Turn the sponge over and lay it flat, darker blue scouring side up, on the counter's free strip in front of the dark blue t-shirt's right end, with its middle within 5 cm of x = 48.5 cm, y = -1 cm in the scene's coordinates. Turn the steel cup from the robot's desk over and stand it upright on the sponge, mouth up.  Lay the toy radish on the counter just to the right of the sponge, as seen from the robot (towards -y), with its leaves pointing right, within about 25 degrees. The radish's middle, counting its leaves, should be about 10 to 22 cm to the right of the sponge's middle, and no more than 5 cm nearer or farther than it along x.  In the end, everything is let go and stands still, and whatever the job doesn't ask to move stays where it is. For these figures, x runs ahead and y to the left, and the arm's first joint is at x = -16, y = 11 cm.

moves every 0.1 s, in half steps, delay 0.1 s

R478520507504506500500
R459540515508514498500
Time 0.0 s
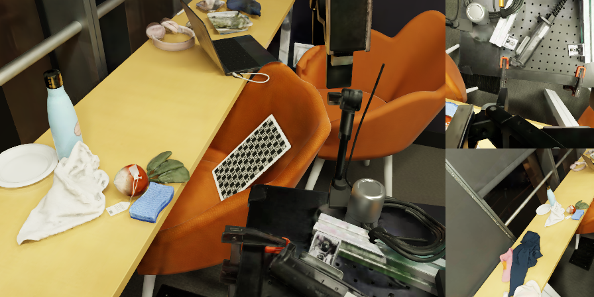C538 R525554349511599498497498400089e631480315

R439560522514520497500
R449554519512518497500
R445558525514518495500
R442558532516520497500
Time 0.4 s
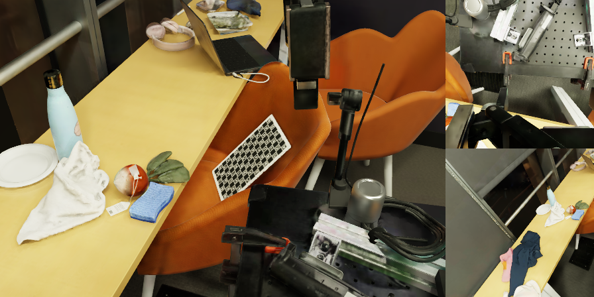C538 R518562350512599500489502401089e624475316

R434562538518524497500
R450550533516520497500
R446552533516520497500
R440552536518520497500
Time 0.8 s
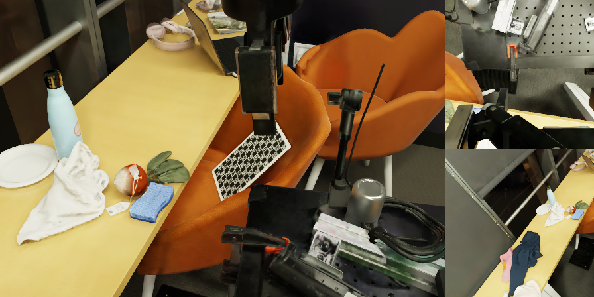C538 R510570353513599505480507402089e613470317

R430556540520522499500
R442542534516518499500
R438546534516518499500
R434550536516520499500
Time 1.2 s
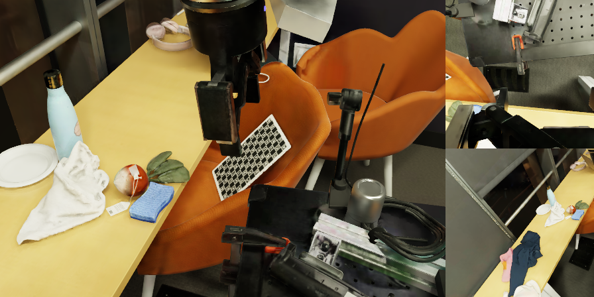C538 R503578356514599510471514405089e601466319

R426556541520524499500
R440546534516518499500
R436550532516518499500
R430554534516520501500
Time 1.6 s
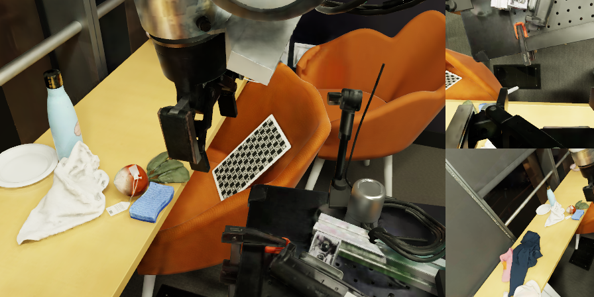C538 R495586359516598515463520409089e588465322

R422558537518522501500
R438546532514518501500
R434552532514518501500
R430556534516520503500
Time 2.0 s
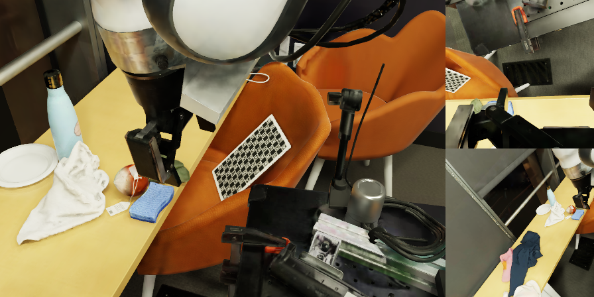C538 R488593362517596520455526415089e574465326

R422562537518522503500
R438550530514518503500
R436554530514518503500
R432558536516520505500
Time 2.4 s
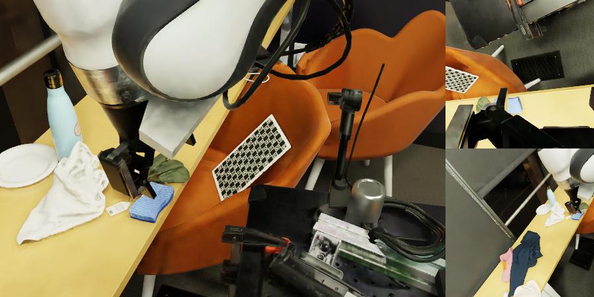C538 R480601365519595525447531421089e562468330

R424564541518524507500
R438552532514518505500
R436556532516520505500
R434560536518522507500
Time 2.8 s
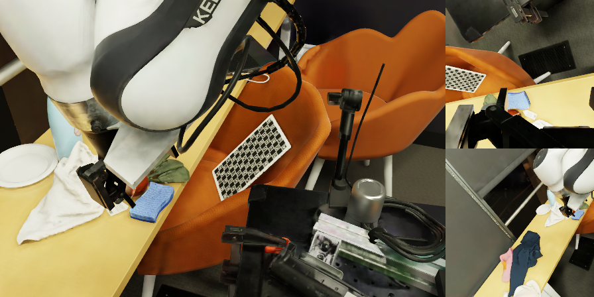C538 R473609369520593530439536429089e551472334

R428566541521524509500
R440552532516518507500
R440558536518520507500
R438560542521522509500
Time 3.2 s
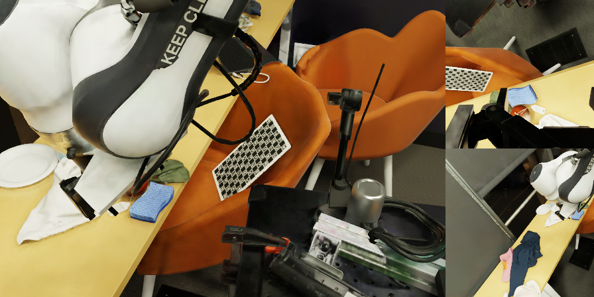C538 R466617373521591535431539439089e540478337

R435564548525524508500
R435570552527526510500
R435576556529528510500
R443568554527526510500
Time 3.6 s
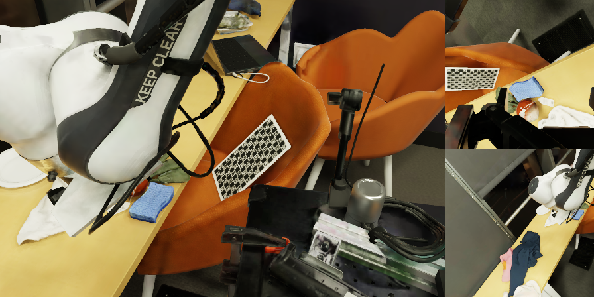C538 R459627379522588541422541453089e530486339

R446568559529528512500
R448568565531528512500
R456556559527524512500
R460558563529526512500
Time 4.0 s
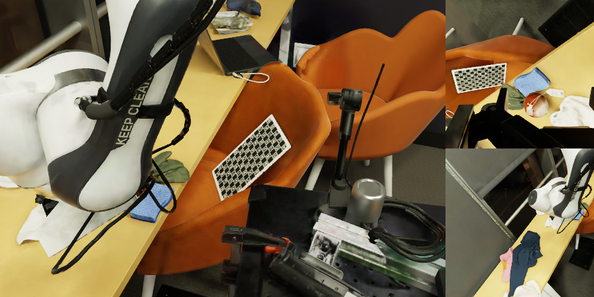C538 R454637387524585548414541469089e521496339

R464558568533528514500
R470546558529522512500
R474548564531524514500
R478550569533526516500
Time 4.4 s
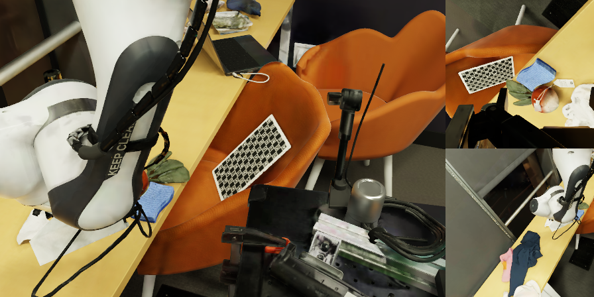C538 R451645394525580554409538486089e514506338

R482538561529520512500
R486542567531522514500
R489544573533524518500
R490534561529518514500
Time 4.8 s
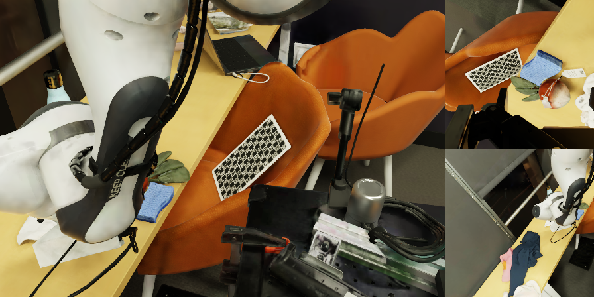C538 R451652403527575561405532502089e509515338

R490538567531520516500
R490544571533522520500
R488534561529516516500
R490536563529516516500
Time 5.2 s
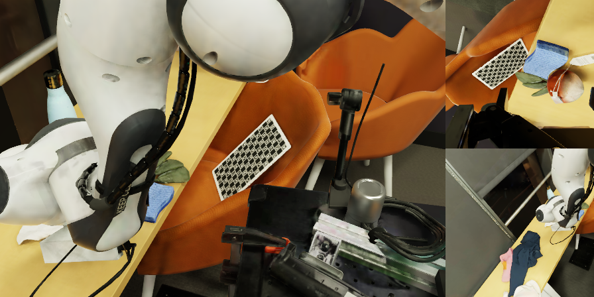C538 R452659412528569567404523517089e506524337

R488536559529514516500
R488532559529514516500
R487522545523510513500
R488520539521508511500
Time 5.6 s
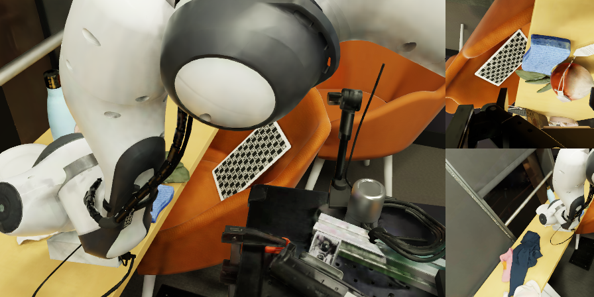C538 R452664419529564571404513526089e504533337

R488514535519508509500
R490510533519506509500
R492508531516506507500
R494508526516506507500
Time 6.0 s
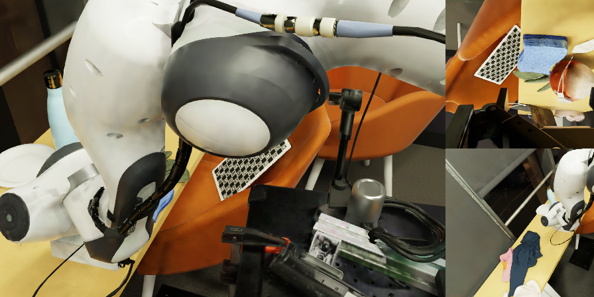C538 R452667423528561574405507531089e503539338

R494506524514506505500
R493506522514506505500
R493504522514506505500
R495502518512504503500
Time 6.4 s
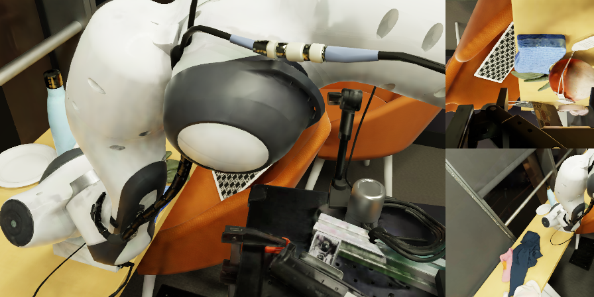C538 R451669425528559576406503533089e503542338

R495500512510502501500
R497496508508502501500
R496494506506502500500
R496492504506502500500
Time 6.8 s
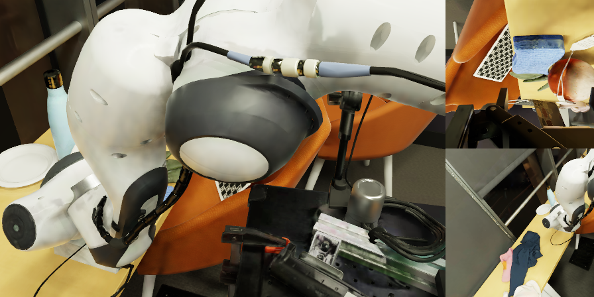C538 R451670427528558576406501534089e503544338

R498492504
R498494504
hold
hold
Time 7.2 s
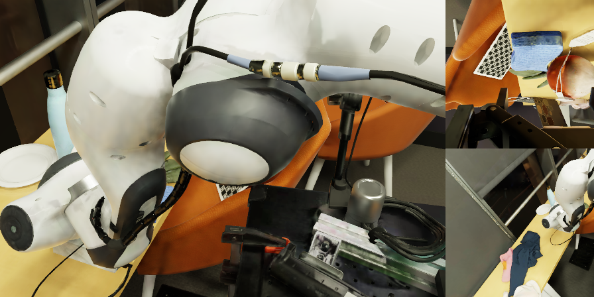C538 R451669427529556577406500535089e503545338

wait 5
R502506500
R504510504
R506516506
R506518508
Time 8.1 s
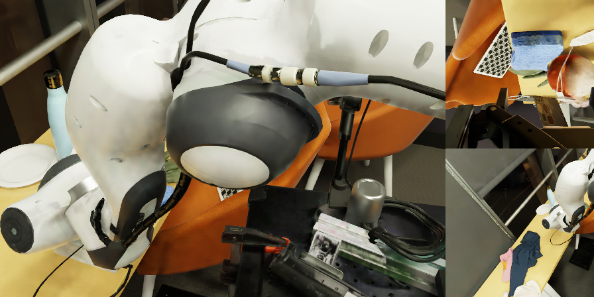C538 R451670427529556578406501535089e503546338

R506522508
R505522510
R505524510498502502500
R503524512
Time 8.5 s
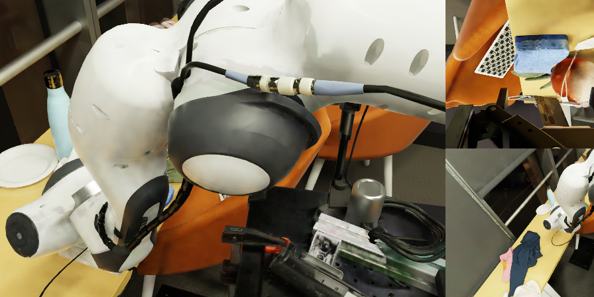C538 R453672428530555578406501535089e503548338

R503524512
R505524512
R505526512
R505526512
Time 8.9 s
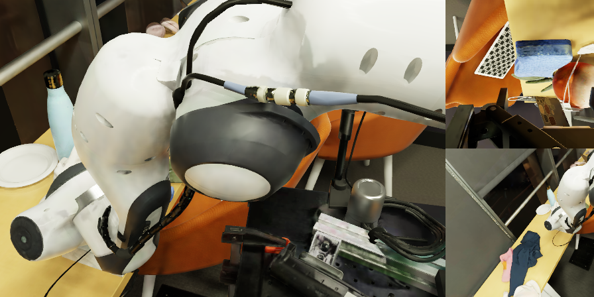C538 R454674429530554579406501535089e503550339

R503528512
R501528512
R501528512
R501528512496502502500
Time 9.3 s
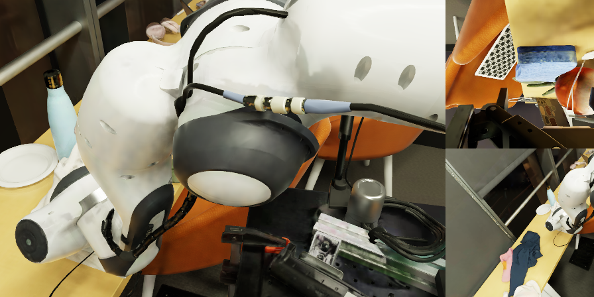C538 R454677430530554579406501535089e504553339

R501530512494502502500
R503530512494502502500
R503530512494504502500
R503530512494504502500
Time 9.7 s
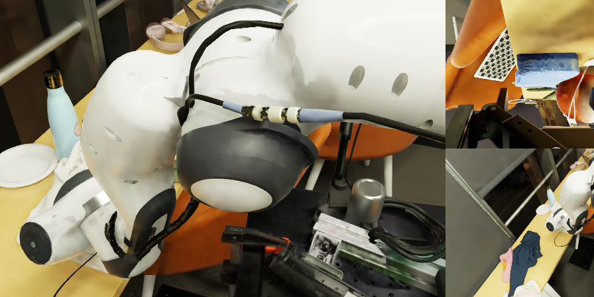C538 R455679432530554579407501536089e504556341

R503528510494502502500
R503528510
R502524508
R500526506
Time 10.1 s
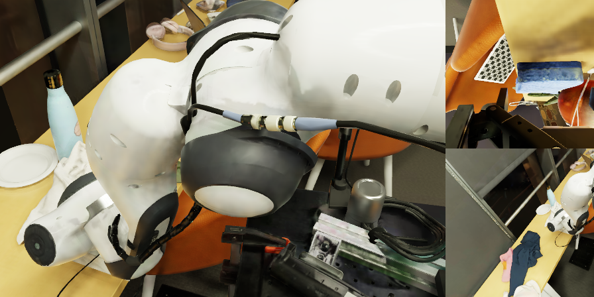C538 R455682433530554579407500536089e505558342

R498526504e510520525
R498528504494502502500e510520527
R500528504
R498526506
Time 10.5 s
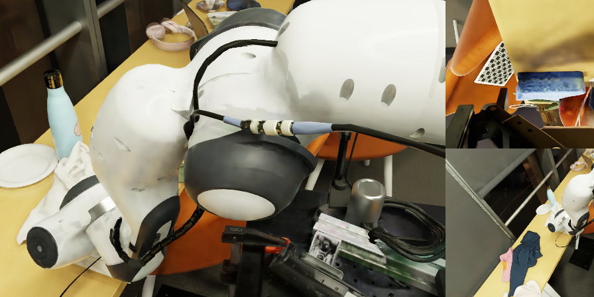C538 R456685433530555578407500536089e505561343

R498524504
R498526504
R498526502
R498526502
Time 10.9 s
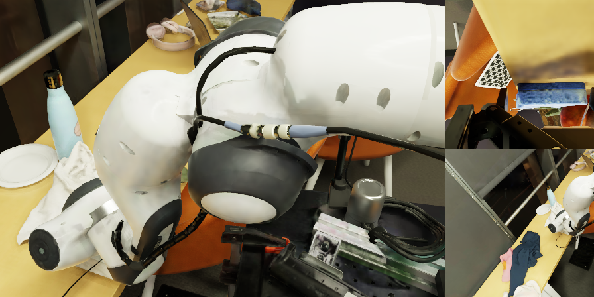C538 R456687433530555578407500536089e506563344

R498526504
R498532502
R500536502
R502542500494500500500
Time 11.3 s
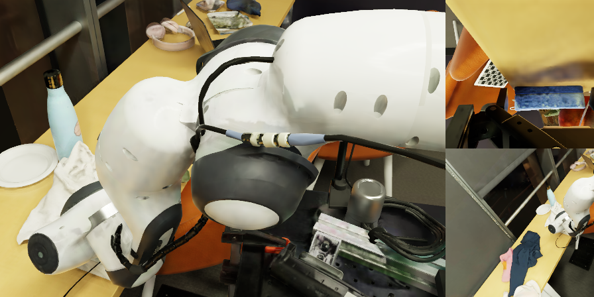C538 R455687434531553579407499537089e507565344

R504546498492500500500
R500500500500500500500
R500500500
hold
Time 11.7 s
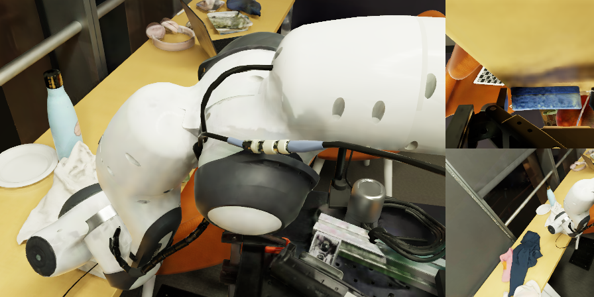C538 R454687434531552579407499537089e507567344

hold
R502496500500500500460
R502492500500500500460
R502492500500500500460
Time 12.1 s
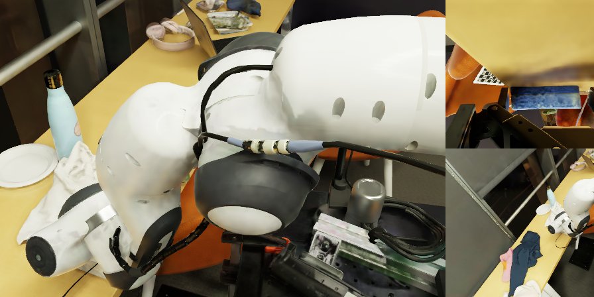C538 R455687434533551580408499538077e507567344

R496494496496498502460
R492496497494496504460
R494498496494496502460
R496452496494494494460
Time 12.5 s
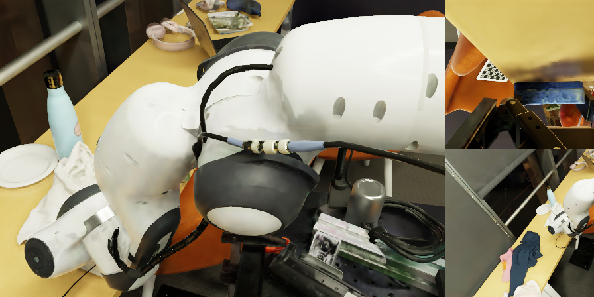C538 R455686434533550580408499538060e507565343

R498404496493490488460
R497376490490482475490e477358487
R499364480486476465490e479344481
R506386468481474457490
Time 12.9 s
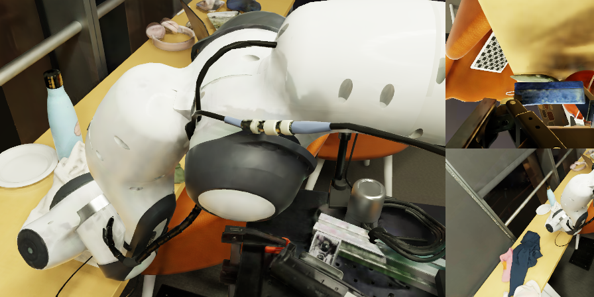C538 R452674436531548582405506532060e505557342

R513412457479472451490
R515438451481470449490
R515452451481470449490
R513460453483468449490
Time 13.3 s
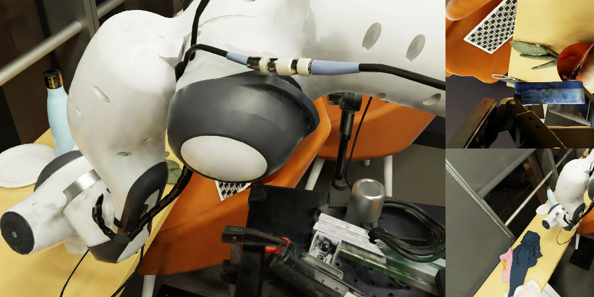C538 R450663432529547583406528517060e503545340

R509462457483468449490
R507464459483468447490
R506466460485470447490
R506468460485470447490
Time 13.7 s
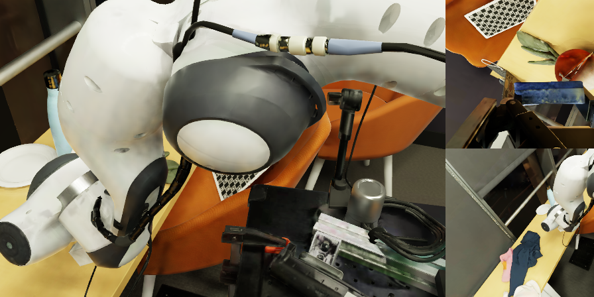C538 R449660427527545585413550501060e503541337

R504470460485470449490
R504472460485470449490
R502472462487470449490
R502474462487470447490
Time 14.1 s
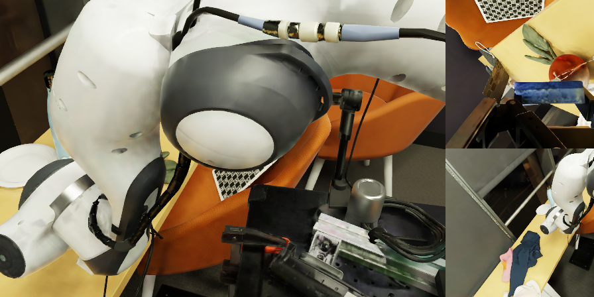C538 R447658422525543587428568486060e503539335

R502474462487470447490
R502478462489470447490
R502478464489470447490
R502480464489470447490
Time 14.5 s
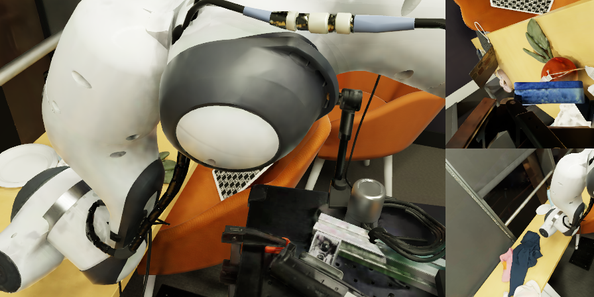C538 R445656418522541589450583475060e503537332

R500482464489470447490
R500482462489470447490
R500484462491472446490
R500486462491472446490
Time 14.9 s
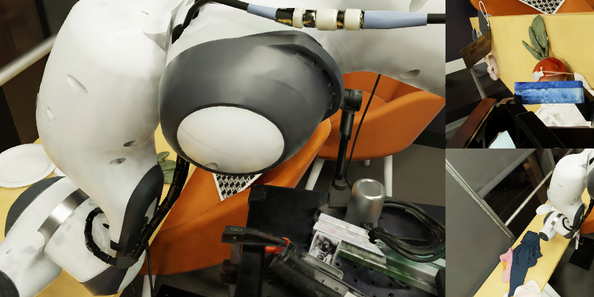C538 R444656413519539590476591466060e503537330

R500488464491472446490
R500490464493472444490
R500492466493472444490
R498494466493472444490
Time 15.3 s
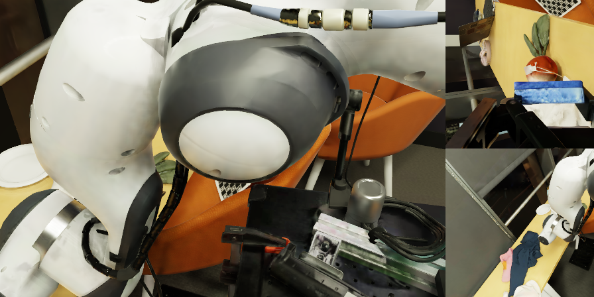C538 R442656408516537591504592462060e503537328

R496496466495472446490
R496500466495472446490
R496504466495472446490
R496508466497474444490
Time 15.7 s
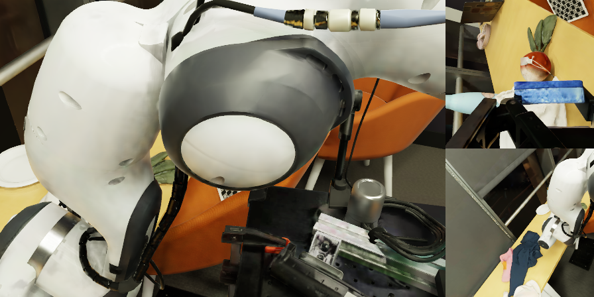C538 R440656403513535593531587462060e502537326

R496512468497474444490
R494516468499474444490
R488518469499474446490
R486520471499474446490
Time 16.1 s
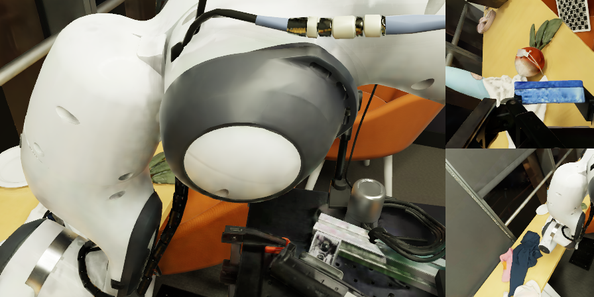C538 R440658399511533594557575467060e502538324

R482520471501474446490
R482522471501474446490
R480524471501474446490
R480526471501474446490
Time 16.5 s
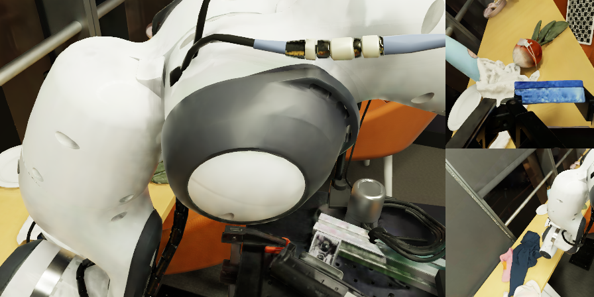C538 R438661394507531595578558475060e502542322

R480526471503476446490
R482526471503476446490
R480526469503478446490
R480528469503478448490
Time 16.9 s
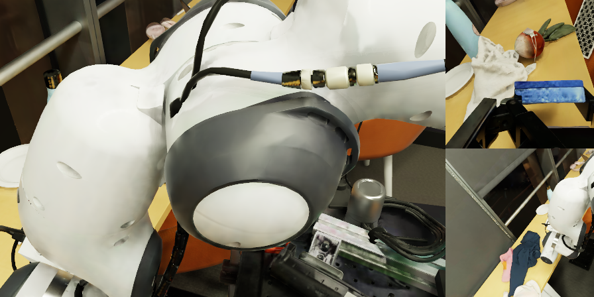C538 R436664390504529596592535485060e502546320

R480528471503478448490
R480532471505480450490
R482534473505480452490
R484548473504484462490
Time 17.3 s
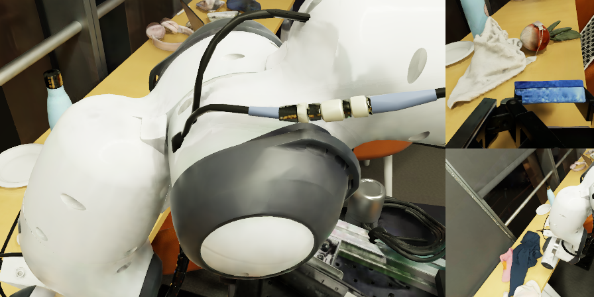C538 R434668385501527596599512495060e502551318

R486556475500488472490
R489548481499492482490
R491542481493496488490
R491534477490498493490
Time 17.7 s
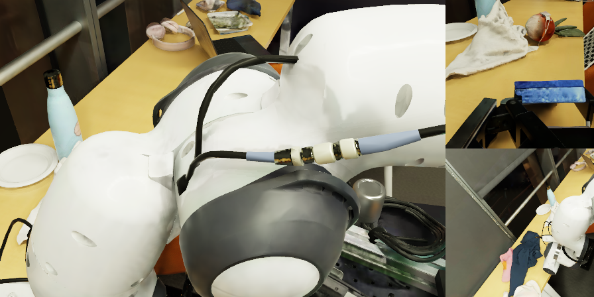C538 R433673382500526597600502500060e503557317

R493530476486498495490
R495534476484500495490
R499538478480500495490
R499540478478500495490
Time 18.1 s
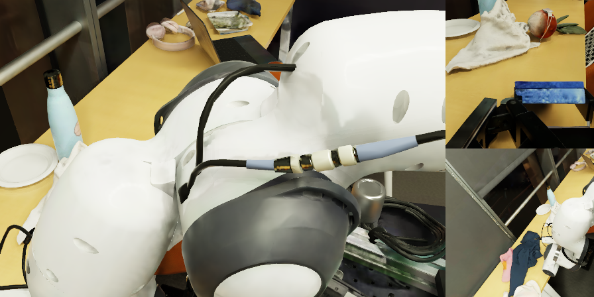C538 R432674380499527596600502500060e503558317

R501540482480500495490
R501544480476500496490
R501546478474500496490
R501550476470500498490
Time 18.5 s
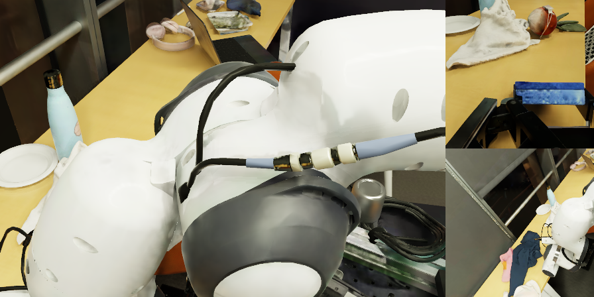C538 R432675379499529596600501501059e503558317

R501548478472500498490
R501544482474500498490
R503540486476500497490
R503538488478500497490
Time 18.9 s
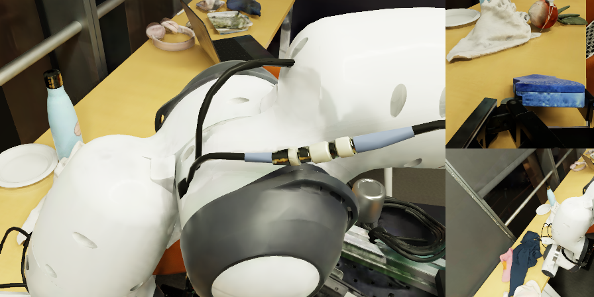C538 R432677377499532595600501501059e503558317

R503536488478500497490
R503536488478500497490
R503536488478500497490
R503534490480500497490
R505534490480500497490
R505534490480500497530
R505534490480500497530
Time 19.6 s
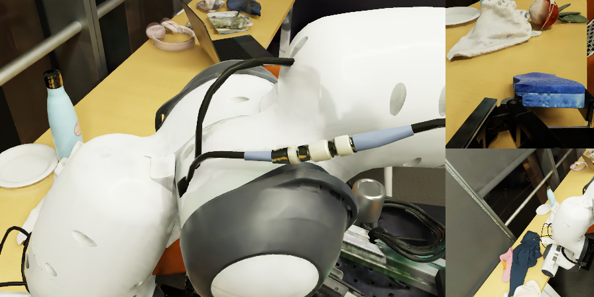C538 R432677377499532595600501501059e503558318

R505534490480500497530
R508526494484502497522
R509482483488504497514
R506442470490504499500
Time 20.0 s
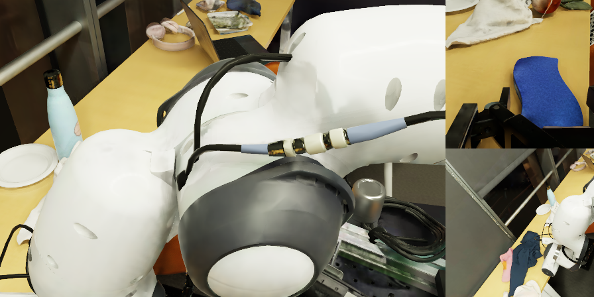C538 R432682376499539592600501501089e503556319

R503404458488510505500
R505380452485516509500
R511370455481524513500
R518370461479528515500
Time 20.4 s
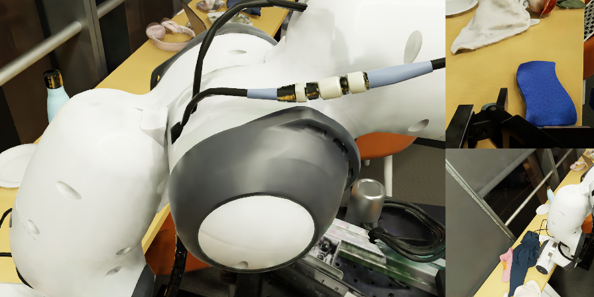C538 R430670370503546589600505495089e502545319

R523406477487522511500
R525442490492514506500
R528474496498508502500
R528494498
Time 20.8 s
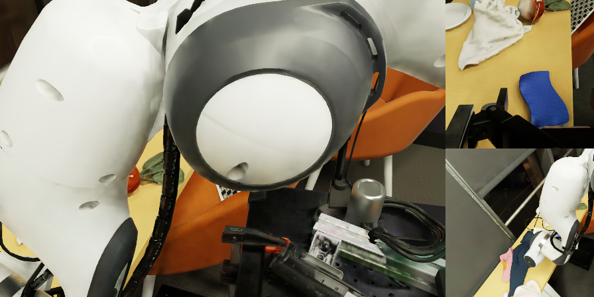C538 R430658367508552585599508486089e503533321

R522498499
R514496497
R508492498
R502490498
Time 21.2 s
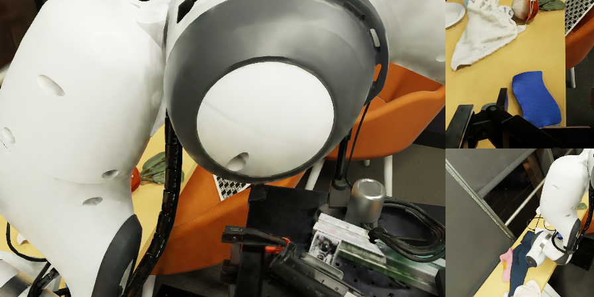C538 R433659367509552585599508485089e503532321

R500490500
R500492500
R500496500
hold
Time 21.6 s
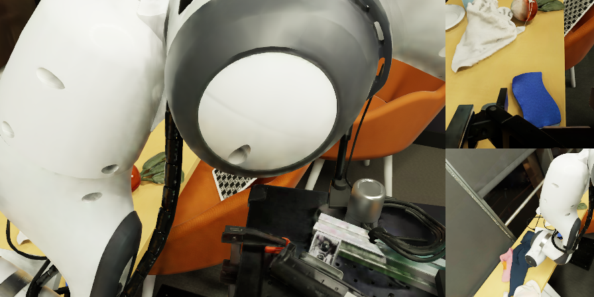C538 R433658367509552585598509485089e503531321

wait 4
R514488503503512510500
R528476506501524522500
R541466507502534530500
R547458509502538534500
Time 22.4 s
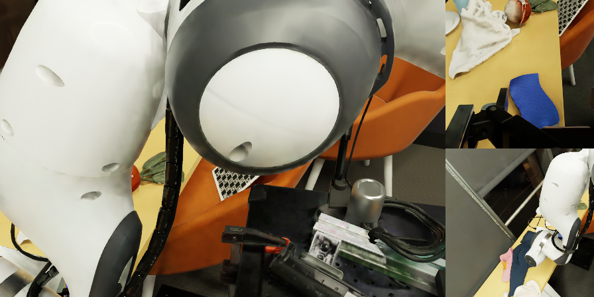C538 R435657367512552584596517476089e504529321

R551454511502540534500
R553454513502542534500
R555454515504542534500
R555456515504542534500
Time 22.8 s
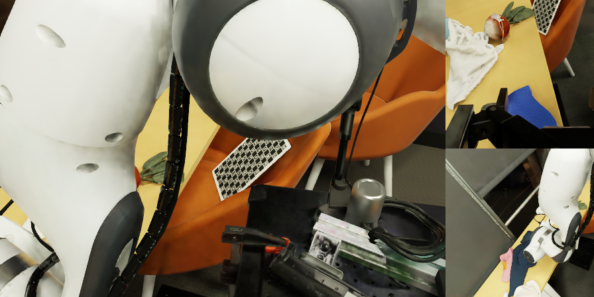C538 R442651368521553582584533457089e505523321

R555458515506542534500
R557458514506542534500
R557458514506542534500
R559460514508542534500
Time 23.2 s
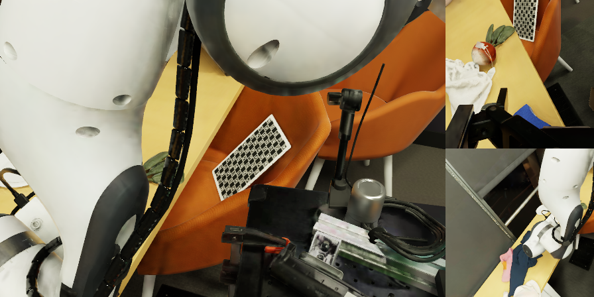C538 R450645369529554579566548443089e508516322

R559460514508544534500
R561460514510544533500
R561460514510544533500
R563460516512542531500
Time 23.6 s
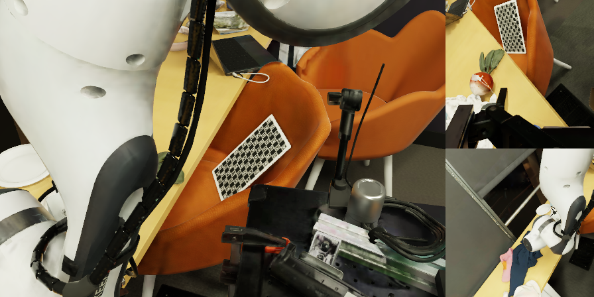C538 R459640371537555575543561434089e510510323

R563462516512542531500
R565462516512542531500
R567464516514542531500
R567464514514542531500
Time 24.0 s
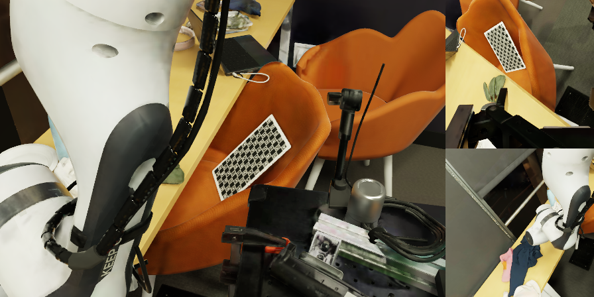C538 R468636372544556570517571432089e514504324

R567466514514542531500
R567466514514542531500
R567468516516542531500
R567468516516542531500
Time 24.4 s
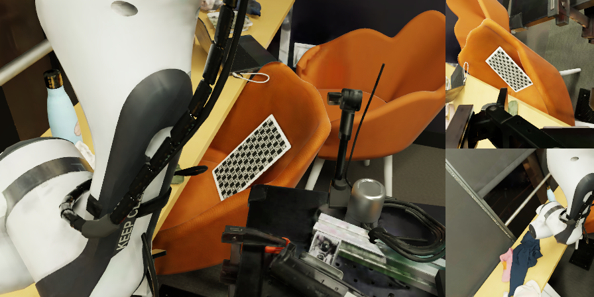C538 R479631374551556565492579439089e518498325

R567470516516542529500
R565472514516542531500
R563474514516542531500
R561476514518542531500
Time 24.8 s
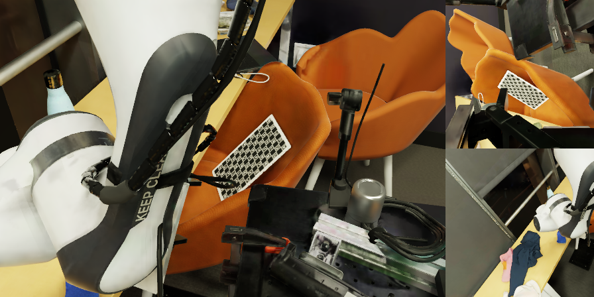C538 R490627376558556559469582452089e522492326

R559478512518542531500
R557480512518542531500
R555480513518542531500
R555482515518542531500
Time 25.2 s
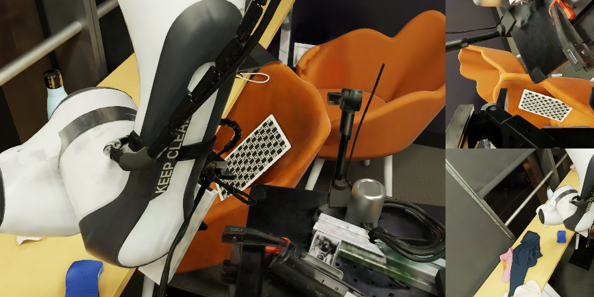C538 R501623377564556553451582472089e527487328

R553482515520542529500
R553482515520542529500
R551484515520542529500
R551484513522540529500
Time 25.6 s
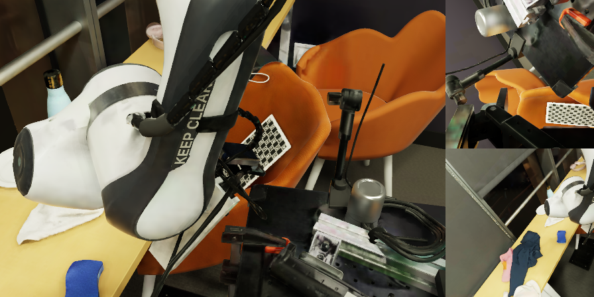C538 R511620379569557545438579495089e531483329

R549486513522542529500
R549486513522542527500
R545488513524542527500
R543488515524542527500
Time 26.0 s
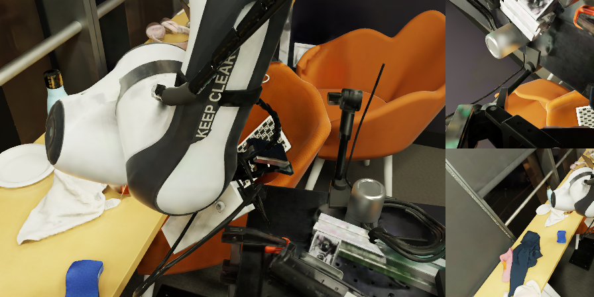C538 R521617380573558538433571520089e536480331

R539492516524542525500
R539492514524542525500
R535494514526542524500
R533496514526542524500
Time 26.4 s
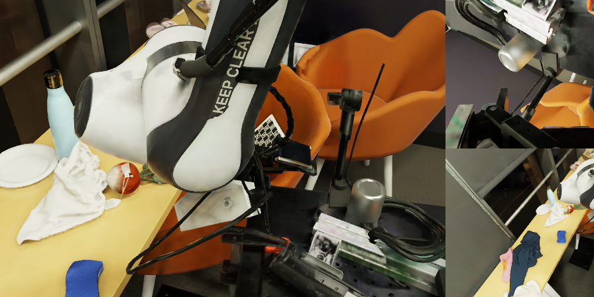C538 R530616381575558530435561545089e540477332

R531498514527542522500
R529500514527542522500
R525502516527542520500
R523504517527542520500
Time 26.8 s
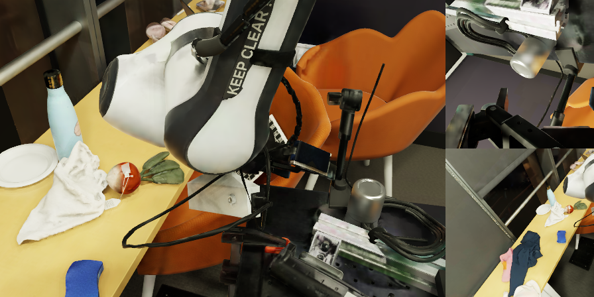C538 R537615382577559522444548567089e543476334

R521504517527544520500
R519506517529544518500
R517508517529544518500
R513510517529544516500
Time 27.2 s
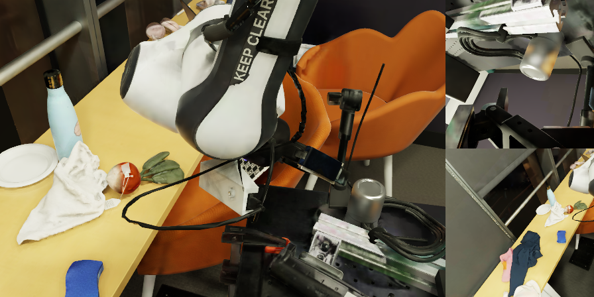C538 R542615382579560514459534585089e545475335

R513510517529544516500
R513510517529544514500
R511510519529540512500
R507512520527536512500
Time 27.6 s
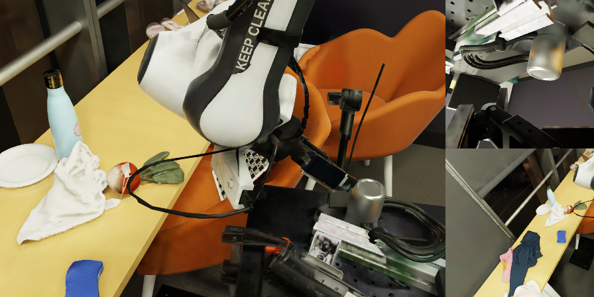C538 R547616382579561505479519596089e545475337

R503512520523530511500
R501512520521528509500e492504499
R501512520521526509500e488506495
R501512522520526507500
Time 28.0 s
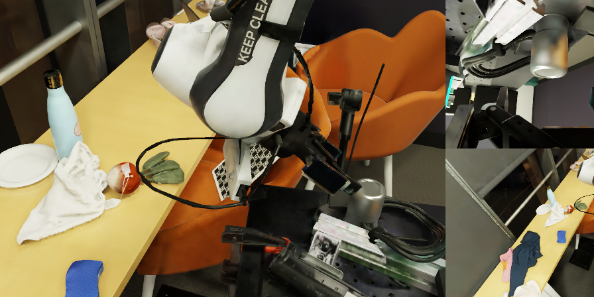C538 R550617382578562499495508600089e546475338

R495512520516518505500
R489512521512510505500
R485512521508502505500
R483512521504498506500
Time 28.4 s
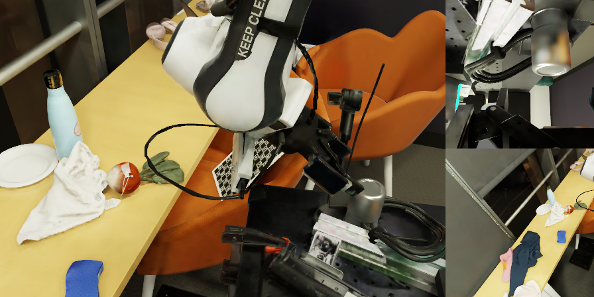C538 R552617382578563496504502600089e545475337

R483510521504498504500
R481510521502498504500
R485508521
R487504517
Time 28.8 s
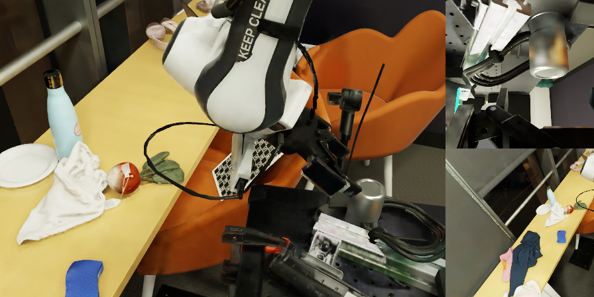C538 R551618383577564497504501600089e545475337

R491502513
R494500506
R496500502
hold
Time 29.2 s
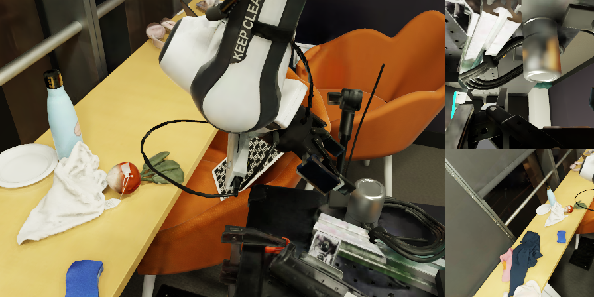C538 R550618385577564497504499600089e544476337

hold
hold
hold
hold
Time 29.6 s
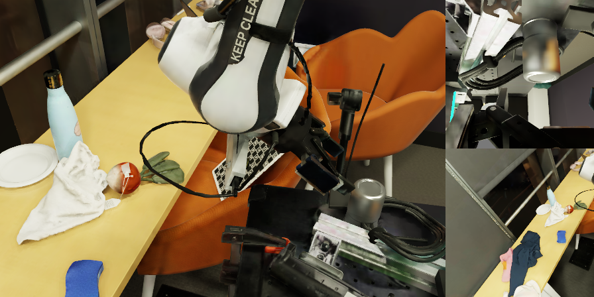C538 R550618385577564497503500600089e543476337

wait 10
R520522497
R536542496
R548560495
R542558499
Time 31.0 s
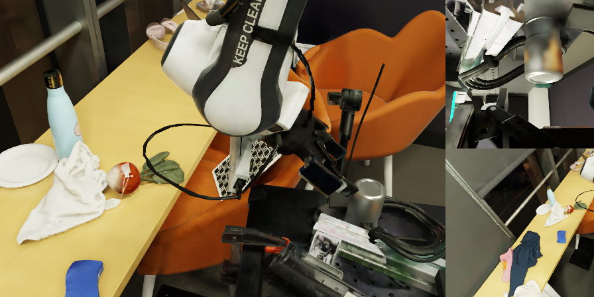C538 R553621384577564497503501600089e542477337

R538556502e453530487
R532550502e453530481
R528544504
R524540503
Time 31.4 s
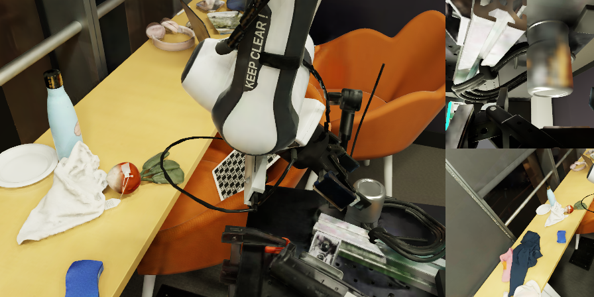C538 R558627384577564495505502600089e537480337

R522534503504496502500
R518530503e462526470
R516528503e462526466
R514526503
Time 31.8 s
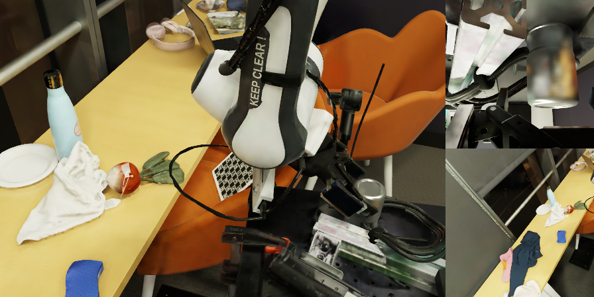C538 R561630384577564495506502600089e533483335

R514526505502494502500
R514524505502494502500
R512518505e473520478
R508514505e479516477
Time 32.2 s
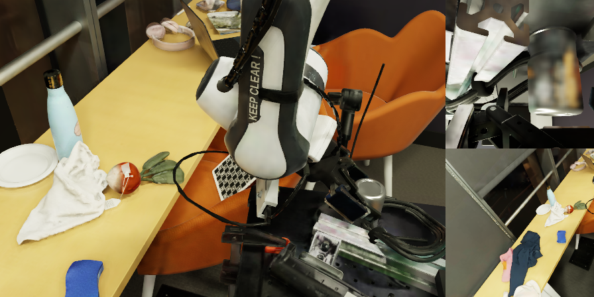C538 R562632383577564495505501600089e530485333

R504510506
R502510506
R504510506
R504510506
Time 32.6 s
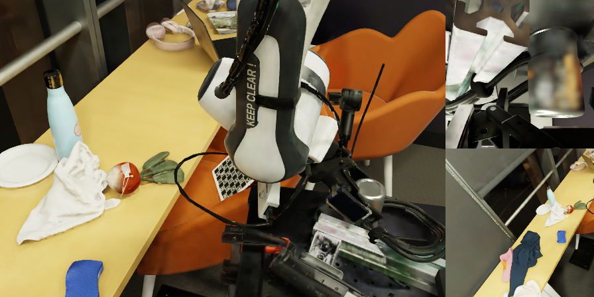C538 R563633384577564496504501600089e529486331

R504508504
R502506502
hold
hold
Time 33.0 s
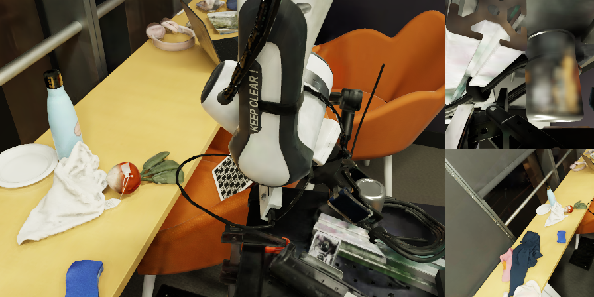C538 R563634384576565498503500600089e528487330

hold
hold
hold
R500498498500502500460
R500498498500502500460
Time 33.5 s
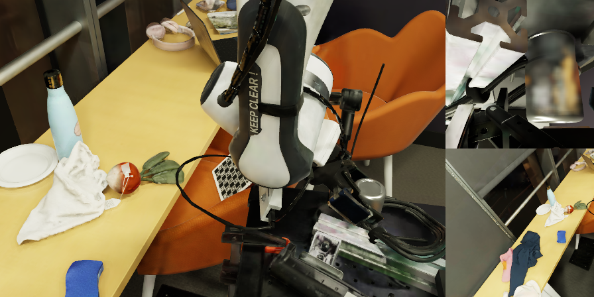C538 R563634384576565498503500600087e528487330

R500498500500500500460
R500498500500500500460e491508481
R500498500500500500460e489510477
R500498500500500498460
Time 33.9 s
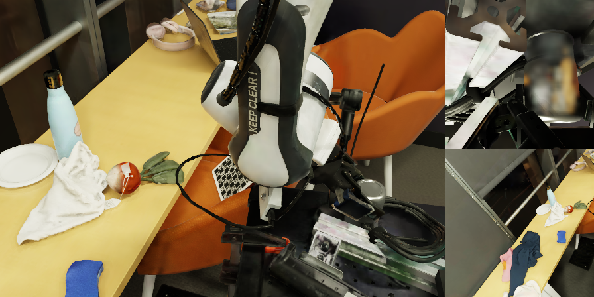C538 R563634384576565497504501600055e528487329

R492462502500500498460
R484426505500502498460
R456422509500508498460e543462477
R426432507498512500490e529474488
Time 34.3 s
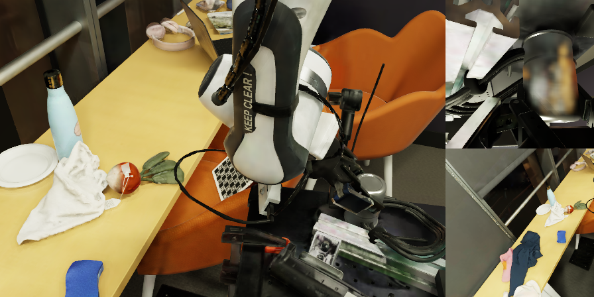C538 R562628386577564498504498600055e528486326

R414452507496514502490
R406470510496518502490
R405482514496518500490
R409490516496518498490e456540509
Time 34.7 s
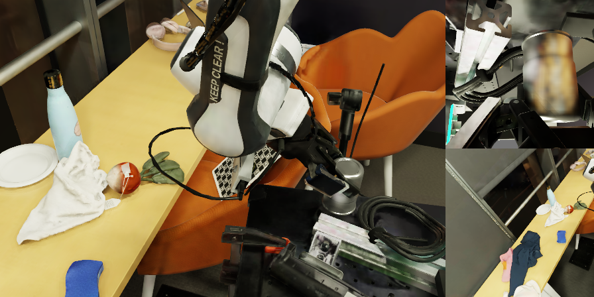C538 R549623387575566493510499599055e529485324

R409502522496518496490e443558512
R413510523496518494490
R421516525498516492490
R441514520496512492490
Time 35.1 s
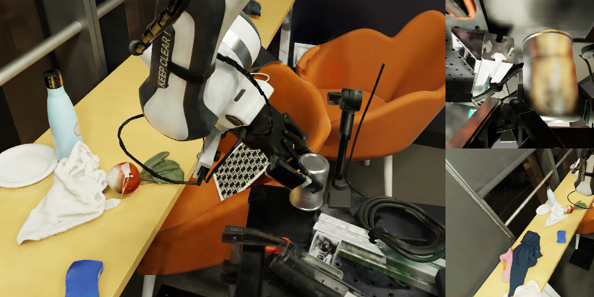C538 R536624389573567487518499598055e524490325

R459522517496510492490
R471528510496508492490
R476530505496508494490
R480528503496508494490
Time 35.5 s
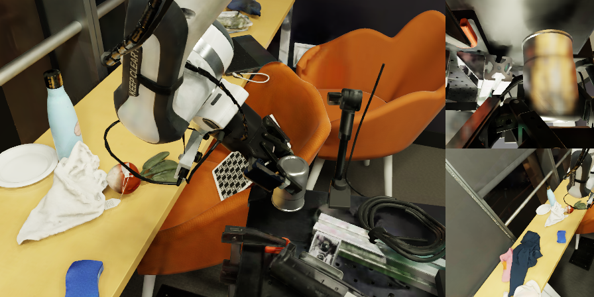C538 R531628391574566486520499598055e519497326

R484524503496506496490e473540510
R486518503496506496490e476536507
R486516501496506496490
R486514501496506496490
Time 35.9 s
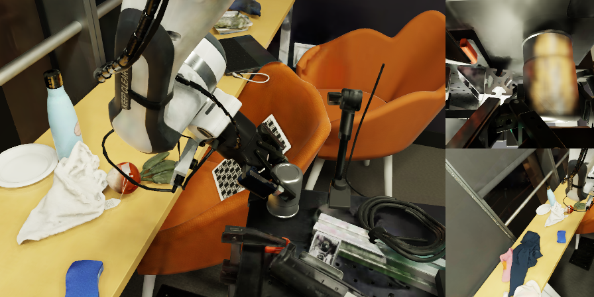C538 R529632391574566485521499598055e515501326

R486514501496506496490
R488510499494506496490
R492506497494504496490
R494502496494504496490
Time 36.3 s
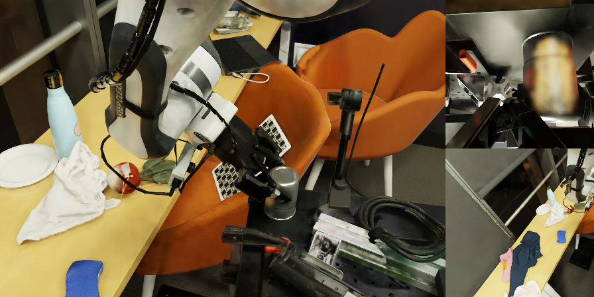C538 R528633392574565485522498598055e514503326

R494502496494506498490
R494502496496506498490
R494502496496506498490
R494502496496504498490
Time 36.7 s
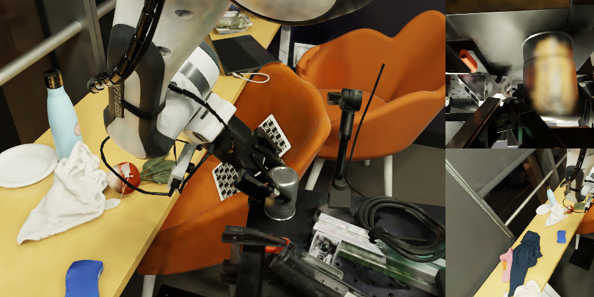C538 R528633392574565483522499597055e514504327

R496502498
R496502498
hold
hold
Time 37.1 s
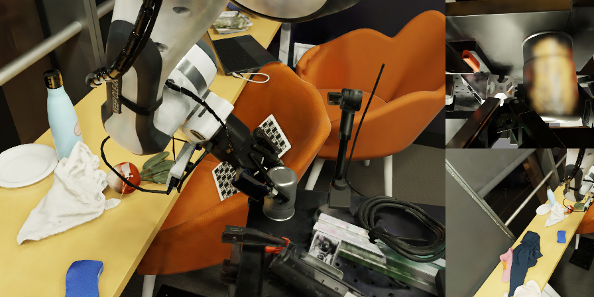C538 R527633391574564481524501597055e513504328

hold
hold
hold
R502502500502500500534
R502502500502500500534
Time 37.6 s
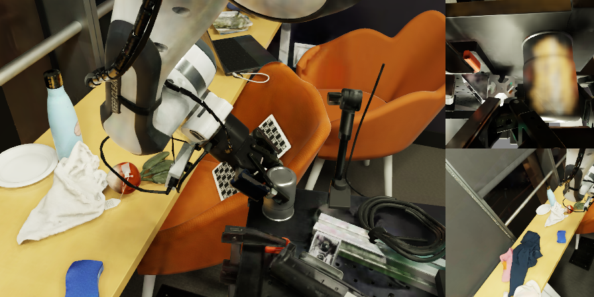C538 R527633391574564481524501597055e513505328

R502502500502500500534
R502500502502500500527
R502498504499500488518
R500496504496500474509
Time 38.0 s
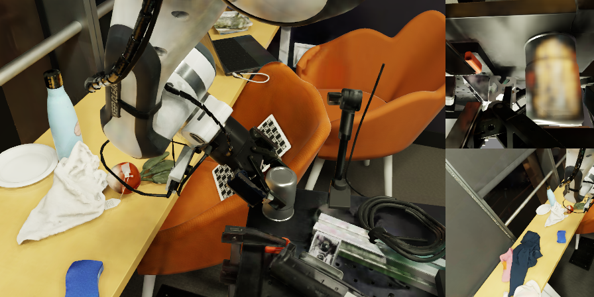C538 R527634391575563481523501597088e512507328

R502494502492500460500
R502494508491500452500
R505496516491498446500e453624521
R505494520491498444500e457632525
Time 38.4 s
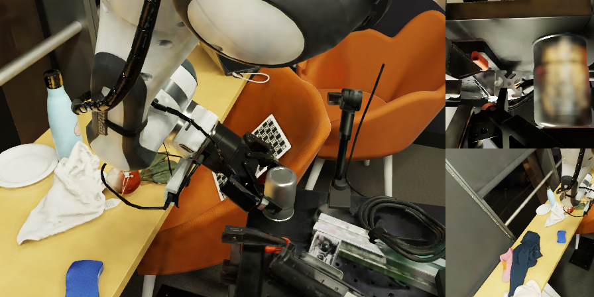C538 R527634388585548477525502597089e508516329

R503494522491496444500
R501494520489496445500
R499494520489496447500
R497492520489496447500
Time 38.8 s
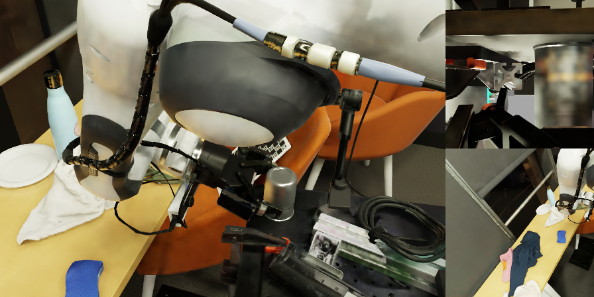C538 R529634388594525476525501597089e504533333

R495492522489498447500
R493492522489498447500
R493494522489496447500
R491494523489496449500
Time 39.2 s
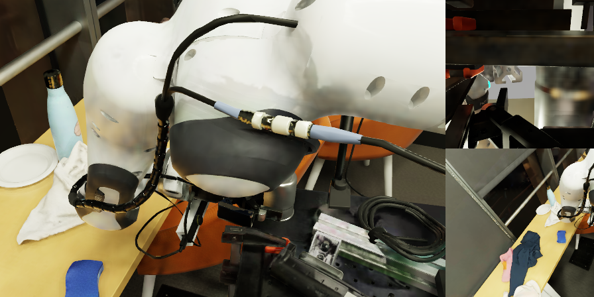C538 R529634388597499474526501597089e504550338

R489494521492496462500
R489494521493496476500
R487490519495496488500
R485482517496498494500
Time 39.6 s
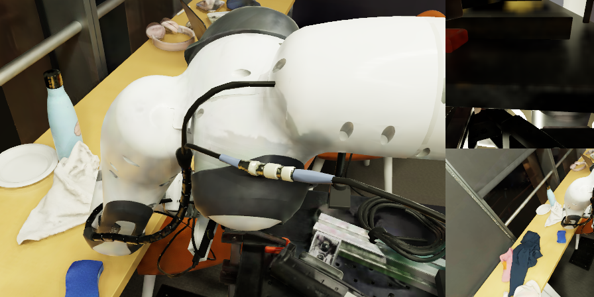C538 R530636389596485476525500597089e506562342

R485476515
R489476515
R495482512
R500490508
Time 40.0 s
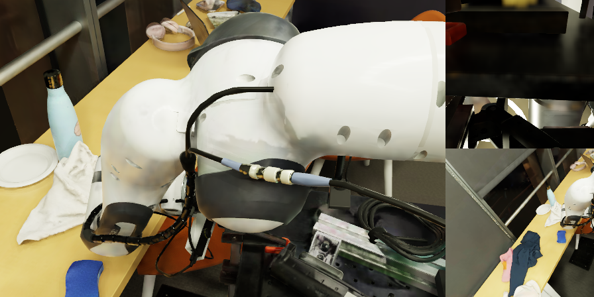C538 R528634390596483476524500597089e506564343

R502494502
hold
hold
hold
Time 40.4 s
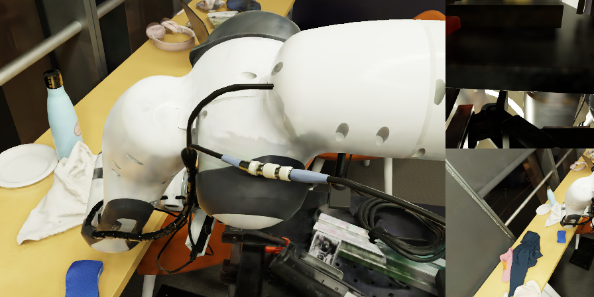C538 R528634391596483476524501597089e506564344

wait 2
R500500498500498498460
R500498498502498498460
R500498498502498500460
R500498498502500500460e501490510
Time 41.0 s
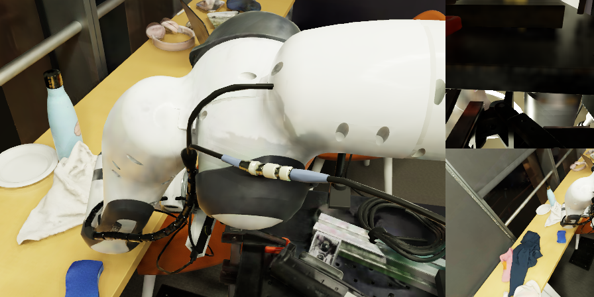C538 R528634391596483476524501597067e506564344

R502498500502500500460e501488512
R502498498502500500460
R494454498498502504460
R488410499496502506460
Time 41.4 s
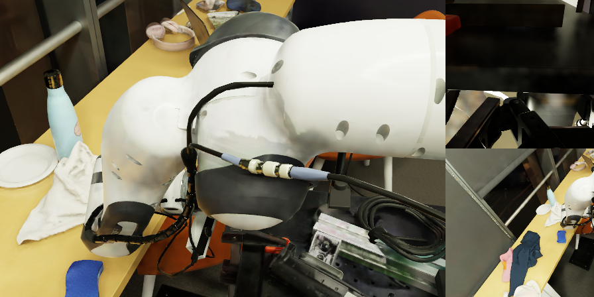C538 R528633391596481478522501597055e506561344

R474402500481496513460
R464408494467490520490
R459436489455482523490
R463462488451476523490
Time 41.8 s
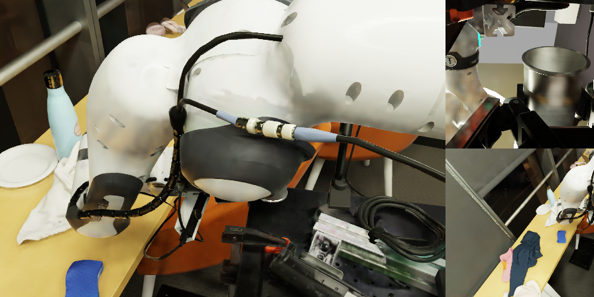C538 R522620392597485482520512597055e504550341

R467480492449474519490
R472490496447472515490
R472494500447472511490
R470496504446472509490
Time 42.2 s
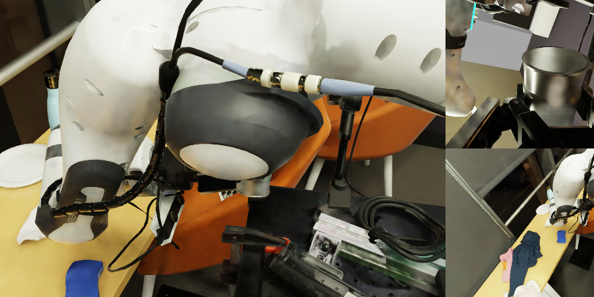C538 R515617390600491498506537593055e503541336

R468498504446472505490
R466500504444472505490
R464502504444472501490
R462502504446472499490
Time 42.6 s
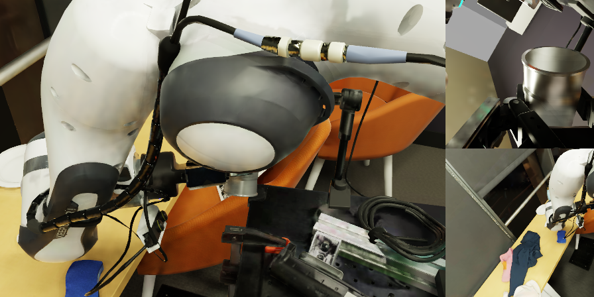C538 R509616389599494513493559580055e503536333

R462504504446472497490
R460506504446472497490
R460508504448470495490
R458510505447470493490
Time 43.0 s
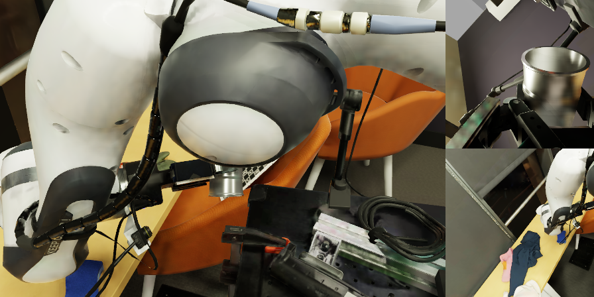C538 R502617389596497527485577561055e503533330

R458512503447470489490
R456514503447470487490
R456516503449468485490
R454518505451468483490
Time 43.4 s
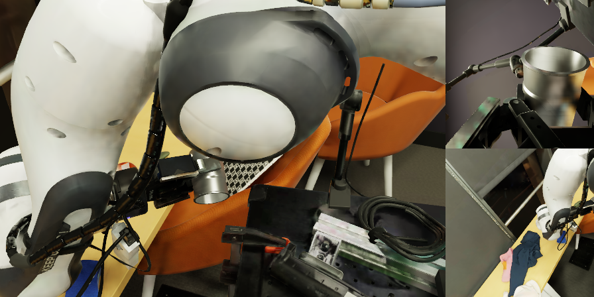C538 R495618388591501541482591538055e503531328

R452520505451468481490
R452522503451468479490
R450524503453468479490
R448526503454468477490
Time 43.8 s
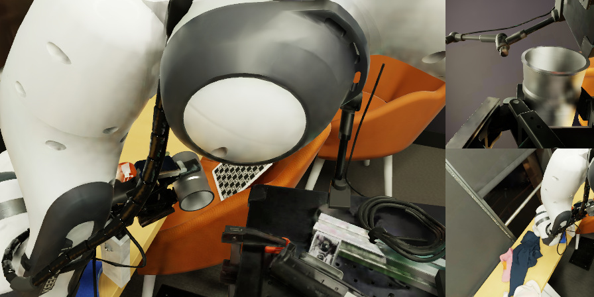C538 R487621388584504554486598514055e503531326

R444528503454468475490
R442530504456468473490
R440534504456468471490
R436536504458468471490
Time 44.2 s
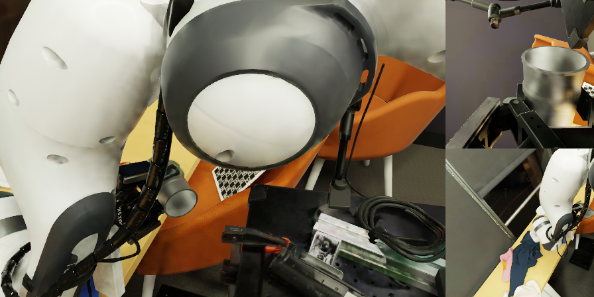C538 R478624387575507566498600492055e503531324

R432540502460466468490
R430544502462466466490
R430550502464466464490
R430554502466466464490
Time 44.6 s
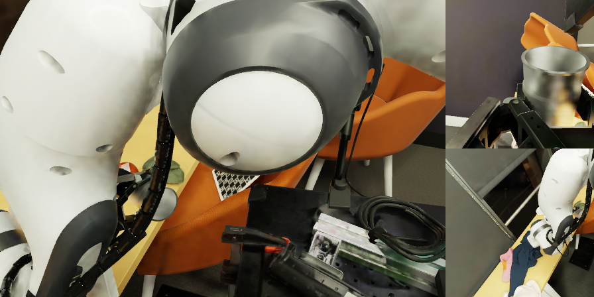C538 R469628386564512576514595473055e503532322

R430558504468466462490
R432558504470466462490
R434558504471466460490
R436558504471464460490
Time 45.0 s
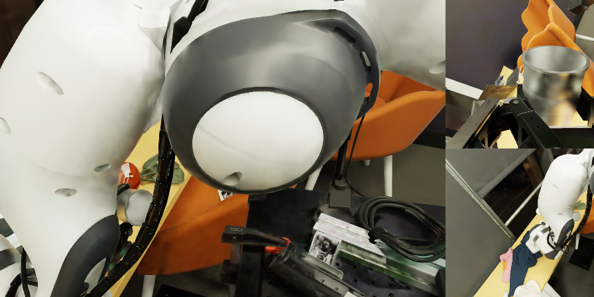C538 R459633385553515583535586463055e503535321

R438560504473464458490
R440558504475464457490
R444558503477464457490
R446560503479464457490
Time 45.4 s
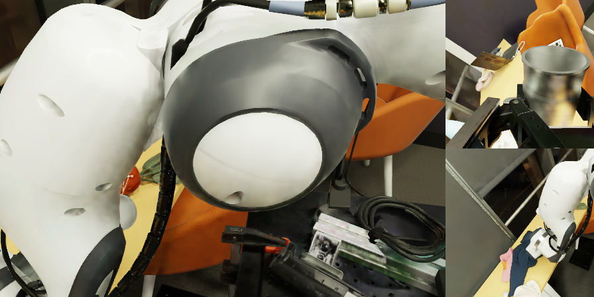C538 R451639384541517590557572460055e502537320

R448560503479464455490
R450560505481464455490
R454558505483462455490
R456558505485462455490
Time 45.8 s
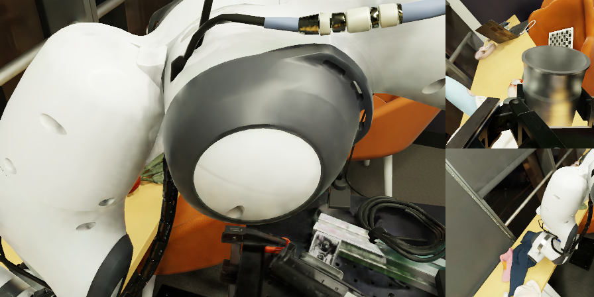C538 R443645384528520594576555465055e502540320

R460560504487462453490
R462562502489462453490
R466562504493460452490
R468564504495460452490
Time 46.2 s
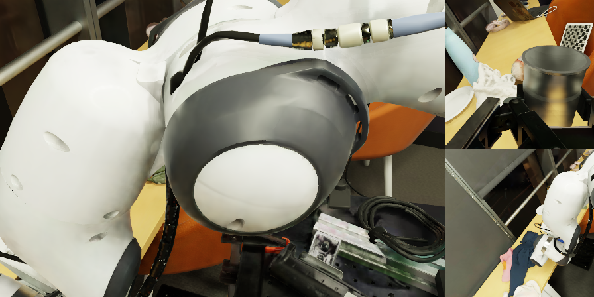C538 R436651383515522596591536478055e502542320

R470568504499460452490
R474566506501462454490
R482556507504470464490
R489550509506476472490
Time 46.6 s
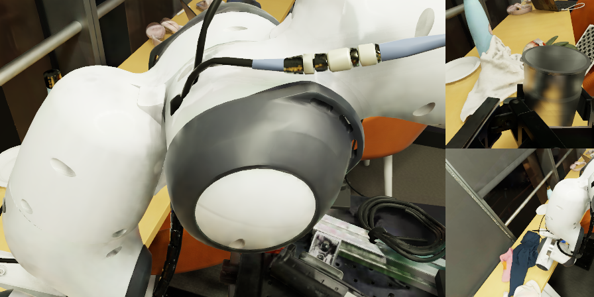C538 R432658382503522597598516494055e502546319

R493546510507480478490
R493544510507482480490
R493542510507484482490
R493540510507486484490
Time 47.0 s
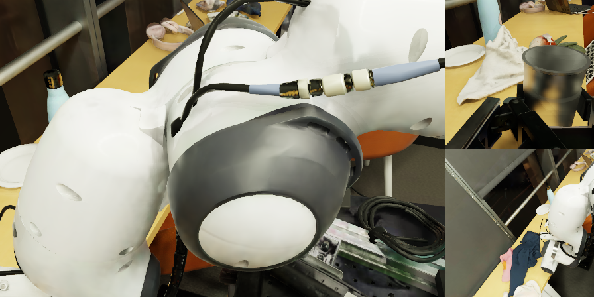C538 R432662382497521598600508501055e502549318

R493540510505486486490
R493540510505486486490
R493538512505486486490
R493532512505490490490
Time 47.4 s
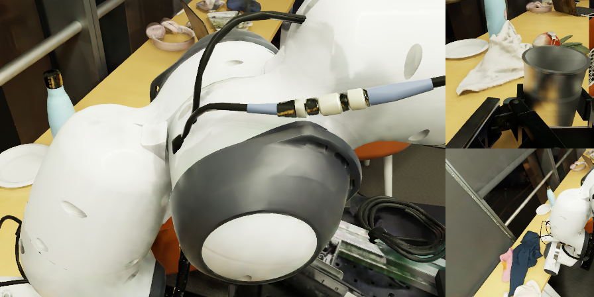C538 R432665382494520598600504506055e502551318

R493526512505492492490
R493522510504494494490
R493518510504494494490
R495518510504494494490
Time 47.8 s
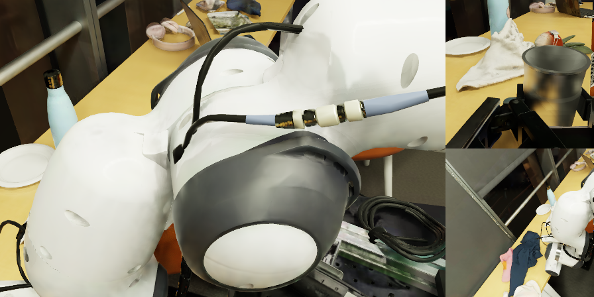C538 R432666382493519598600503507055e502553318

R497518510504494494490
R499518508504496496490
R498514504
R498508502
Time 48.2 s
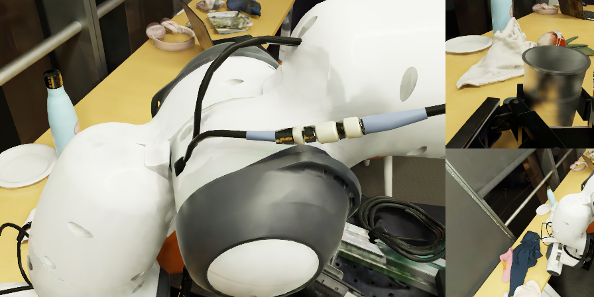C538 R431668383491518598600500509055e503555317

hold
hold
hold
R504498500
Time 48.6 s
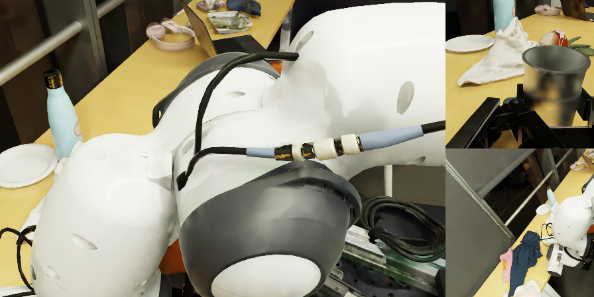C538 R430669383490517598599500510055e503556317

R506500500
R508500500
R508500500
R506500500
R504498500
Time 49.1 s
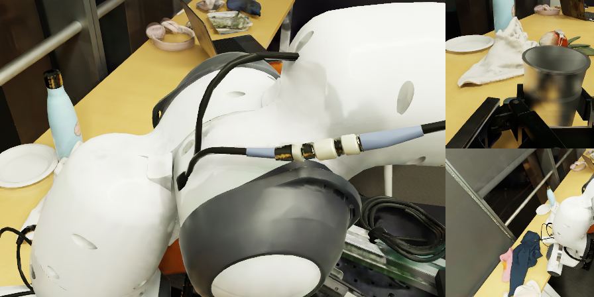C538 R431669383491517598600500509055e503556317

R504498500
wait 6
R502504500
R502510500
R502512500
R500516500
R500522500
R500524500
R500528500
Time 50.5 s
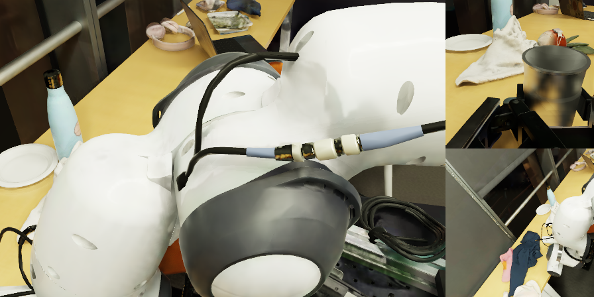C538 R431669383491518598600500509055e503557317

R498532500
R496530500
R492532500
R490534501
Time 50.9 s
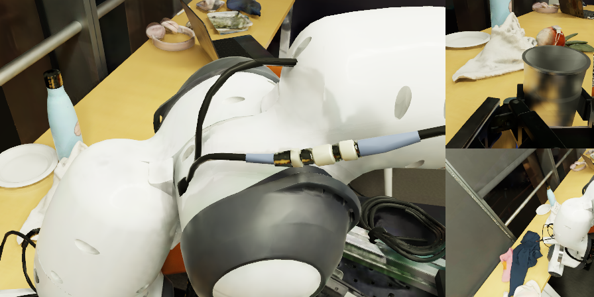C538 R432671383491518598600499509055e503558317

R490532501
R490528501
R490522501
R490518503
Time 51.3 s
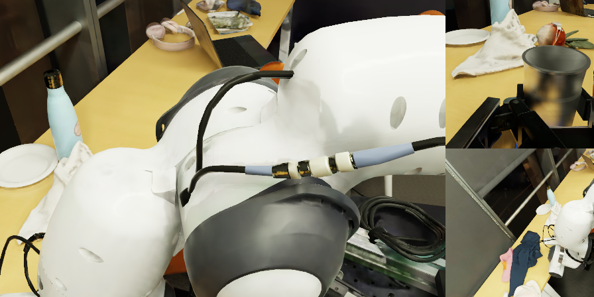C538 R432673383491518598600499509055e503560317

R490516503
R492516502
R492514502
R494510502
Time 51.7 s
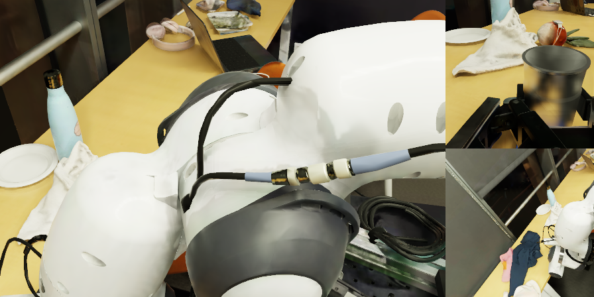C538 R432674383491518598600499509055e504561317

R500500500
R500500500
hold
hold
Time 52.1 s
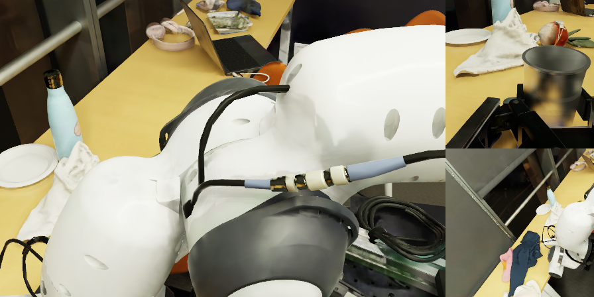C538 R431674383491518598600500509055e504563317

R502500500500500500534
R502500498500500500534
R504500498500500500534
R502498498500500500527
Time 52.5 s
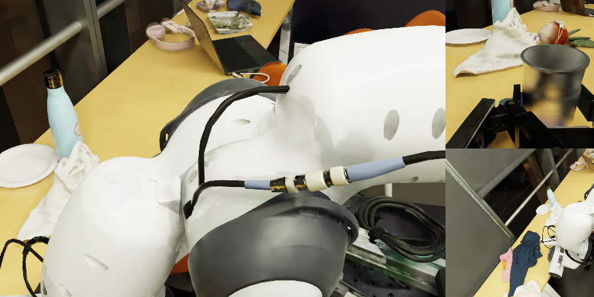C538 R431675383491518598600500509071e504562317

R502466472488500499518
R503436446474502498509
R506410439460504498500
R513386445452508497500
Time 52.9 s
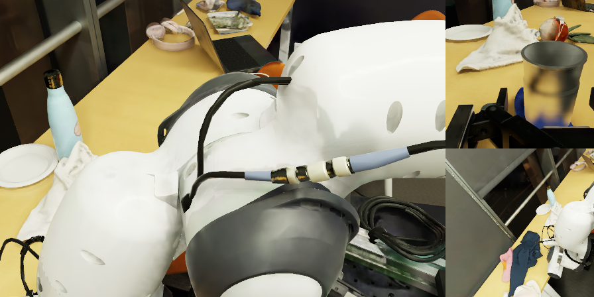C538 R429673378491525597600501509089e503555318

R524374460448510495500
R534374474445512493500
R541380479445512491500
R545386479445510491500
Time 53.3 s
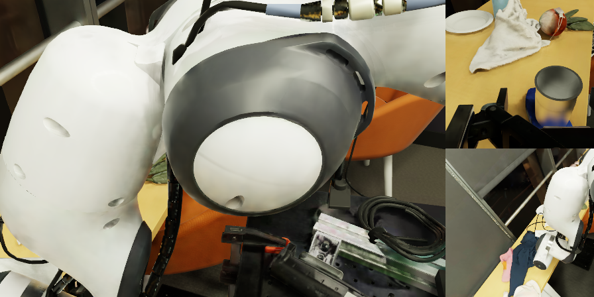C538 R427657374497547588600502502089e503533322

R545418481462506494500
R543446483476502496500
R541474485488498495500
R537494484494498494500
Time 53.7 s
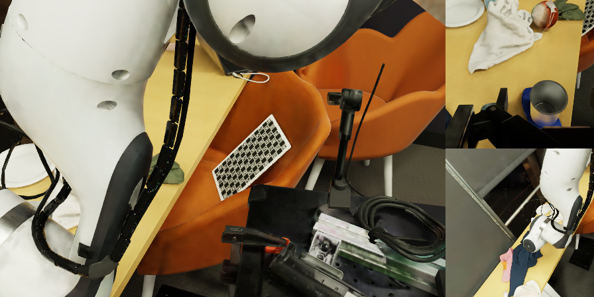C538 R429647373501560580600501498089e507518329

R531498486496498496500
R525494488
R520490495
R516488497
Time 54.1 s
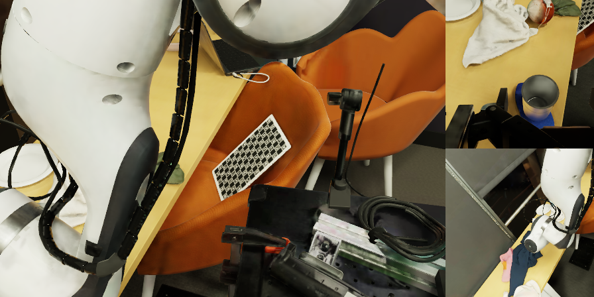C538 R431648372501562579600500499089e508516329

R510490499
R506494502
R502500502
R498504502
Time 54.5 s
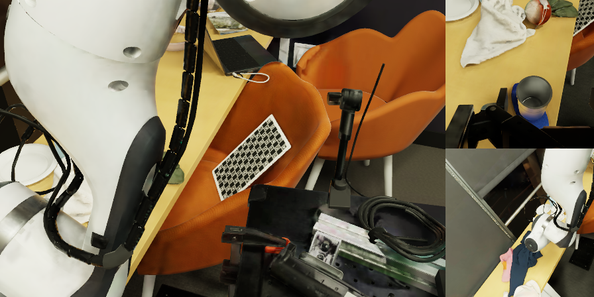C538 R433646371501562578600499499089e509514329

R496506502
R496506502
R496506502
R496506502
R496506502
R496506500
R496506500
R496506500
R496504500
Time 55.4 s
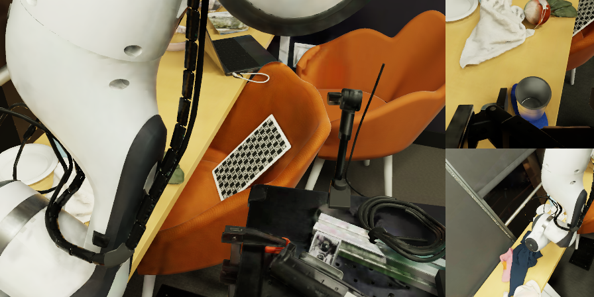C538 R433646371501562578600500499089e509514329

R494502500
R494502500
R494500500
hold
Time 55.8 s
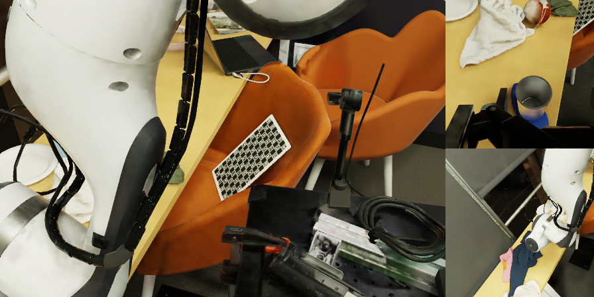C538 R433647372501562578600500498089e508514329

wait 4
R502500502e500500500
R508502507500506502500e500502502
R517508517498516504500e498504504
R528514528497528508500e499506508
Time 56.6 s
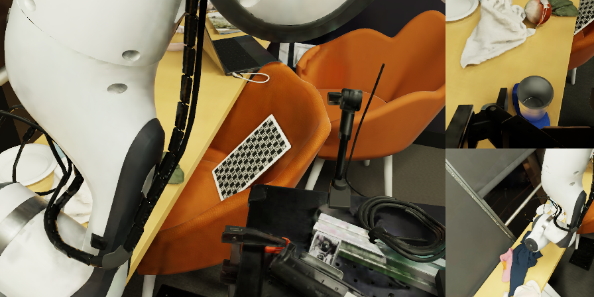C538 R433647372502562578600501497089e508515329

R537520540495538514500e497510512
R545524547493548518500e497514516
R551530553491558523500e495516520
R556536557492568527500e496518524
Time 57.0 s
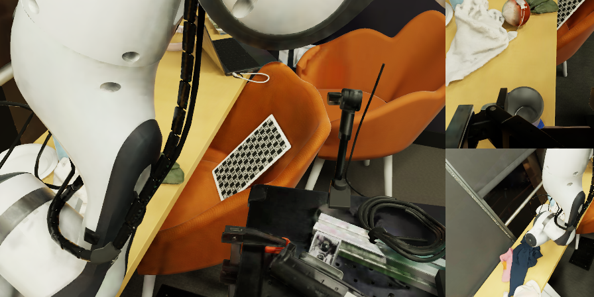C538 R440650379515565575596507474089e508516331

R558538559494576530500e494522528
R560542560496582534500e494526530
R560542560498590538500e494526532
R558544561500596540500e496528534
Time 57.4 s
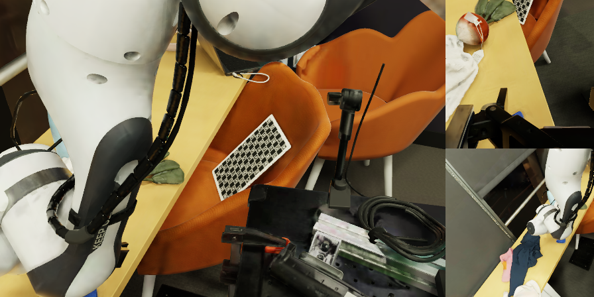C538 R450655388533570563576520438089e507519334

R554542559503602542500e496528534
R548540559505606544500e496530536
R540540560509610546500e498530536
R534536560513612545500e498532538
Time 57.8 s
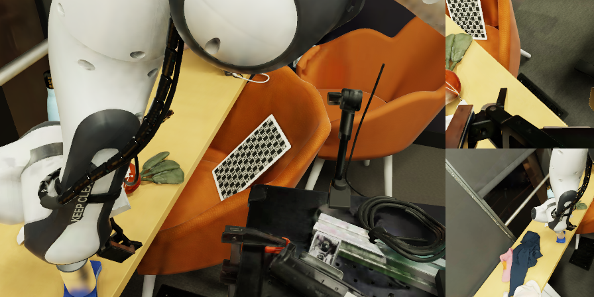C538 R458660398546578542527533410089e507522339

R526534563515614543500e500534538
R518532565517616543500e500534538
R510528567517618543500e500534538
R502526572519618541500e502534538
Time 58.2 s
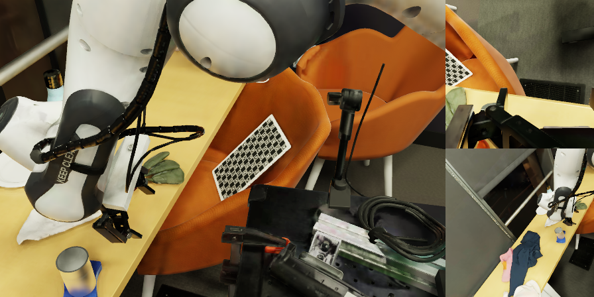C538 R462664408545587520464539415089e507526345

R495520576519618541500e504534538
R489516581518616539500e504534538
R485510585516614539500e506534536
R481506587514610537500e506532536
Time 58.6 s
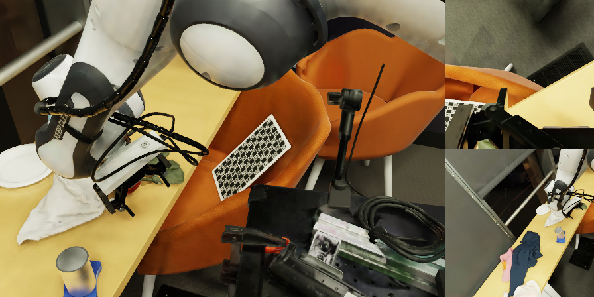C538 R462665420533594505416531456089e508530350

R480502589514606535500e506532534
R478498590512602533500e508530534
R476494590510596533500e508530532
R477490588508590532500e508528530
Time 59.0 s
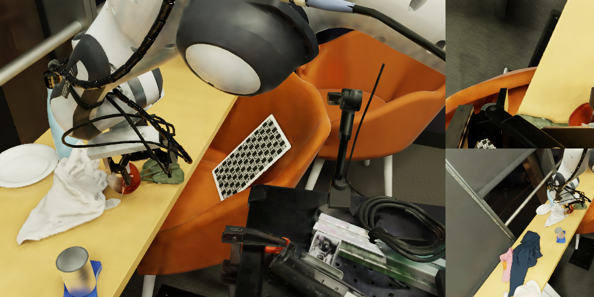C538 R459664434515599499401515507089e509533354

R477488586506584532500e508526528
R479486579506576530500e508524526
R483486573504570526500e507522524
R484488565501560524500e507520522
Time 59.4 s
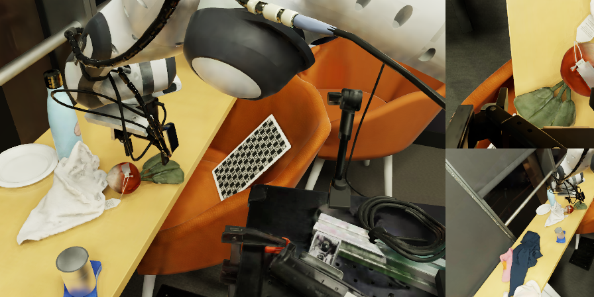C538 R456660447498600500411498546089e510536358

R486488557501552520500e507518520
R489492547501542518500e505516516
R490496535499534514500e505514514
R493500522499524510500e503512510
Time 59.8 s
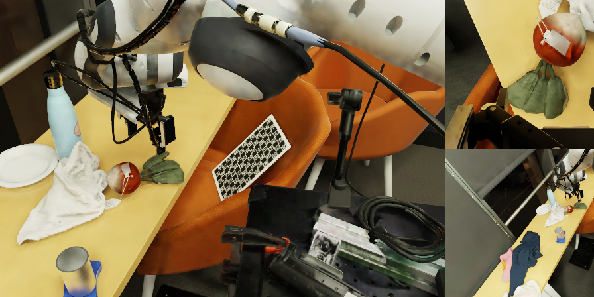C538 R454657455489599503425489565089e511537360

R497504512498514504500e502510508
R496506506498508502500
R498506502
R498506502
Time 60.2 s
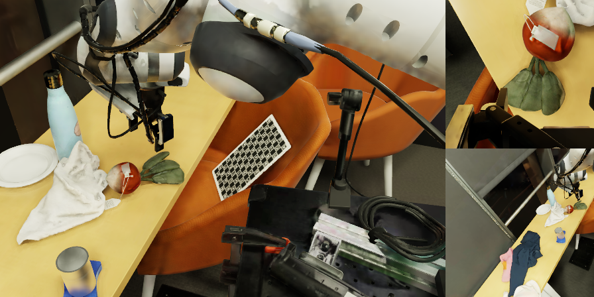C538 R454657457487599504428488568089e511538360

R500506502
R500506502
R502506500
R500506500
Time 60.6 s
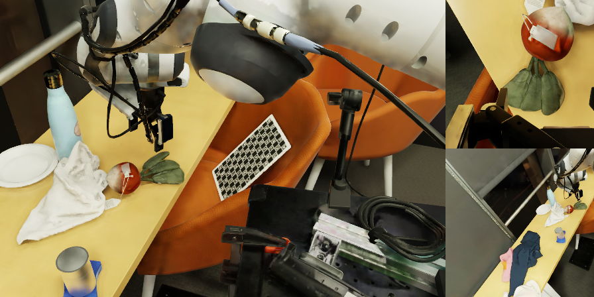C538 R454657457487599504429488569089e511538360

R500504498
R498502496
R498500494
R498498494
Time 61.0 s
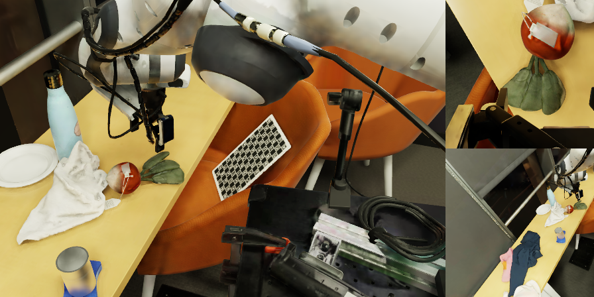C538 R454658457487599504429488570089e511539361

R498498496
R500498496
hold
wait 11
R496526500500500500482
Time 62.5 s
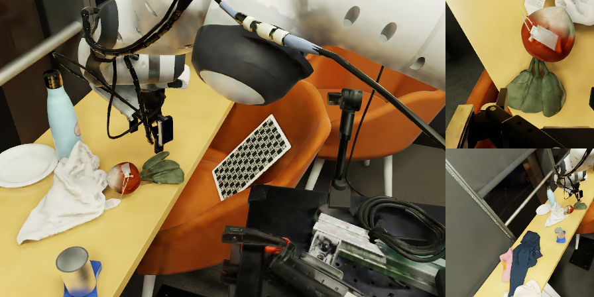C538 R454658457487599503429488570089e511539361

R494558502500500500482
R490572505500500500484
R489594511504500500494
R487602517
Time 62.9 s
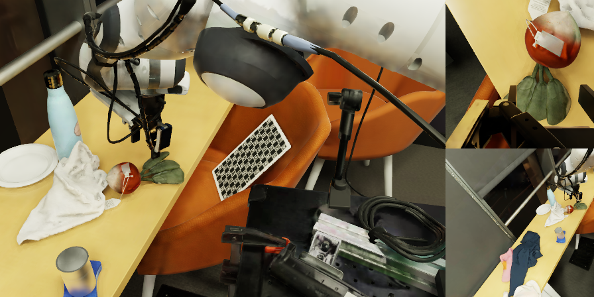C538 R453664455486599500429490570071e512543363

R485602519506500500500
R483580521508500500500
R483570523508500500500
R481560521510500501500
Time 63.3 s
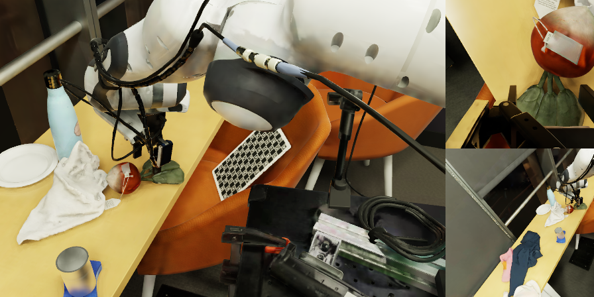C538 R453674455487599499429491570071e514551366

R483556519508500501500
R485554517508500500500
R489552517508500500500
R491548515508498500500e523550519
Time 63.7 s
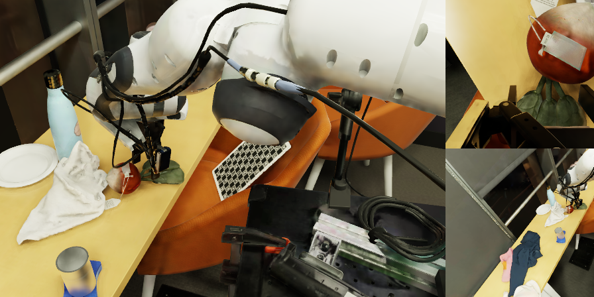C538 R451679456486599500430490571071e516557368

R493546512508498500500e523546519
R493544512508498498500
R495540514508498498500
R495536512510498497500
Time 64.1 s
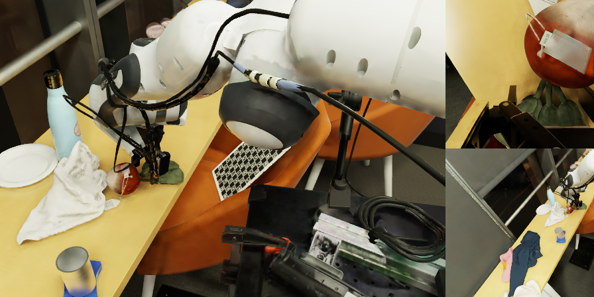C538 R450682457485599499430490570071e518560370

R497534508510498497500
R498530506508498498500
R500528506508498498500
R500526508508498498500
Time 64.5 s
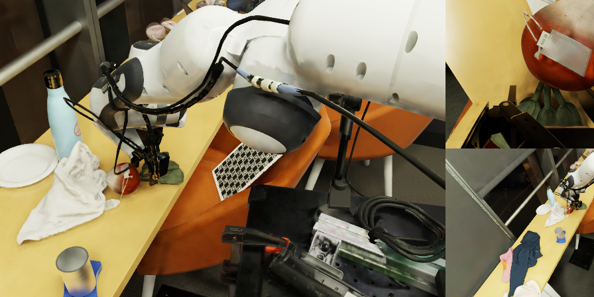C538 R450683457485599499430490570071e519563370

R502524508508500496500
R502522506508500498500
R500518504506500498500
R500510502
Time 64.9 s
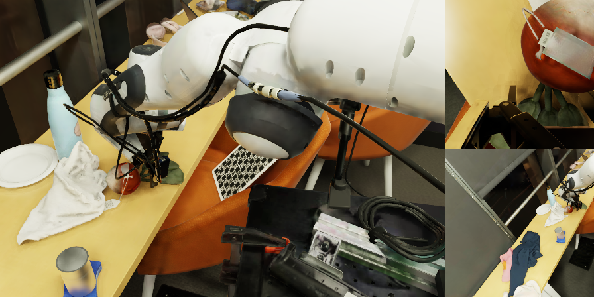C538 R450686458486599502430488570071e519565371

hold
R500494502
R502492504
R504494504
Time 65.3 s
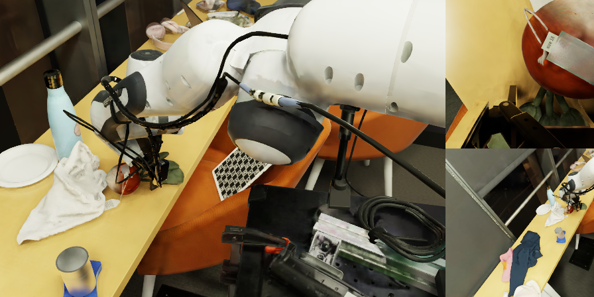C538 R450687458486599503429488570071e519566370

R504496502
R504496498
R502498496
R502498496
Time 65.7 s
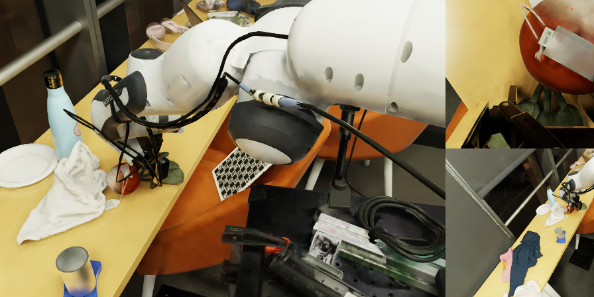C538 R450686458486599504429488570071e519566370

R502498496
R502498496
R502498496
R502498496
R502498496
R502498496
R502498496
R502498496
R502498496
R502498496498500500460
R500498496500500500460
R500498496500500500460
R498500496500498500460
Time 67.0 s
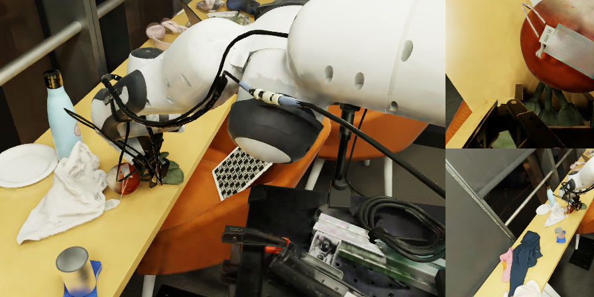C538 R450686458487599503430488570049e519565370

R498500498500498500460
R500500500500498500460
R502502500500498500466
R500500500500498500468
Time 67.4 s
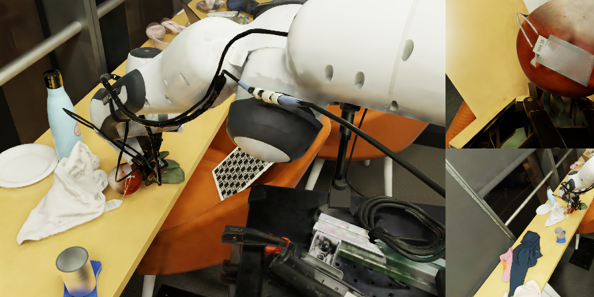C538 R450686458487599503429488570031e519564370

R522478495500494500469e486442501
R543456489502488500469e476398494
R541430475500482500490
R532408464500478500490
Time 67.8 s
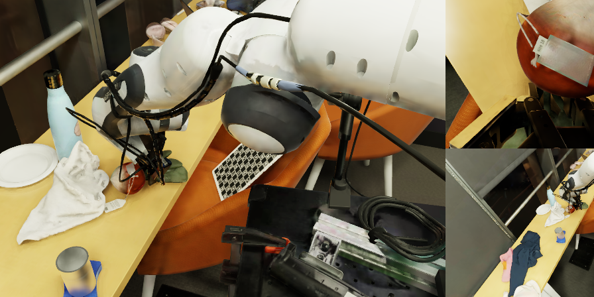C538 R454683457487599503427489567031e517558369

R513416447500470500490
R500432434502462500490
R494458430504456500490
R494476434506452498490
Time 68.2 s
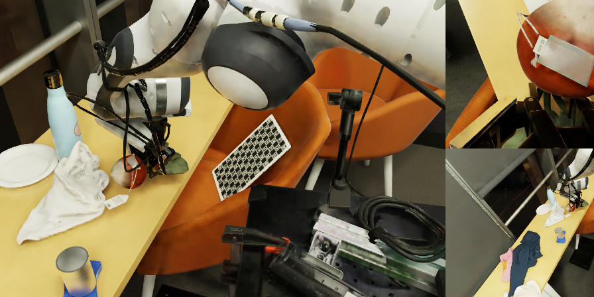C538 R453673448487599497416490554030e514544366

R495488444506450500490
R491492452508450500490
R489496459508450501490
R486498463508452503490
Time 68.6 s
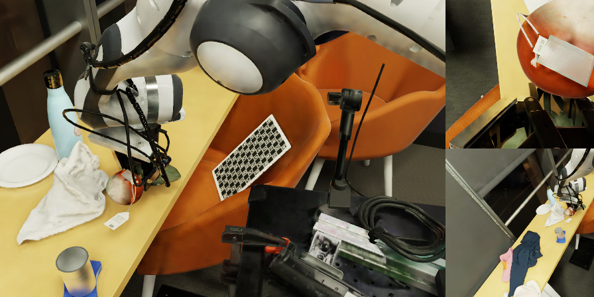C538 R451673436489599493405491531030e512538362

R482508463508452503490
R480516467508452505490
R485512487508466503490
R488522505508478503490
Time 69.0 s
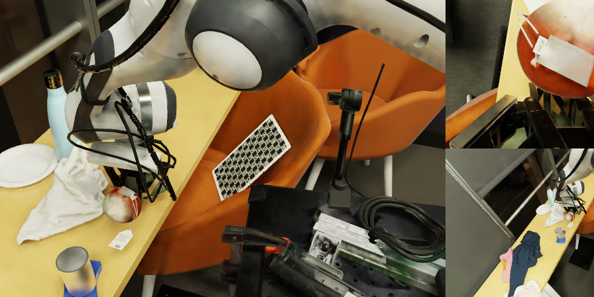C538 R448676426489599490401490508030e511537360

R489526521508486503490
R490532529510490503490
R488538533510492503490
R486538537510494503490
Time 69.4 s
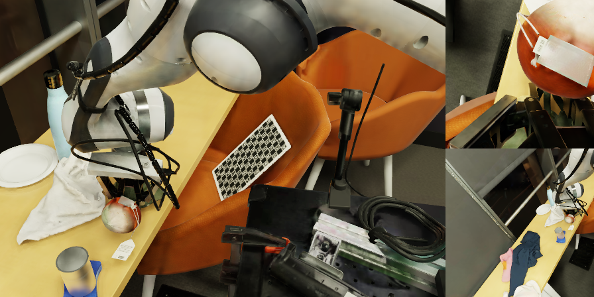C538 R448679422490599488400490502030e510538359

R482536539510496505490
R481534543510496505490
R479532543510496505490
R479532543510496505490
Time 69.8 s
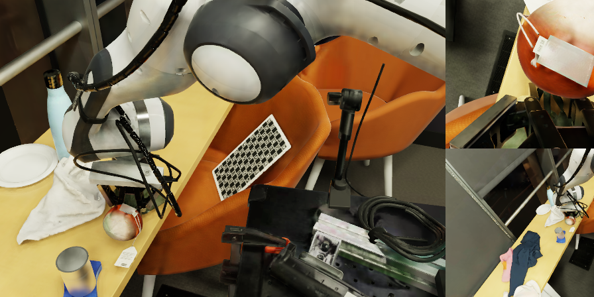C538 R448682421491599488400491500030e510541359

R481528545510498505490
R483524545510498505490
R483518547508500505490
R485514547508500505490
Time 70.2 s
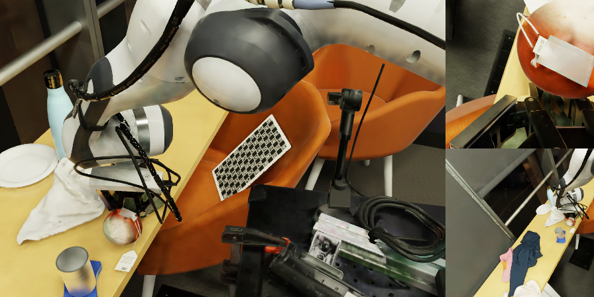C538 R448684421491599489400491498030e510543360

R485510545508500505490
R487510545508500505490
R486508539508500505490
R484506527506500506490
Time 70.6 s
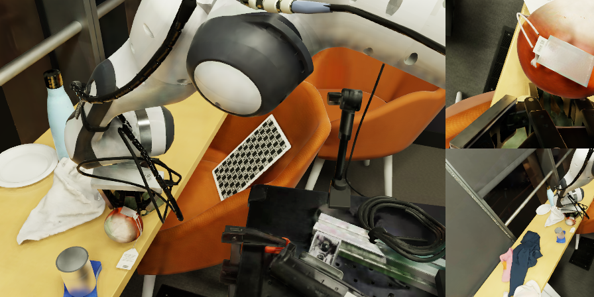C538 R448686425490599491401490498030e511545361

R485502513
R488502503
R494500498
R498500496
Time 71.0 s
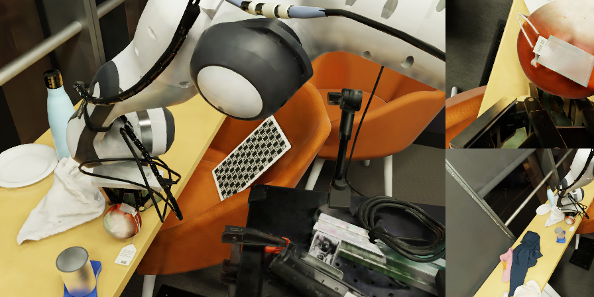C538 R445686427488599493401488498030e511547362

R500500496
R502498496
R502498496
R502498496
R502498496
R502498496
R502498496
R502498498
R502498498
R504498498
R504498498
R504498498
R504498498
R504498500
R504498500500500500540
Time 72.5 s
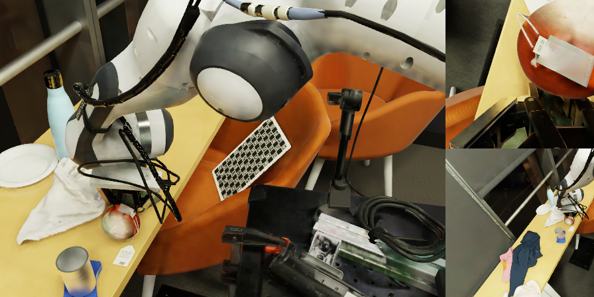C538 R445686427488599493401488498030e511547362

R504498500500502500540
R504498500500502500540
R502496500500502500538
R502450504500500500529
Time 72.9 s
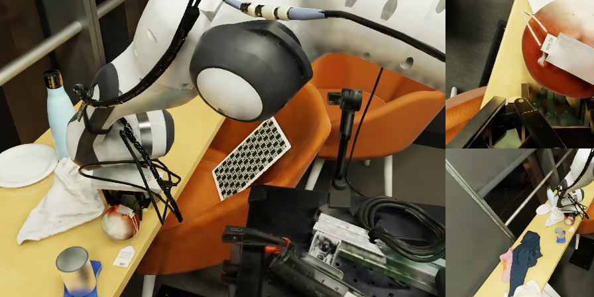C538 R446687427488599493401488498056e511545362

R504406506500500500520
R512366501500500500511
R522342493
R533336482
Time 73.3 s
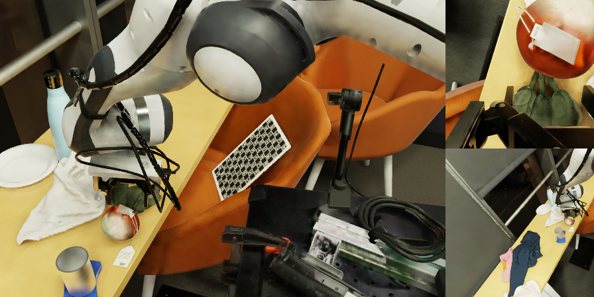C538 R445674429487599495401487498076e511536360

R542338473494500498500
R540384471492500497500
R534430472492500497500
R527468478494498494500
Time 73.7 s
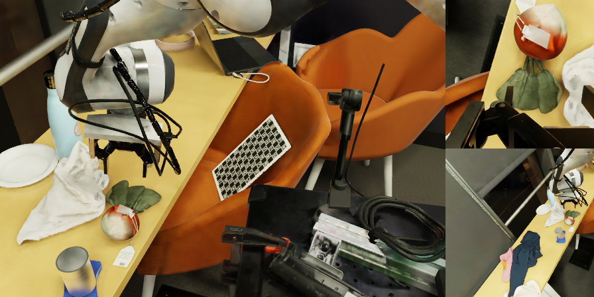C538 R448654428486599495401486499076e513520356

R521492485496498494500
R513500491496498494500
R508498496
R502494500
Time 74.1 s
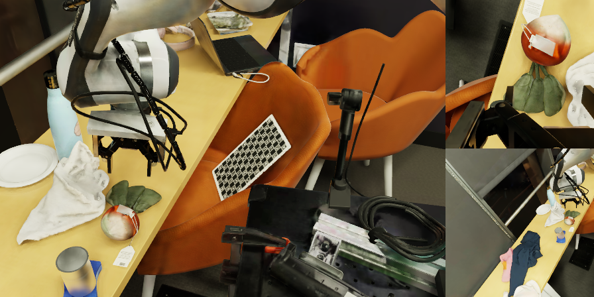C538 R451654426488599493401488498076e514517355

R498492502
R496492502
R494494502
R494498502
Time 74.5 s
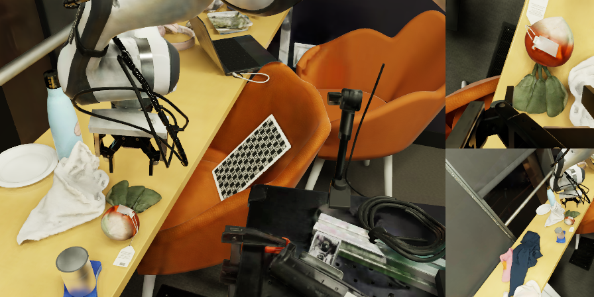C538 R451653426489599492401488498076e514517355

R494500502
R496502502
R496504502
R498504502
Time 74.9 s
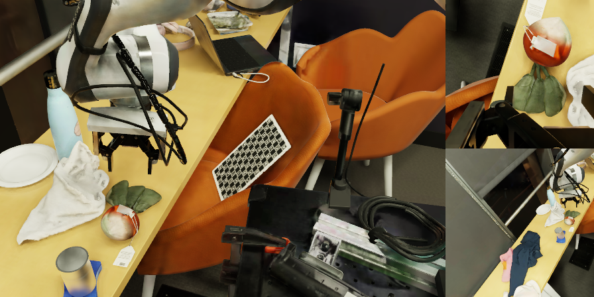C538 R451653426488599492401488498076e514516355

R498504502
R498504502
R498506502
R500506502
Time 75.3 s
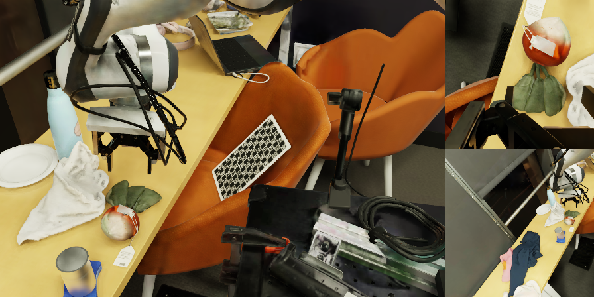C538 R451653426489599492401488498076e514516355

R500506502
R500506502
R498504502
R498504502
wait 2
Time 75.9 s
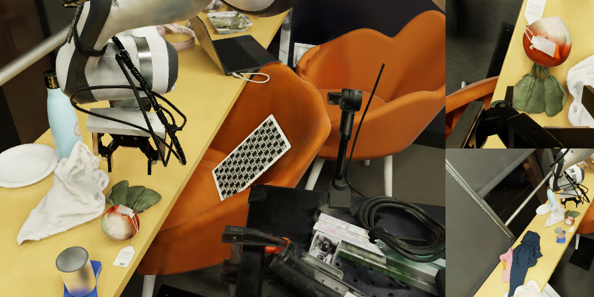C538 R450653426489599492401489498076e514517355

hold
hold
hold
hold
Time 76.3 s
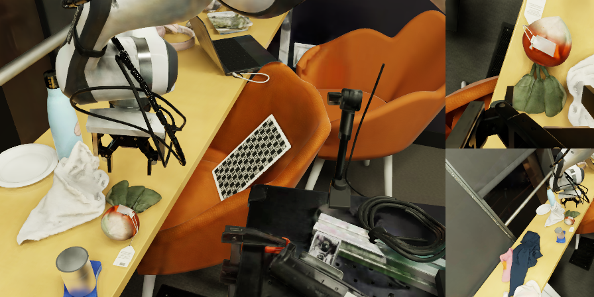C538 R450653426489599492401489498076e514517355

hold
hold
hold
hold
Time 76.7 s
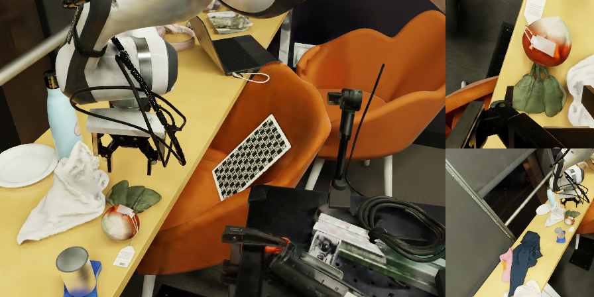C538 R450653426489599492401489498076e514517355

hold
hold
hold
hold
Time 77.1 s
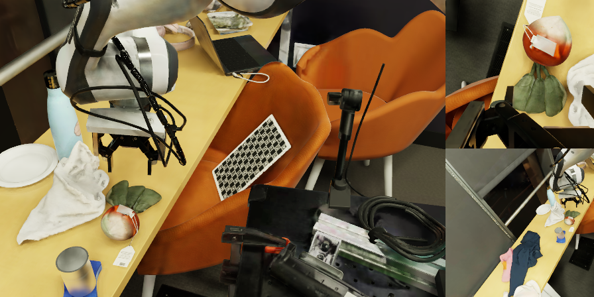C538 R450653426489599492401489498076e514517356

done
